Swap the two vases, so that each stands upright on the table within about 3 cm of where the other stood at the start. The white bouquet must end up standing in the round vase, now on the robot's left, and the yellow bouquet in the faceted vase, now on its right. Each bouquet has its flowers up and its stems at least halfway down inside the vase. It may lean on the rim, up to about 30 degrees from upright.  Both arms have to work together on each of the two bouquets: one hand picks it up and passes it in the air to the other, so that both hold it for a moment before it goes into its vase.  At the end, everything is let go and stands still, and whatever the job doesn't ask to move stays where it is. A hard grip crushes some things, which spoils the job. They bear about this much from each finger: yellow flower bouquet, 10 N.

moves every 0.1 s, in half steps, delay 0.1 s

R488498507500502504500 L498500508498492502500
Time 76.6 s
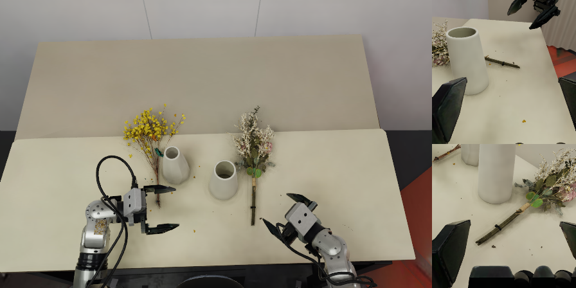C564 R540718317441548566569486571082e574707245 L481713315598517515515499401082e436713263

R475498513500502506500 L495500514498484504500
R445496528499506514500 L489502532494466510500
R420494539499508520500 L480500545493452514500
R406496544499510524500 L474502555491440518500
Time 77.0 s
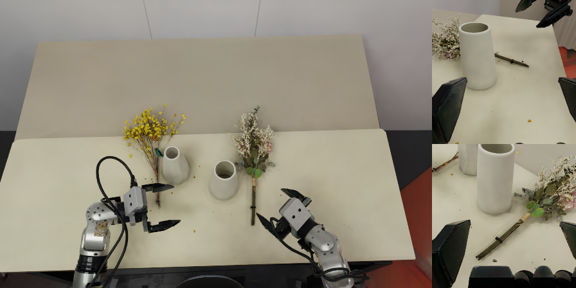C564 R534716321441543568572489569082e572710250 L480713318594520527528496404082e436713262

R404502542497510524500 L473502559489436518500
R425506531495506516500 L471502561489434518500
R449506522496504510500 L471502561487434517500
R476506509 L471500557489436518500
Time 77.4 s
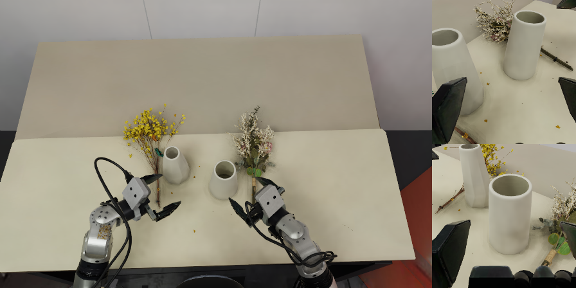C564 R519715328439535571576500565082e563717260 L476714329575532558562495422082e437713262

R488502503 L470502555489438518500
R496500502 L474506539491452514500
R496498502 L479506527491464512500
R496496502 L485504513496480508500
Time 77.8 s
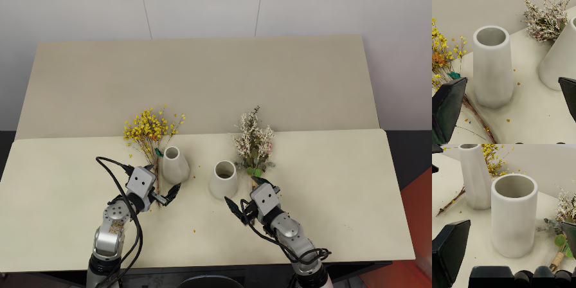C564 R517716329439535571577502564082e561718262 L473715337550542576584497446082e442715268

R496496502 L492498508500492504500
R496496502 L496498504
R496496500 L498496502
R496496500 L498496502
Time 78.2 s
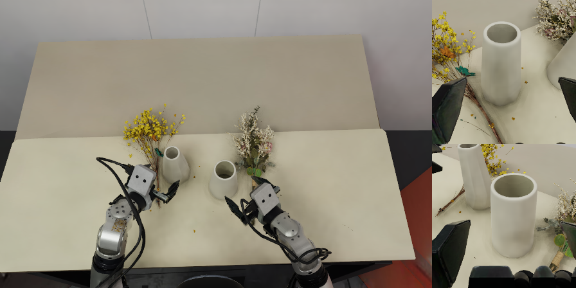C564 R517716329440535571577502564082e561718262 L471715339545544578587498451082e443715269

R496496500 L498498502
R496496500 L498498502
R496496500 L498498502
R496496500 L498498502
R496496500 L498498502
R496496500
R496496502
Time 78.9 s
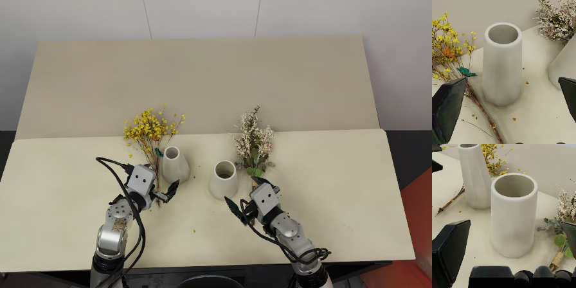C564 R517716329440535571577501564082e561718262 L471715339545544578587499451082e443715269

R498496502
hold
hold
hold
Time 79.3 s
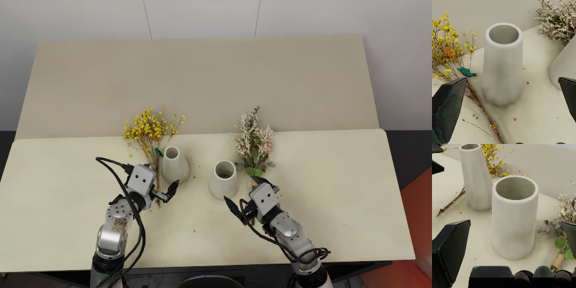C564 R517716329439535571576501565082e561718262 L471715339544544578587499451082e443715270

R494504508 L501502512
R487510517 L501506524
R474520535 L510518544
R466530549 L520528555
R462534552 L527532559
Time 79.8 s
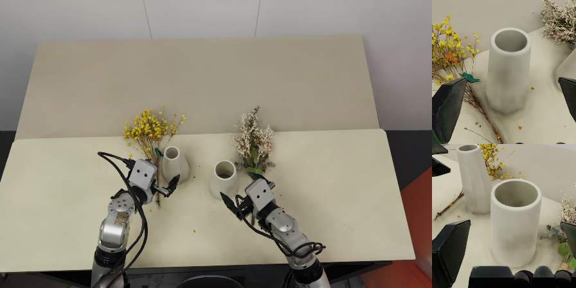C564 R514717333439534571576501565082e559718265 L472717344544544579587499452082e444714272

R464536550 L530532553
R472528539 L522524539
R481520527 L517518527
R491510514 L509508514
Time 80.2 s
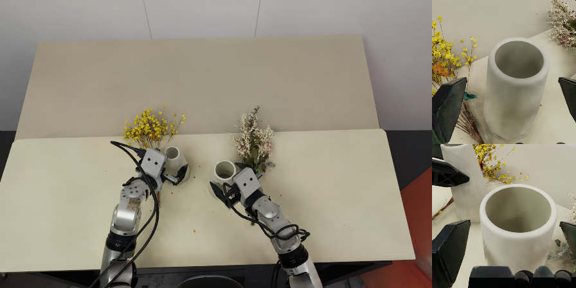C564 R508722341439535571576501564082e554718270 L476722352544544578588499452082e448713276

R496502506 L508500506
R498498502502500500460 L506496502500500500460
R498496500502500500460 L506494502500500500460
R498496500502500500460 L508494500500502500460
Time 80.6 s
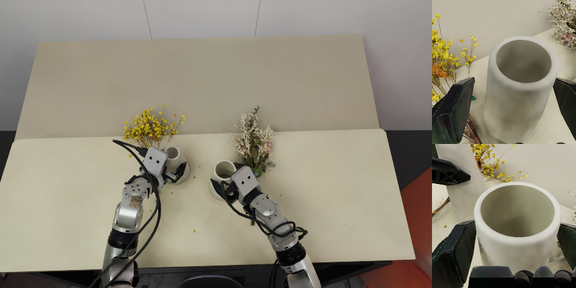C564 R507723342440535571577501564066e553718271 L476723353543545578588499452060e449713277

R498498500502500500460 L506496500500502500460
R498498500500500500460 L506496500502502500460
R498498500500500500460 L506496500502502500460
L506496500
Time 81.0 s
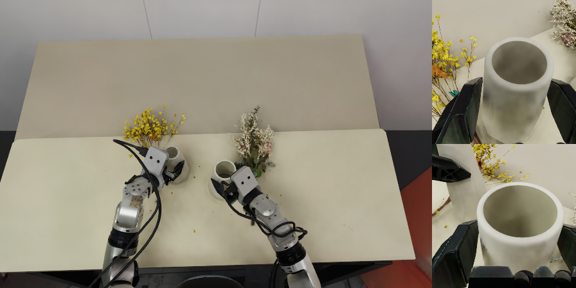C564 R507723342439535571577501564064e553718271 L476723353543545578588499452053e449713277

L504496500
L504496500
L504496500
L504496500
L504496500
L504496500
L502496500
hold
L502496500
hold
L502496502
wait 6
L498480498
L498464496
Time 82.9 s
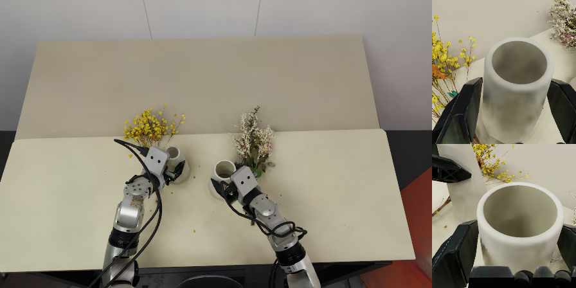C564 R507723342440536571577501564064e553718271 L477723353544545578587500451053e449713277

L472452465504498496490
L447448438506496494490
R500484502 L426462409508494494490
R498466502 L423472396510496494490
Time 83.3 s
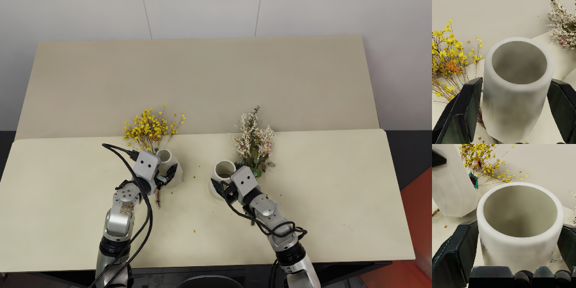C564 R507723342440536571577501564064e552717272 L471716347542543580588500453053e445713273

R469444511 L421478394512496495490
R443430519 L422474400514496495490
R411454528502500502490 L441472425514498495490
R391488531 L456474448512498497490
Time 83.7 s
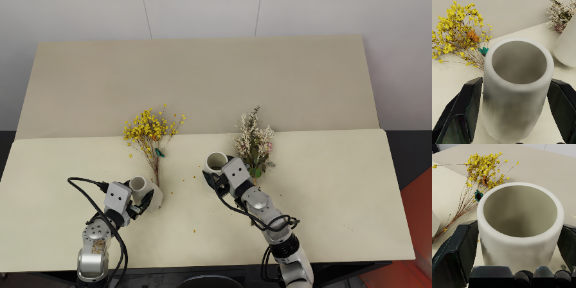C564 R499713345439534571576500565064e547715279 L457715329541539582590498456053e438717256

R384514539496500496490 L477482475508500498490
R386514543 L489492487
R412532534 L494498496
R441556525 L494502496
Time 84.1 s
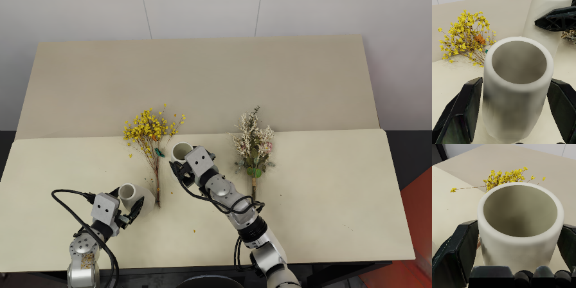C564 R478713350438536569575502566064e533710285 L454712325542534584590498456053e437717250

R475558517 L494504496
R491542512 L494504496
R494518504508498502490 L494504496
R494510500 L494504496
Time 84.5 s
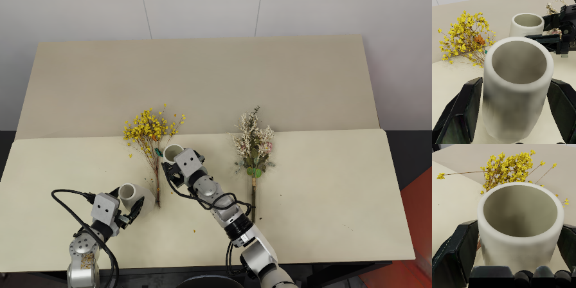C564 R474723353440537571577501564064e528709285 L454711324542533584590499456053e437717250

R494506498 L494504496
R496506498 L496504496
R498506498500498498519 L496504498
R498504498498498498519 L496504498
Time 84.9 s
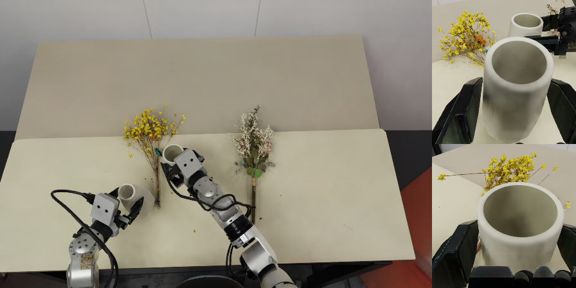C564 R474723353439534571576501565065e528710285 L454712324542534584590499456053e437717250

R498504496498498498516 L496502498
R498502498 L496504498
R509494486 L496504498
R519488475 L496504498
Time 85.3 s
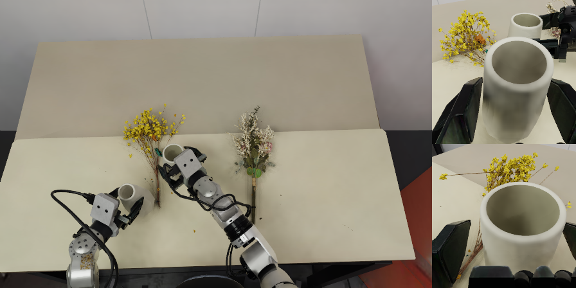C564 R473723353438535571576501565081e529710284 L454712324542534584590499456053e437717250

R550478448498504498500 L514508499
R577476429494510498500 L530512501496502502490
R601490430488524495500 L576520507494508504490
R617506443484536495500 L607526515494512504490
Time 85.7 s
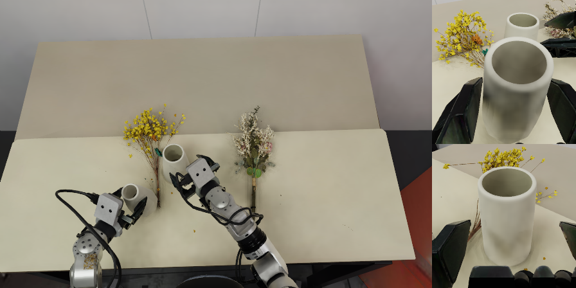C564 R484720345443537573579501561081e535716279 L457712325542534584590499455053e438718252

R632528460478548493496 L633526520492514506490
R638538468474552491500 L637526526490514508490
R643542470472556491486 L639518534490514508490
R642542468472556491488 L636516542488514507490
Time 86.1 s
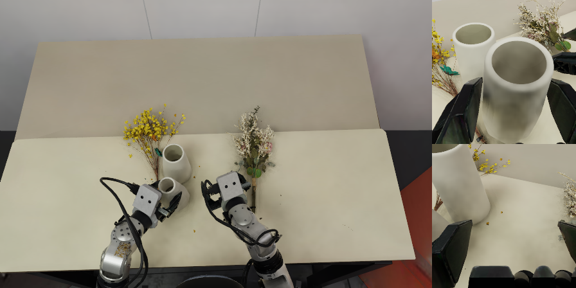C564 R507724338467548581593503536075e538721270 L480714330549536579585499448053e447720263

R640542468472554491479 L630508552488514509490e572474587
R636538468472554491485 L625500560490514510490e570458585
R605532473476542493487 L604520551490510510490
R577528477480530493493 L588542540492510506490
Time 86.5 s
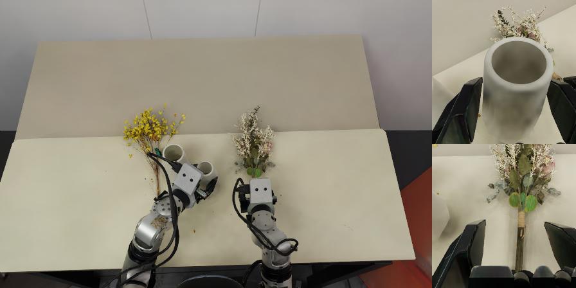C564 R530728334495560580600502504051e538723267 L502713340554542573581500441053e459717278

R541520486488514495500 L547554522496504506490
R512512491494504498500 L522548511
R498510494 L514528501
R496510494 L510514500
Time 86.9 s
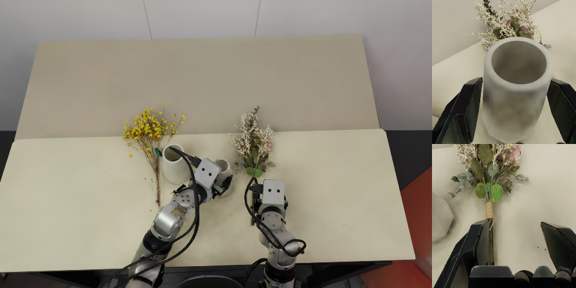C564 R538730332505563577600500493046e538723267 L509722343554546571580499440053e463716279

R496512494494498500500 L510502500
R496512494494498500500 L508502498
R494512494494496500500 L506502496
R494512494494496500500 L506502496
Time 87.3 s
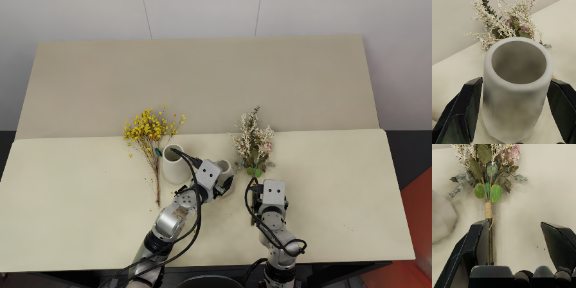C564 R538730332506563577600500493046e538723267 L510723344554545571580499440053e463716279

R494510494 L506502496
R496510494 L506502496
R496510496 L506502496
R496512496 L506502496
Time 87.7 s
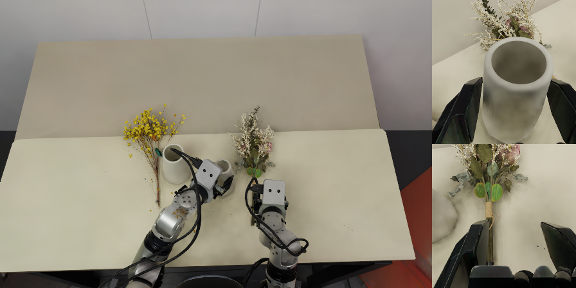C564 R538730332505563577600501493046e539723267 L510723344554544571580499440053e463716279

R494512496 L504502496
R496510496 L502502496
R496510496
R494510496 L502502498
R494510496
R494510496
R494510496
R494510496
R496508496
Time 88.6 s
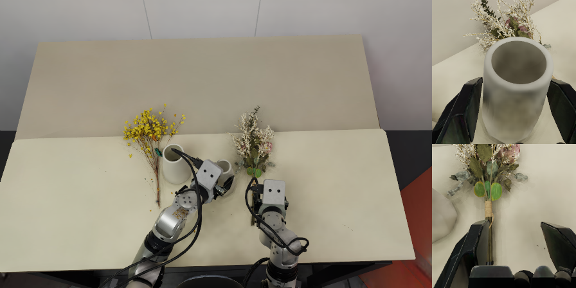C564 R538730332505564577600501493046e539723267 L510723344554544571579500439053e463716279

R498506496
R498504496
R500504498
R500504498
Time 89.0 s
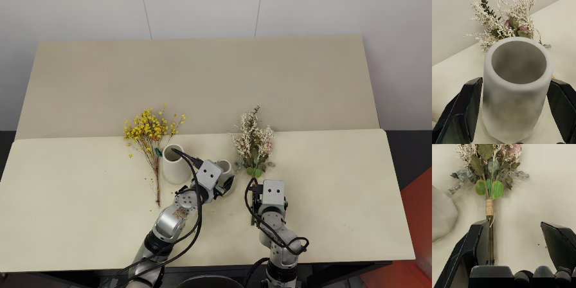C564 R537731332505565576600501494046e539723267 L510723344554544571579500439053e463716279

R500504498
R500504498
R500504498
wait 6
R492500498500498500500 L500500500500500500529
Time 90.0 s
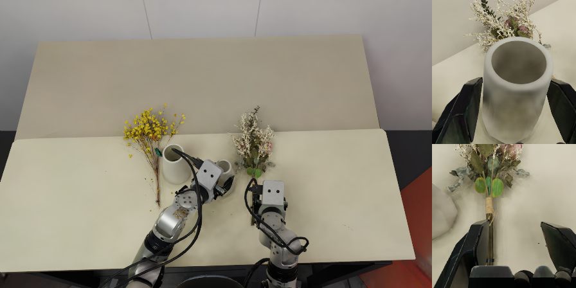C564 R537731331505565576600500494046e539723267 L510723344554544571579500439053e463716279

R482500495500496500500 L500500498500500500529
R470516491502492500500 L500498500500500498524
R460530488502490500500 L500492502502500498505
R468530493502492500500 L494488494
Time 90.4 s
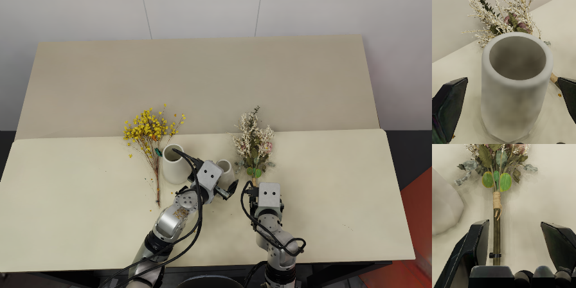C564 R534734330502566575600500497046e539723265 L510724343554546570579500439081e463716279

R476520499502494500500 L489482487
R490510502 L473464471
R498504500 L462456458
Re514500501 L454450450
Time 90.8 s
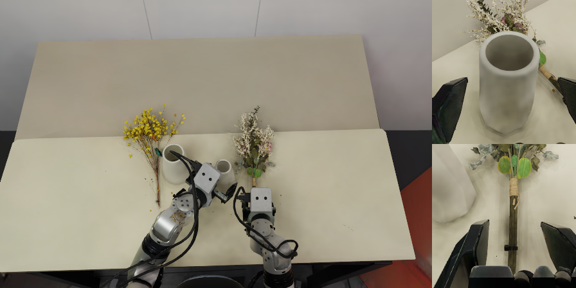C564 R530737329499565576600501501046e540725261 L508721339555546570579500438081e462717278

R506498500e514498501 L454448446
R498500500 L462460458
R496500500 L469472471
L485488485
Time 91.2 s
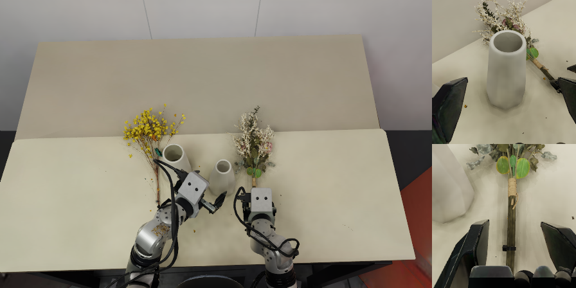C564 R530737329499565576600500501046e542724261 L501713331555545571579500439081e460717277

L496492492
L500494498
L498496502
L496496502
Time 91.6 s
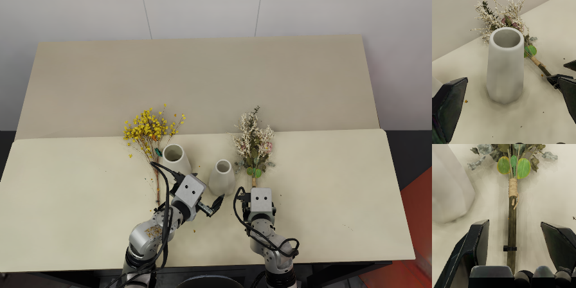C564 R530737329499565576600500501046e542724261 L500712330555545570578500438081e459717277

L496496502
L496496502
L496496502
L496496502
L496496502
L496496504
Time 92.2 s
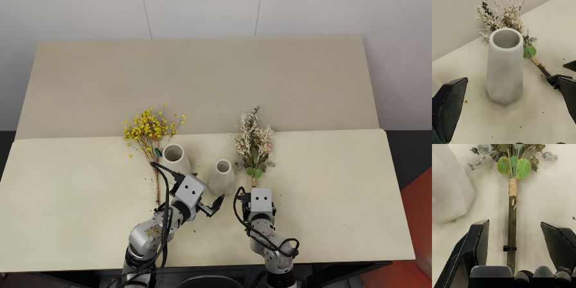C564 R530737329499565576600500501046e542724261 L501712330556545570578500438081e459717277

L496498504
L496498504
L496498504
L496498504
L496498504
L498498504
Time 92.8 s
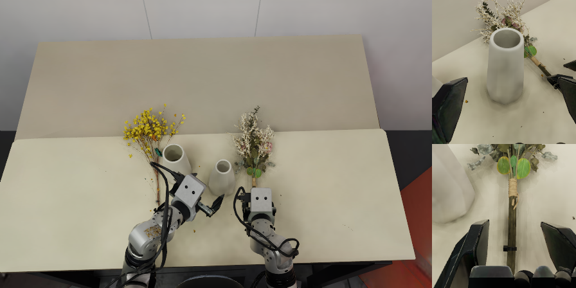C564 R530737329499565576600500501046e542724261 L500712330555545570579500438081e459717277

L498496502
L498496502
L498496502
L498496502
L498496502
L498496502
L498496502
L498496502
R500508506500502500493 L498496502
R499516512500504500493 L498498502
R499532516500504498488
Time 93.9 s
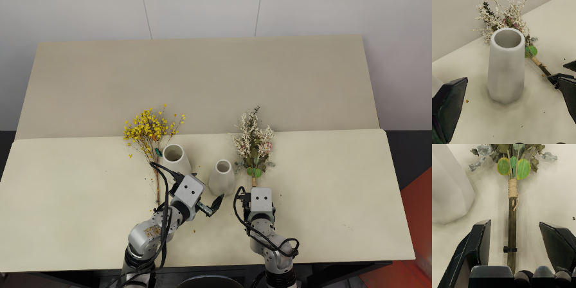C564 R530738330499565576600501500042e542724261 L500712330555545570579500438081e459717277

R503540518500506498491
R503538516500504498492
R503532512 Le480494499
R506522508 Le476492499
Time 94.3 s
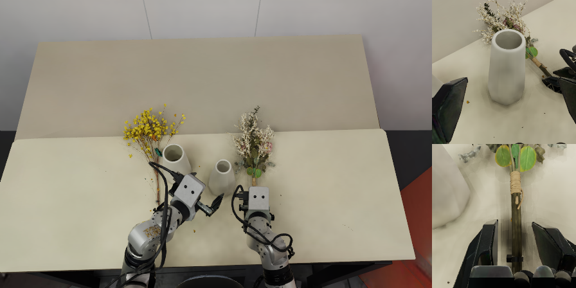C564 R530744332501565576600501498029e542724260 L500712330555544571579500439081e458717277

R504516504 L504502498
R504508504 L508500498
R506504502
R506504500500500496472
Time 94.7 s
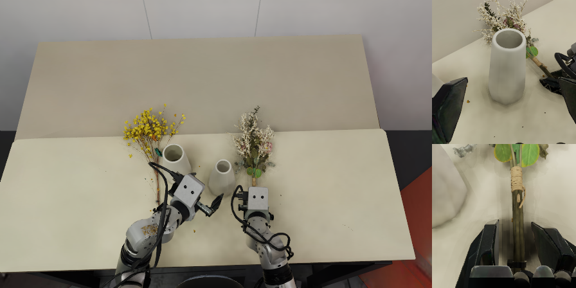C564 R529746333501565576600502497028e543725260 L500712330555545571579500439081e455716277

R506504500500500496472
R504504498498500498486 Le486494499
R504504498498500498490 Le486496499
R504504498498500498491
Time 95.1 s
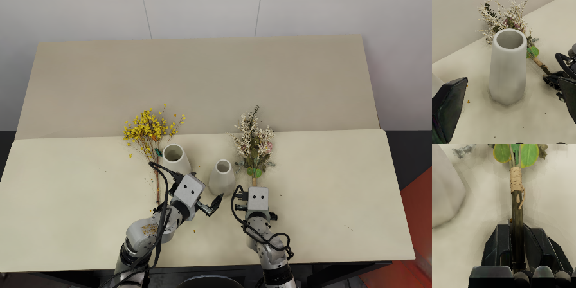C564 R530746333501564577600501497010e543725260 L500712330555545571579500439081e455716277

R502504498498498498491
R502486500506498498491 L498498500500504492500
R500468500512498499491 L494496502501508486500
R496422502534498500491 L488480503499516468500
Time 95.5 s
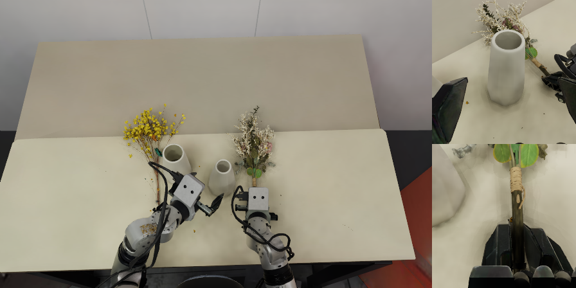C564 R530746333501564577600501498010e544725259 L500712330557543570578498437081e452715277

R492384506552496502491 L484464507498522454500
R482358507570490507491 L480430509496526444483
R472348509578486511491 L475400511499528440483
R458352508577480515491 L476384507498526446476
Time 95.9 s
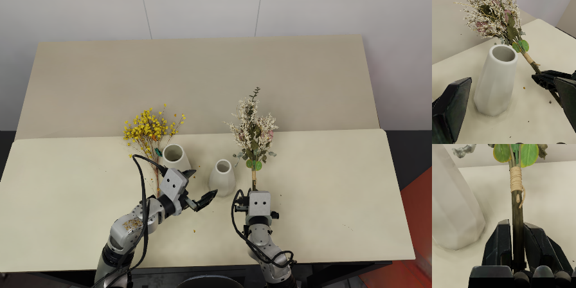C564 R527728333496539592600504503010e546725255 L498705331575528560565477428069e445713274

R450358506577474517491 L476378505498524450484
R442372503571468521491 L482406501498516464487
R436386501567464523491 L486438499497512476494
R426410503555456524491 L492470498499506488500
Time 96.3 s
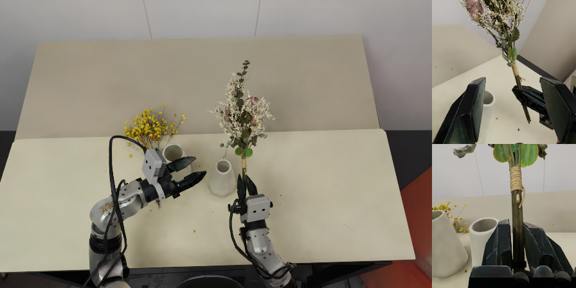C564 R518705334477495597597511523010e549724254 L495686332587506549548462421046e444708279

R420426502547450524491 L494486498
R436456501527456517491 L494494498
R454478500513466513491 L496494500
R478492499506482506491 L496496500
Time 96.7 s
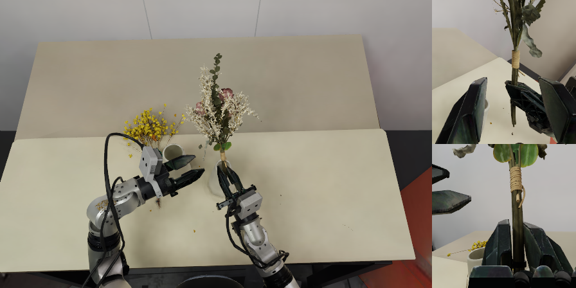C564 R505694334455469584585514551010e547724259 L495684332588504548545460420045e444707280

R492494500504494504491 L496496500
R498494500 L496496500
R500494500 L496496500
R502496502 L496496500
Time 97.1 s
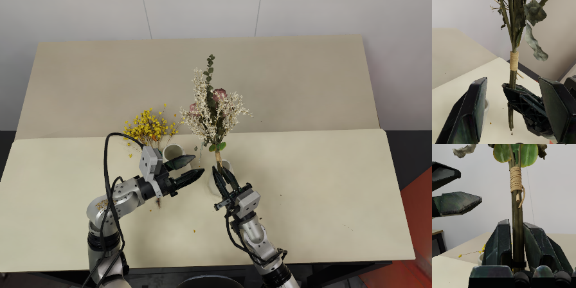C564 R503694334451467581582515556010e547724260 L495684332588503547545460420045e444707280

R502496502 L496496500
R502496502 L496496500
R502494502 L496496500
R502494500 L496496500
R502494500
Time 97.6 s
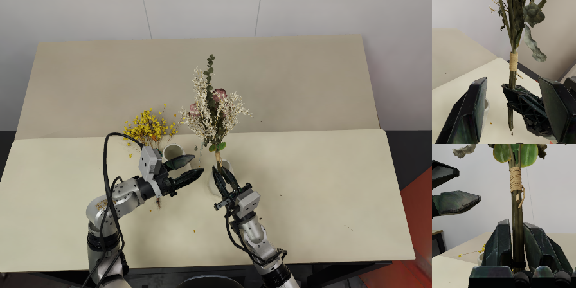C564 R503694334451467581582515555010e547724260 L494684332588503548545460420045e444707280

R502494500
R502494500
R502494500
R502494500
R502494500
R502494500
R502496502
hold
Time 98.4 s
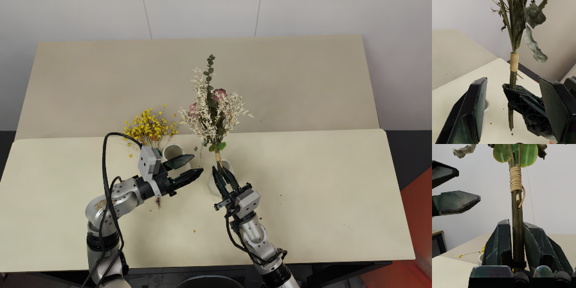C564 R503694334451467581582515556010e547724260 L494683332588503548545460420045e444706280

hold
hold
hold
L512500503
L522498507
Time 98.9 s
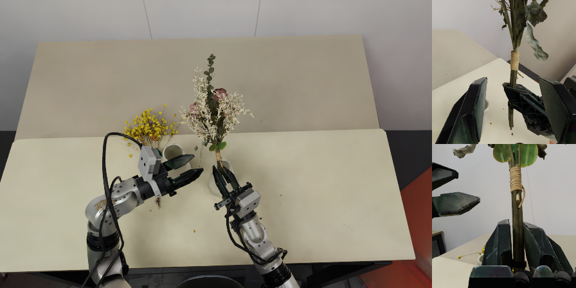C564 R503694334451466581582515556010e547724261 L494683332588503548545460420044e444706280

L543498516500500502488
L559502523498500502488
L559504529498498502489
L549508528498498502494
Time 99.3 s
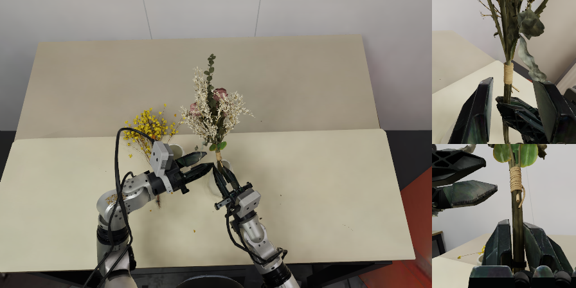C564 R503694334452466581582515555010e547724261 L502682334588503547544460419032e448706283

L533508521500496502495
L521506515
L512504509
L506502504
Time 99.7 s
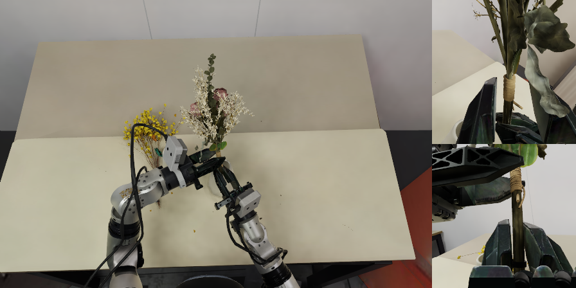C564 R504694335452466581582515555010e547724261 L507683337588503547544459420026e452705286

L506502502500500502482
L506502502500500502482
L504502504500500502490
L502502502500500500493
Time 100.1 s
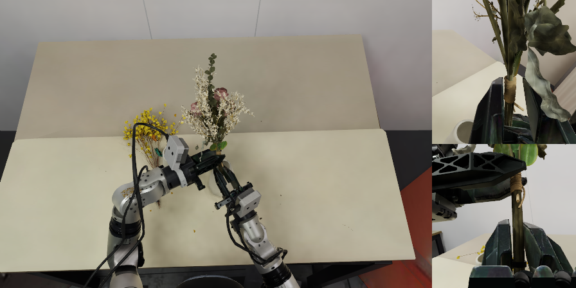C564 R504694335452467581582515555010e547724261 L508683337588504547545460420015e453705286

R498498498 L502502502500500500493
R498498498 L502502502500498500494
R498498498
R498498498
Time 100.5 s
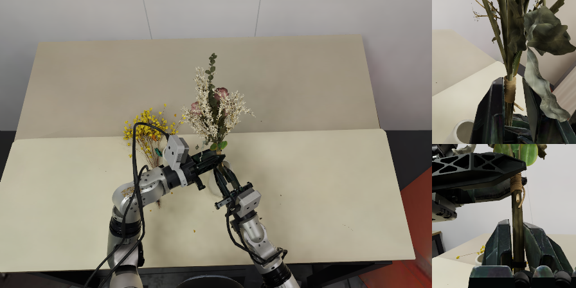C564 R504694335452467581582516555010e547724261 L508683337588504547545460420015e453705286

R498498498
R498498498
R496498498
R496498498
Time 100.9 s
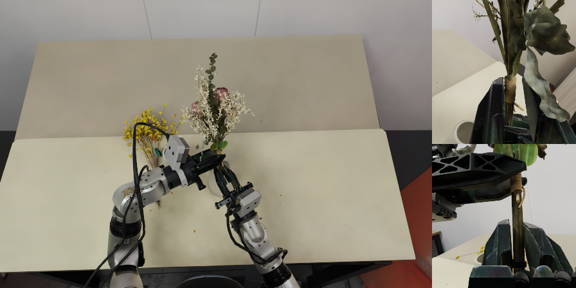C564 R504694335452467581582516554010e547724261 L508683337588504548545460420015e453705286

R496498496500498500537 L500500500500500500486
R496498496500498500537
R500502498498500500527 L502500498500502500488
R504508502496502500507 L502500498500502500488
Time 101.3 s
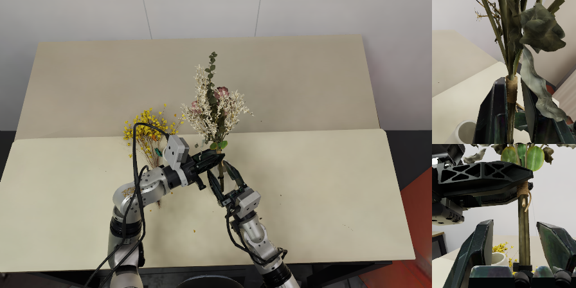C564 R503693334451465580581515556042e547724260 L508683338587504548546460421012e453705286

R512514491 L502500498500502500489
R523520481
R548528454494496494500 L490494508502496502490
R569530437493488486500 L479490515504490504490
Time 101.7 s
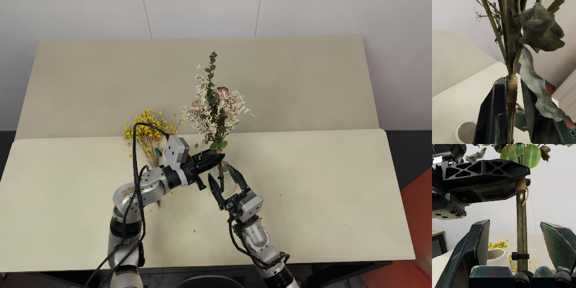C564 R505695331450466580581515557045e550723257 L508683338588504548546460421012e453705286

R587526434487474473500 L448482538510474510490
R591514440483462467500 L421474559513460517490
R588512452480458463500 L403476572517450521490
R584508460478458463500 L399480576517448521490
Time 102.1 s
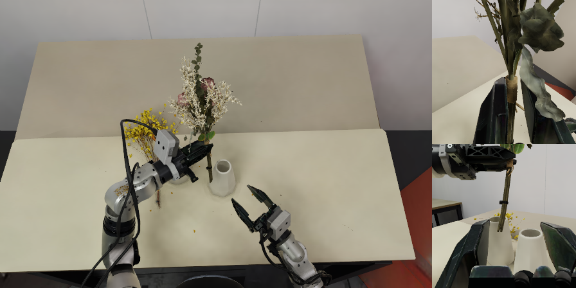C564 R519700319430484570570504571045e567715246 L499681345579508561560467427012e450702286

R569504477483472473500 L397490575517448519490
R557504488487484481500 L399496574517450521490
R536502500492496492500 L423502557513462517490
R526504505494502494500 L444502542511472513490
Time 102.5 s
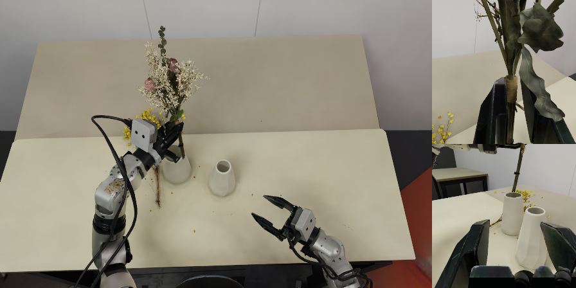C564 R527701313416501554554500584045e577704243 L481681357556509582582481446012e446700286

R518504509496508498500 L473496521508486506490
R518504509496508498500 L486492509506492504490
R516504509496508498500 L492494502
R516504509496508500500 L492492502
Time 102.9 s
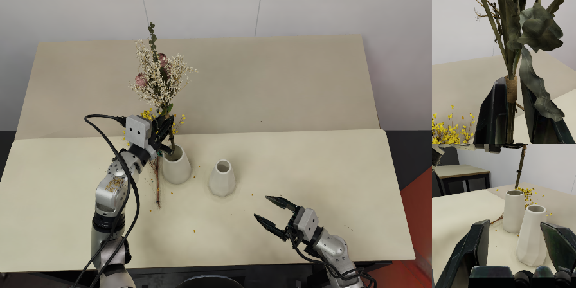C564 R528701313415502553553500585045e577703243 L477681361549509587587486453011e446699286

R516504509496508500500 L494492500
R516504509496508500500 L494494500
R516504509496508498500 L494494500
R516504509496508498500 L494494500
R516504509496508498500 L496492500
R516504509496506500500 L494494500
R516504509496506498500 L496494500
R512504509498506500500 L496494500
R510502506 L496494500
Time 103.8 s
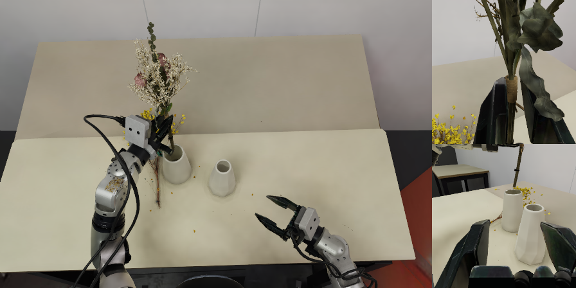C564 R529701313416503554554500584045e577702243 L477681361548508587587487453011e446699286

R510502506 L496496500
R510504506 L496496500
R510504506 L496494500
R510504506 L496496500
R510502506 L496496500
R508502506 L496496500
R508502504 L496496500
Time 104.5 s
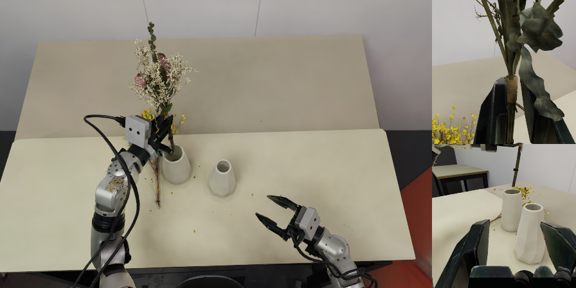C564 R529701313416503554554501584045e577702243 L477681361548508587587487453011e446699286

R506502504 L496494500
R506502504 L498496500
R506502504
R506502504
R506502504
R506502502
R504502502
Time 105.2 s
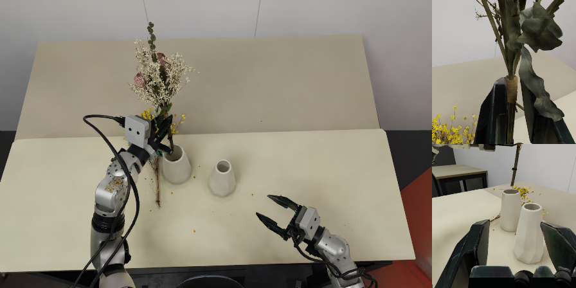C564 R529701314417503555555501583045e577703243 L476681361548508587587487453011e446699286

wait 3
L498506500
L498516498
L500530494
L504540490
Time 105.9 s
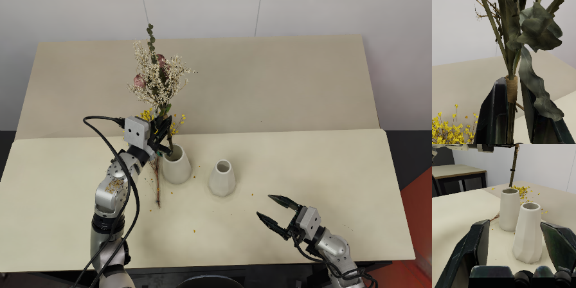C564 R530701314417503555556501583045e577702243 L476683361547508588588487454011e445701285

L509552488
L509564486
L511572484
L511576482
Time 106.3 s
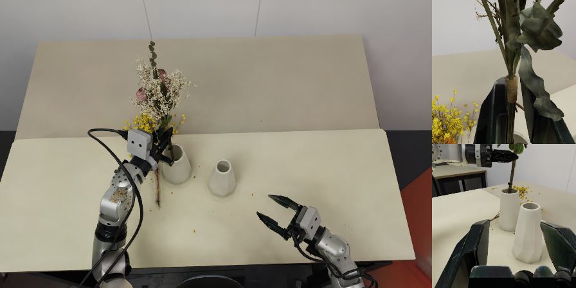C564 R530701314417503556556501583045e577702243 L476694359547509588588487455011e445707280

L511574484
L511572484
L509552488
L506538492
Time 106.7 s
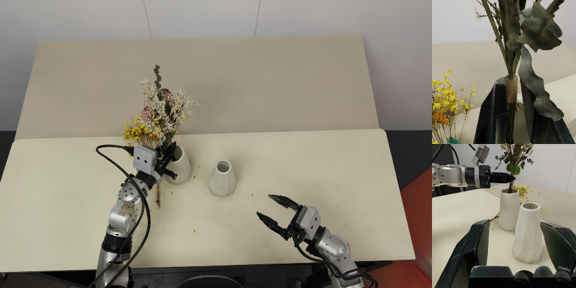C564 R530701314417503556556501583045e577702243 L476707356547508588588487454011e446714274

L506518496
L506512496
L506508496
L506508496
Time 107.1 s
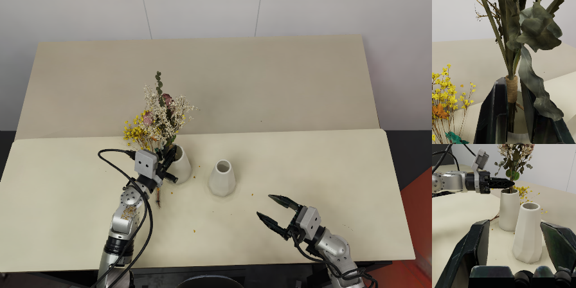C564 R530701314417503556556501583045e577702243 L477709356547507588588488454011e446715272

L506506496
L506506496
L506504498
L506504498
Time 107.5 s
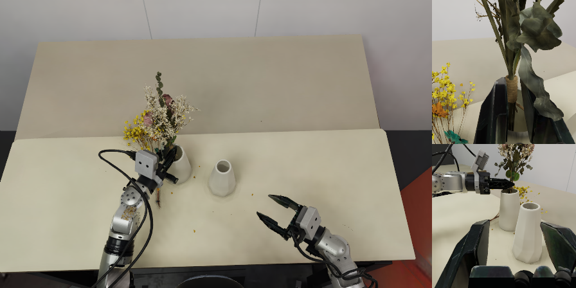C564 R530701314417503556556501583045e577702243 L477710355547508588588488454011e446715272

L504504498
L504504498
L504504498
L504504498
L502504498
L502504498
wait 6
L502500500500500500540
L502502500500500500540
L500502500500500500540
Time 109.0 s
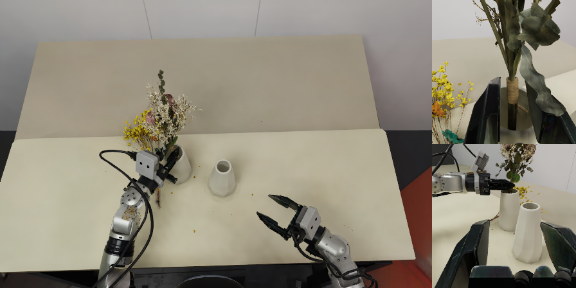C564 R530701314417503556556501583045e577702243 L477710355548508588588487453030e447716272

L500502500498500500521
L500504500498500500508
L498506500
L491502486
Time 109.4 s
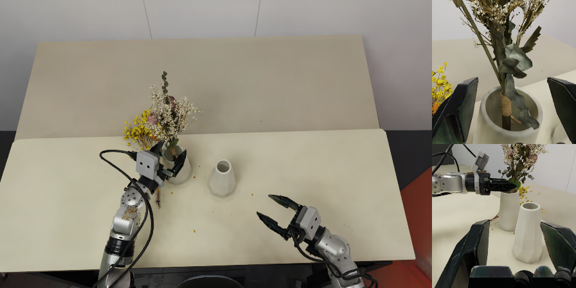C564 R530701314417503556556501583045e577702243 L477710355548507588587487453061e446716271

L483502471
L463496434498498502500
L446490408496496500500
L450510412478482505500
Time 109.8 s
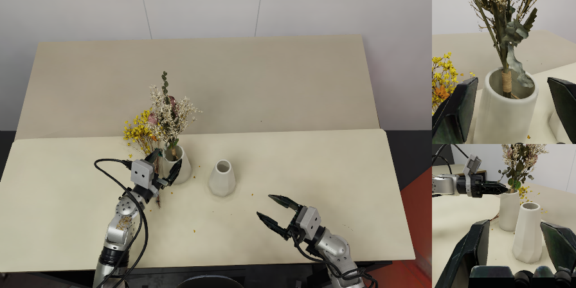C564 R530701314417503556556501583045e577702243 L473712347547510588588487454062e443717266

L463528434462468510500
L476558461447458514495
L481586473439454517495
L487604479437456517489
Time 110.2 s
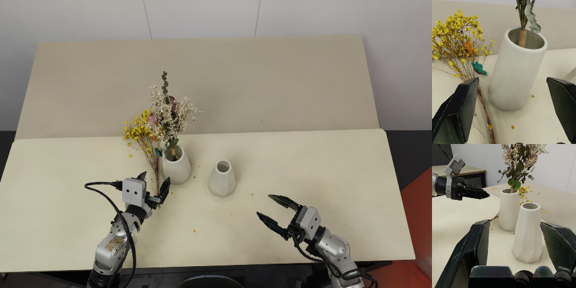C564 R530701314417503556556501583045e577702243 L466718337528532590596484476059e442719258

L485610479439458517492
L485592483451468516492
L489570485463478512500
L492538490480490509500
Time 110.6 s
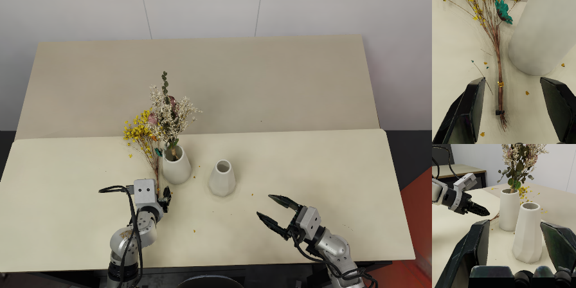C564 R530701314417503556556501583045e577702243 L464734335504560580599489504047e451722263

L500520494490498504500
L502506496
L504504498
L504504498
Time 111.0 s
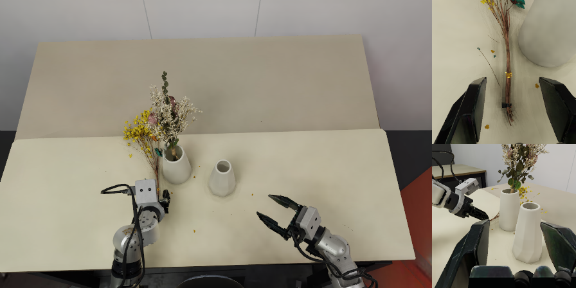C564 R530701314417503556556501583045e577702243 L464737334500565576599491508046e453723264

L504502498
L502502498
L502502498
L504502498
L504502498
L502502498
L502502498
L504502498
L502504498
L502502498
L502502498
L502504498
L502502498
L502502498
L502502498
L502502498
L504502498
L502502498
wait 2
L502510500500500500493
L500518502500500500493
L498532506498498502484
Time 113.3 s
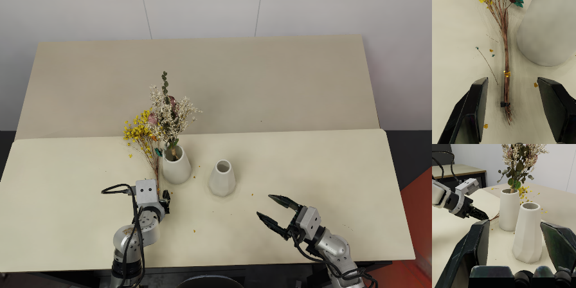C564 R530701314417503556556501583045e577702243 L464738334500565576599491507041e453723264

L496540506498498504488
L496540504498498502488
L496534504500498502493
L498524504500500502494
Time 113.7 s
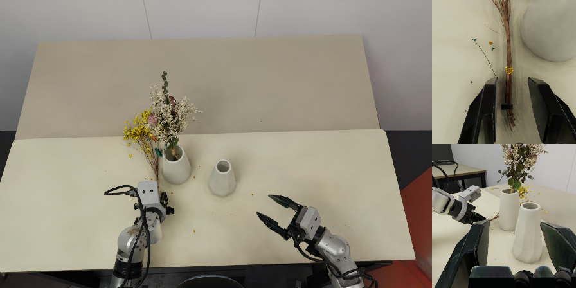C564 R530701314417503556556501583045e577702243 L464743335500566575599491508023e452723263

L498518502
L496512500
L496508498
L496506498500498502488
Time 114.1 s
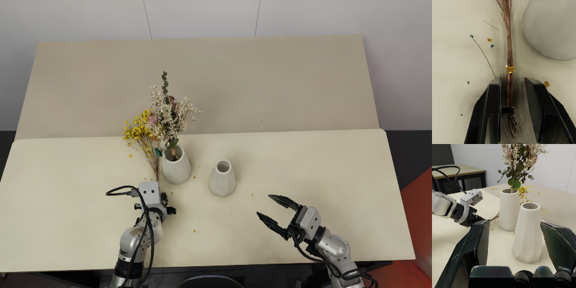C564 R530701314417503556556501583045e577702243 L464746336500565576599491508019e452723262

L496506498500498502488
L496506498500500502495
L498504498
L498504498
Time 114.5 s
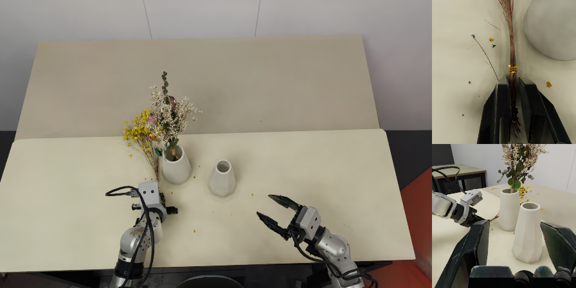C564 R530701314417503556556501583045e577702243 L464746336499565576599491509008e452723262

L498504498
R490490504498498500500 L486490497504492504500
R478478507496498500500 L474478497508484506500
R447454514490496502500 L450440498524468511500
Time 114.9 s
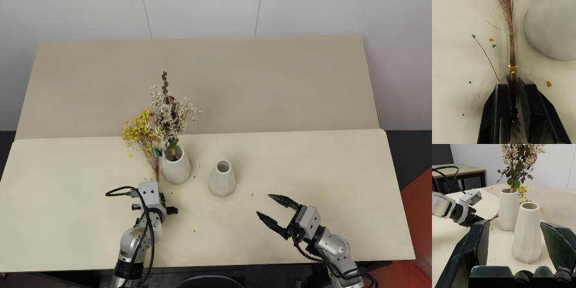C564 R529701314417504556556501583045e578702245 L463745336498564576599492510008e452723261

R425436521486494505500 L434410497535456516500
R411430522482490507500 L432380493551454520500
R411438520478490505500 L436366489559456523500
R433460515480494503500 L461360482565466525500
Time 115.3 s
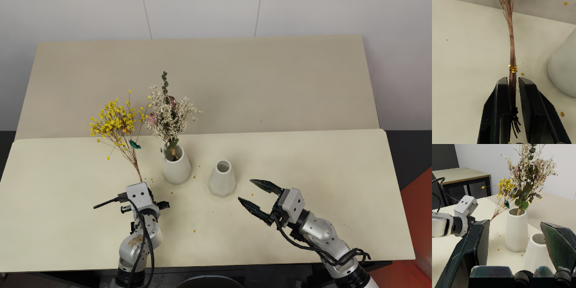C564 R517687319415503552553505585045e579699257 L453730335474545585595496532008e453725259

R454480510482496501500 L487360477569476525500
R480500505486498501500 L521366473573494523500
R492502504492500502500 L545370472575508523500
R500504502 L577390473571528521500
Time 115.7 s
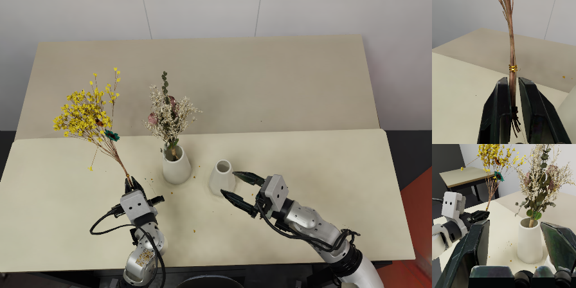C564 R509683320413507550550511586045e577696268 L451706332460504591591493541008e453725255

L597406474565540517500
L613434477556552512500
L621456479548560510500
L627482486538566506500
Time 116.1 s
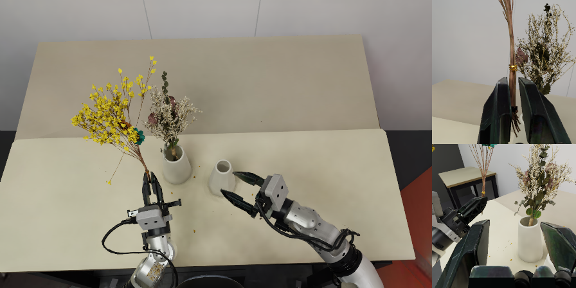C564 R509683320414507550551512585045e577696268 L468691329484466593599490513008e451725253

L627496490530570503500
L622508493524572499500
L616520495518572497500
L584524498510554496500
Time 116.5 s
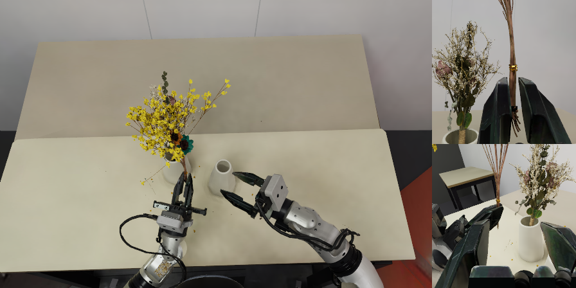C564 R509683320414507550550513585045e577696268 L490689328523449583595493470008e451724256

L558520499506538498500
L530512497502520498500
L514506497500508498500
L504502496
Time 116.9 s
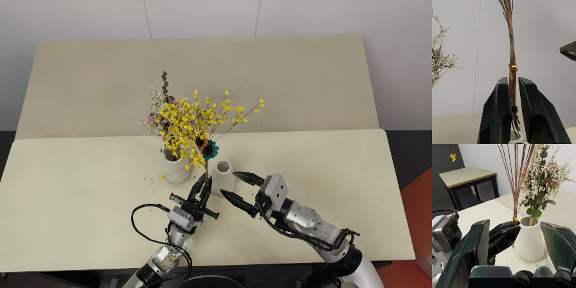C564 R509683320414507550550513585045e577696268 L499692328539446575586494450008e453724260

hold
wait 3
R490502508500500500495
R481504515500500500495
R465510528500500498488
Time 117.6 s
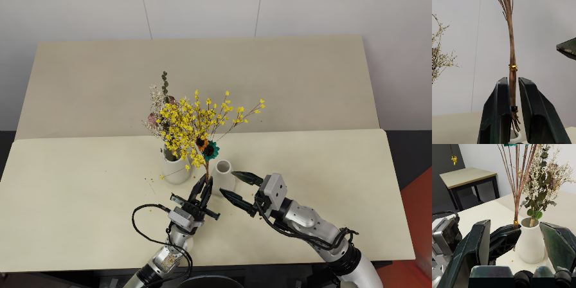C564 R508683321413506549550513586043e576696269 L499693328539446575586493450008e453724260

R454518540500502496491
R452518540500502496486
R458520534498502496490
R473514523498502496491
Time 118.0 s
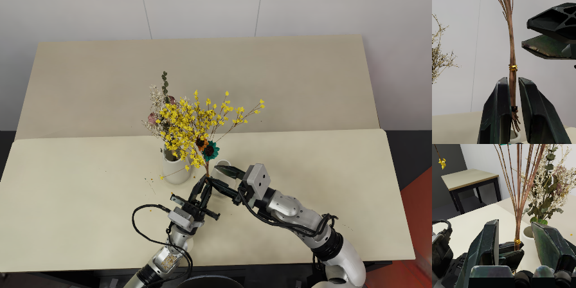C564 R499684326413506548549514586026e570698277 L500692328539446575586493450008e453724260

R483510515500502496495
R494506510
R498502504
R500498502502502498488
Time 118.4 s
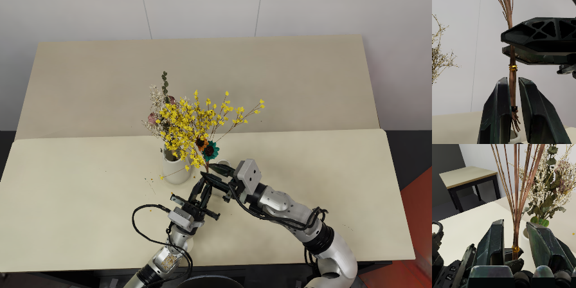C564 R496686329413508549549514586019e567699280 L500692328539446575586493450008e453724260

R498496502502502498488
R498496500504500500495
R500496502
R502496502
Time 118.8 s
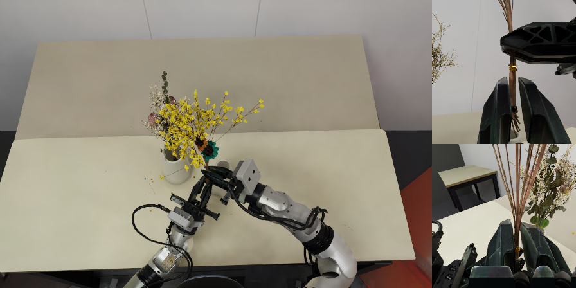C564 R496686329413509549550514586007e567699280 L499693328539446575586493450008e453724260

R502496502
R502496502
R502496502
R502496502
R502496502
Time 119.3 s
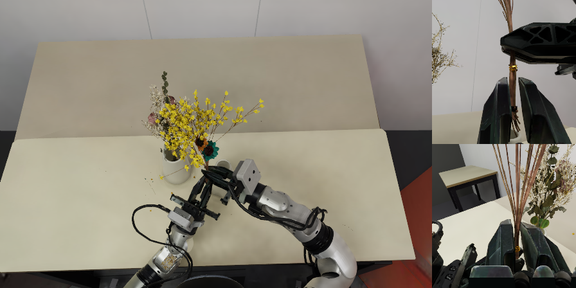C564 R496686329413508549549514586007e567699280 L499693328539446575586493450008e453724260

R502496502
R502496502
R500496502 L500500500500502500538
R502496502 L500500500500502500538
L498502502500498500524
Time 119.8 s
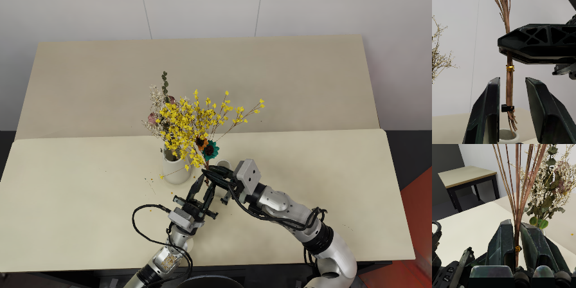C564 R496686329413508549550513586006e567699280 L500692327540446574586493449030e453724260

L496504502498498500505
L488512491
L481520483
R511494513504506502500 L459530466494506510500
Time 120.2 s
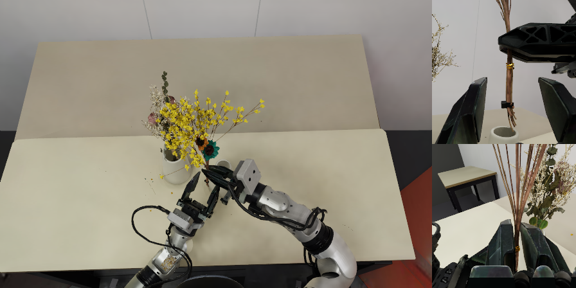C564 R496686329413508549550513586006e567699280 L499693326540446574586492449045e451724258

R521488525508512504500 L442538455487514517500
R546498554516524509500 L433530465477524527500
R563508573524534511500 L437512481471530529500
R557518567522530511500 L444504500464534534500
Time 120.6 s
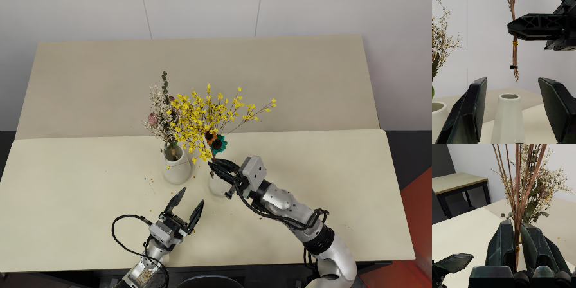C564 R501686335418502558558511581006e567701279 L490700319555460573580499440045e439717250

R540516546520522507500 L446504506462534534500
R519508523512510503500 L448502510465532532500
R506504508506502500500 L445500512467528533500
L453498514475518525500
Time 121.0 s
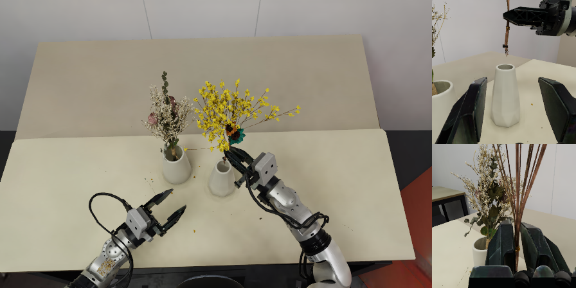C564 R508688343427493568568506573006e566705276 L482702318577491563563501422045e425699251

R494500496 L461496514481510517500
R494500496 L475494513492504508500
R494500496 L481494513498498506500
R494500496 L485494513502494502500
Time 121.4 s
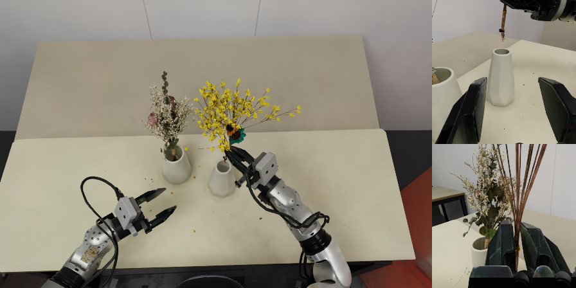C564 R509688343427493568568506573006e566705276 L478703318583504555555497417045e422691252

R494500496 L487492513502494502500
R494500496 L487492513502494502500
R494500496 L487492513502494502500
R494500498 L485494511502494502500
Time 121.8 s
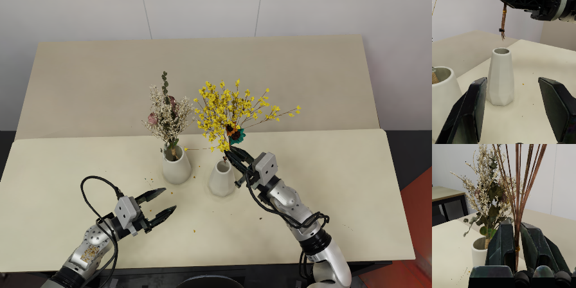C564 R508688343427493568567506574006e566705276 L478703318584505555555497416045e422691252

L485492511502494502500
L490494510502494502500
L490496508502496504500
L492498508
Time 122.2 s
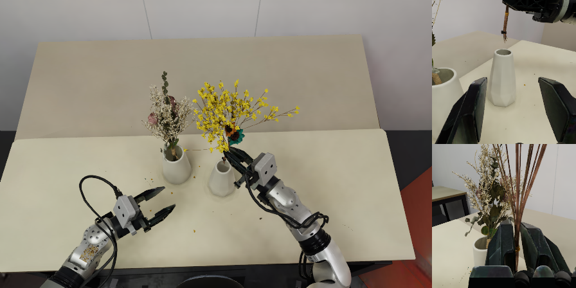C564 R508689343426493567567506574006e566706276 L477702319583504555555497417045e422691252

L492498508
L492498508
L492498508
L492496508
L492496508
L492498508
L492496508
L492496508
L492496508
L492496508
L492496508
L492498506
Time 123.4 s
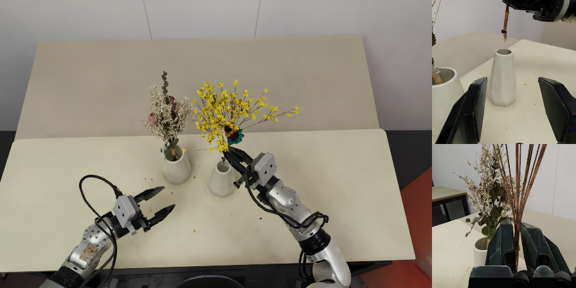C564 R508688343426493567567506574006e566705276 L477702319583505556556498417045e422690252

L496498504
hold
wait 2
R504508500
R506516500
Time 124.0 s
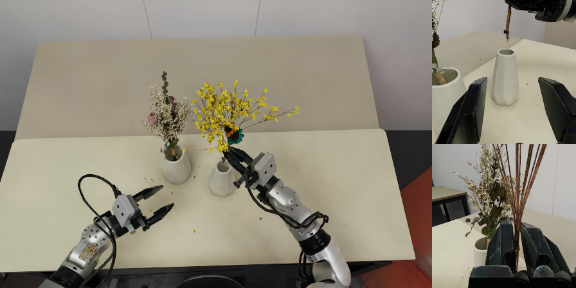C564 R508688343426493567567506574006e566706276 L476702319583505556556499417045e422690252

R504528500
R502536500
R500546500
R498554500
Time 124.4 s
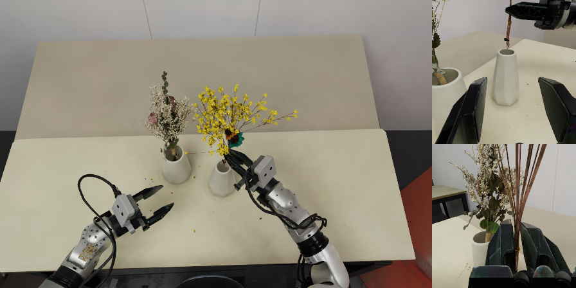C564 R508693343426493567567506574006e565708275 L476702319582505556556499417045e422690252

R496560500
R496564500
R496550500
R498536500
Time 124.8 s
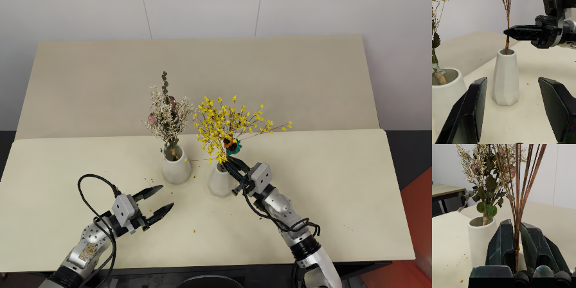C564 R507704343426493567567507574006e562712272 L476702319582505556556499417045e422690252

R498518498
R500510496
R498504496
R498502496
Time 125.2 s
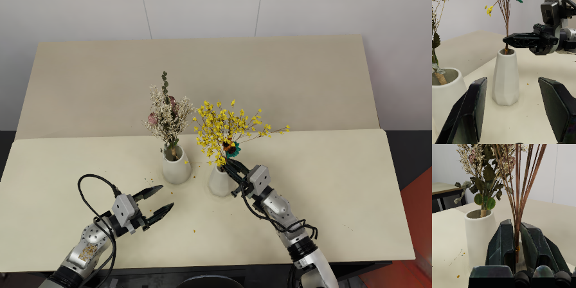C564 R507707344427493567567506574006e561713272 L476702319582505556556499417045e422690252

R498502496
R498502496
R498502496
R498502496
R498502496
R498502496
R498502496
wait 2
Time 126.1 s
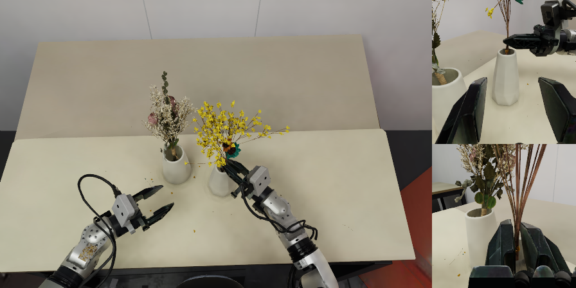C564 R507707343426493567567506574006e561713272 L476702319582505556556499417045e422690252

hold
R500498500500500500508
R500500500500500500508
R500500500500500500512
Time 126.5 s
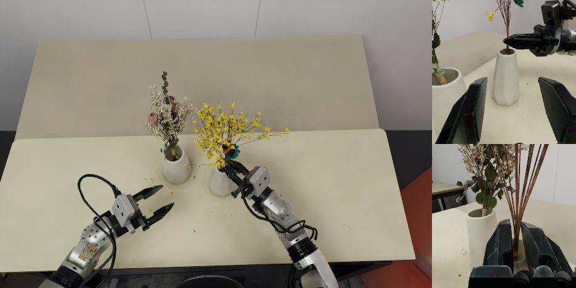C564 R507707343426492567567506574011e561713272 L476702319582505556556499417045e422690252

R502502500500502500508
R502502500500502500511
R502502500500500500508
R500500502500500500511
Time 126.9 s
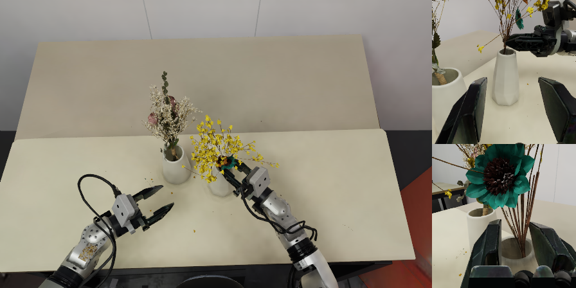C564 R507707343426492567567506574026e561714271 L476702319582505556556499417045e422690252

R500502502500500500507
R502502502498502500517
R502502502500502500514
R502500502500500500521
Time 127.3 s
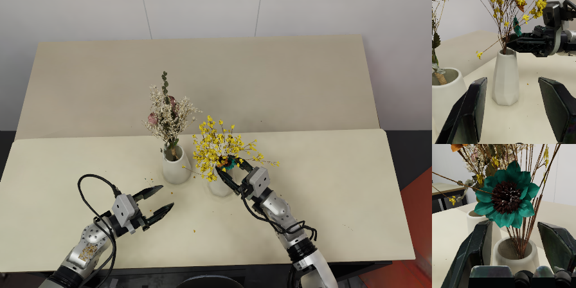C564 R507707343426492567567506574044e561714271 L476702319582505556556499417045e422690252

R502502502500500500515
R510502494498502498508
R519500487
R542496466
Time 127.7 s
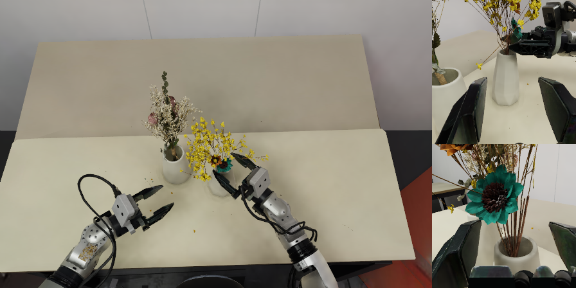C564 R507708342426493567567506574062e562714270 L476702319582505556556499417045e422690252

R560490453
R567484441
R565476441504498506500
R552478456504498506500
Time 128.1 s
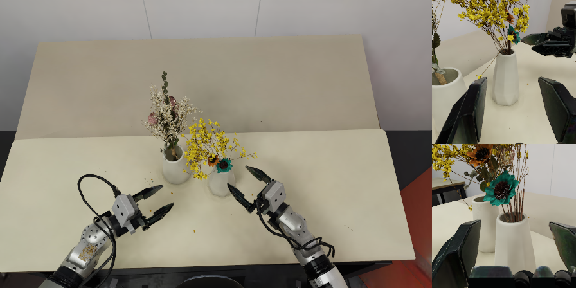C564 R517709333427496568567506574062e569712261 L476702319582505556556499417045e422690252

R537480472504500504500
R521484487
R512490497
R508494502
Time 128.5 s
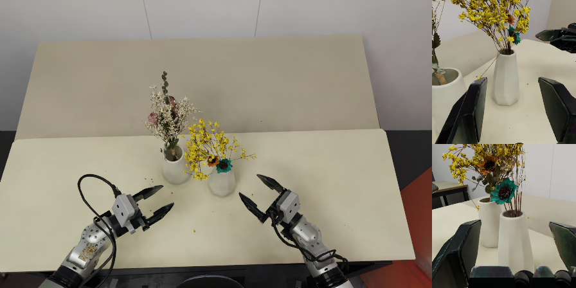C564 R523706328426493567567506574062e572710254 L476702319582505556556499417045e422690252

R508498502
R508498502
R508500502
R506500502
R506500502
R508500502
R506500502
R506500502
R508500502
R508500502
R508500502
R508500502
R508502502
R508502502
R506502502
R506502502
R508502502
R508502502
R508502502
R508502502
R508502502
R506500502
R504500502
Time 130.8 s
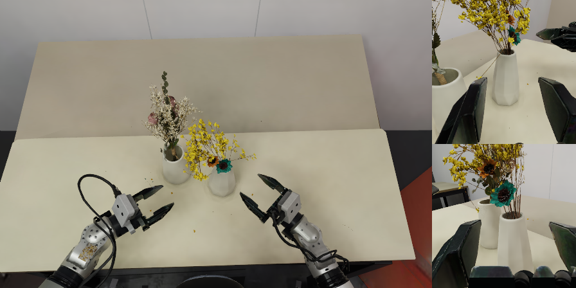C564 R523706328426492567567506574062e573709254 L476702319582505556556499418045e422690252

hold
hold
hold
hold
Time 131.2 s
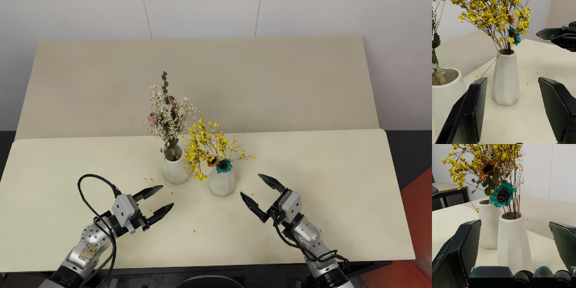C564 R523706328426492567567506574062e573709254 L476702319582505556556499417045e422690252

hold
hold
hold
hold
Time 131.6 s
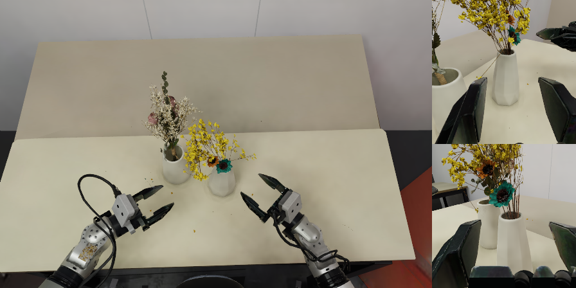C564 R524706328426492567567506574062e573709254 L476702319582505556557499418045e422690252

hold
hold
hold
hold
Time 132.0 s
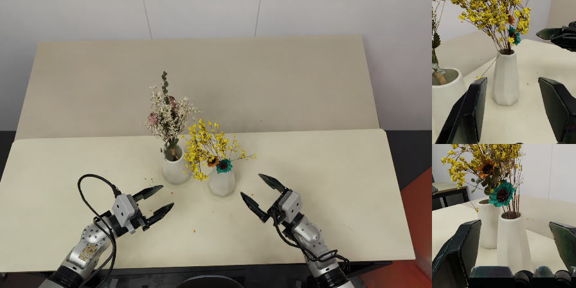C564 R524706328426493567567506574062e573709254 L476702319582505556557499418045e422690252

done
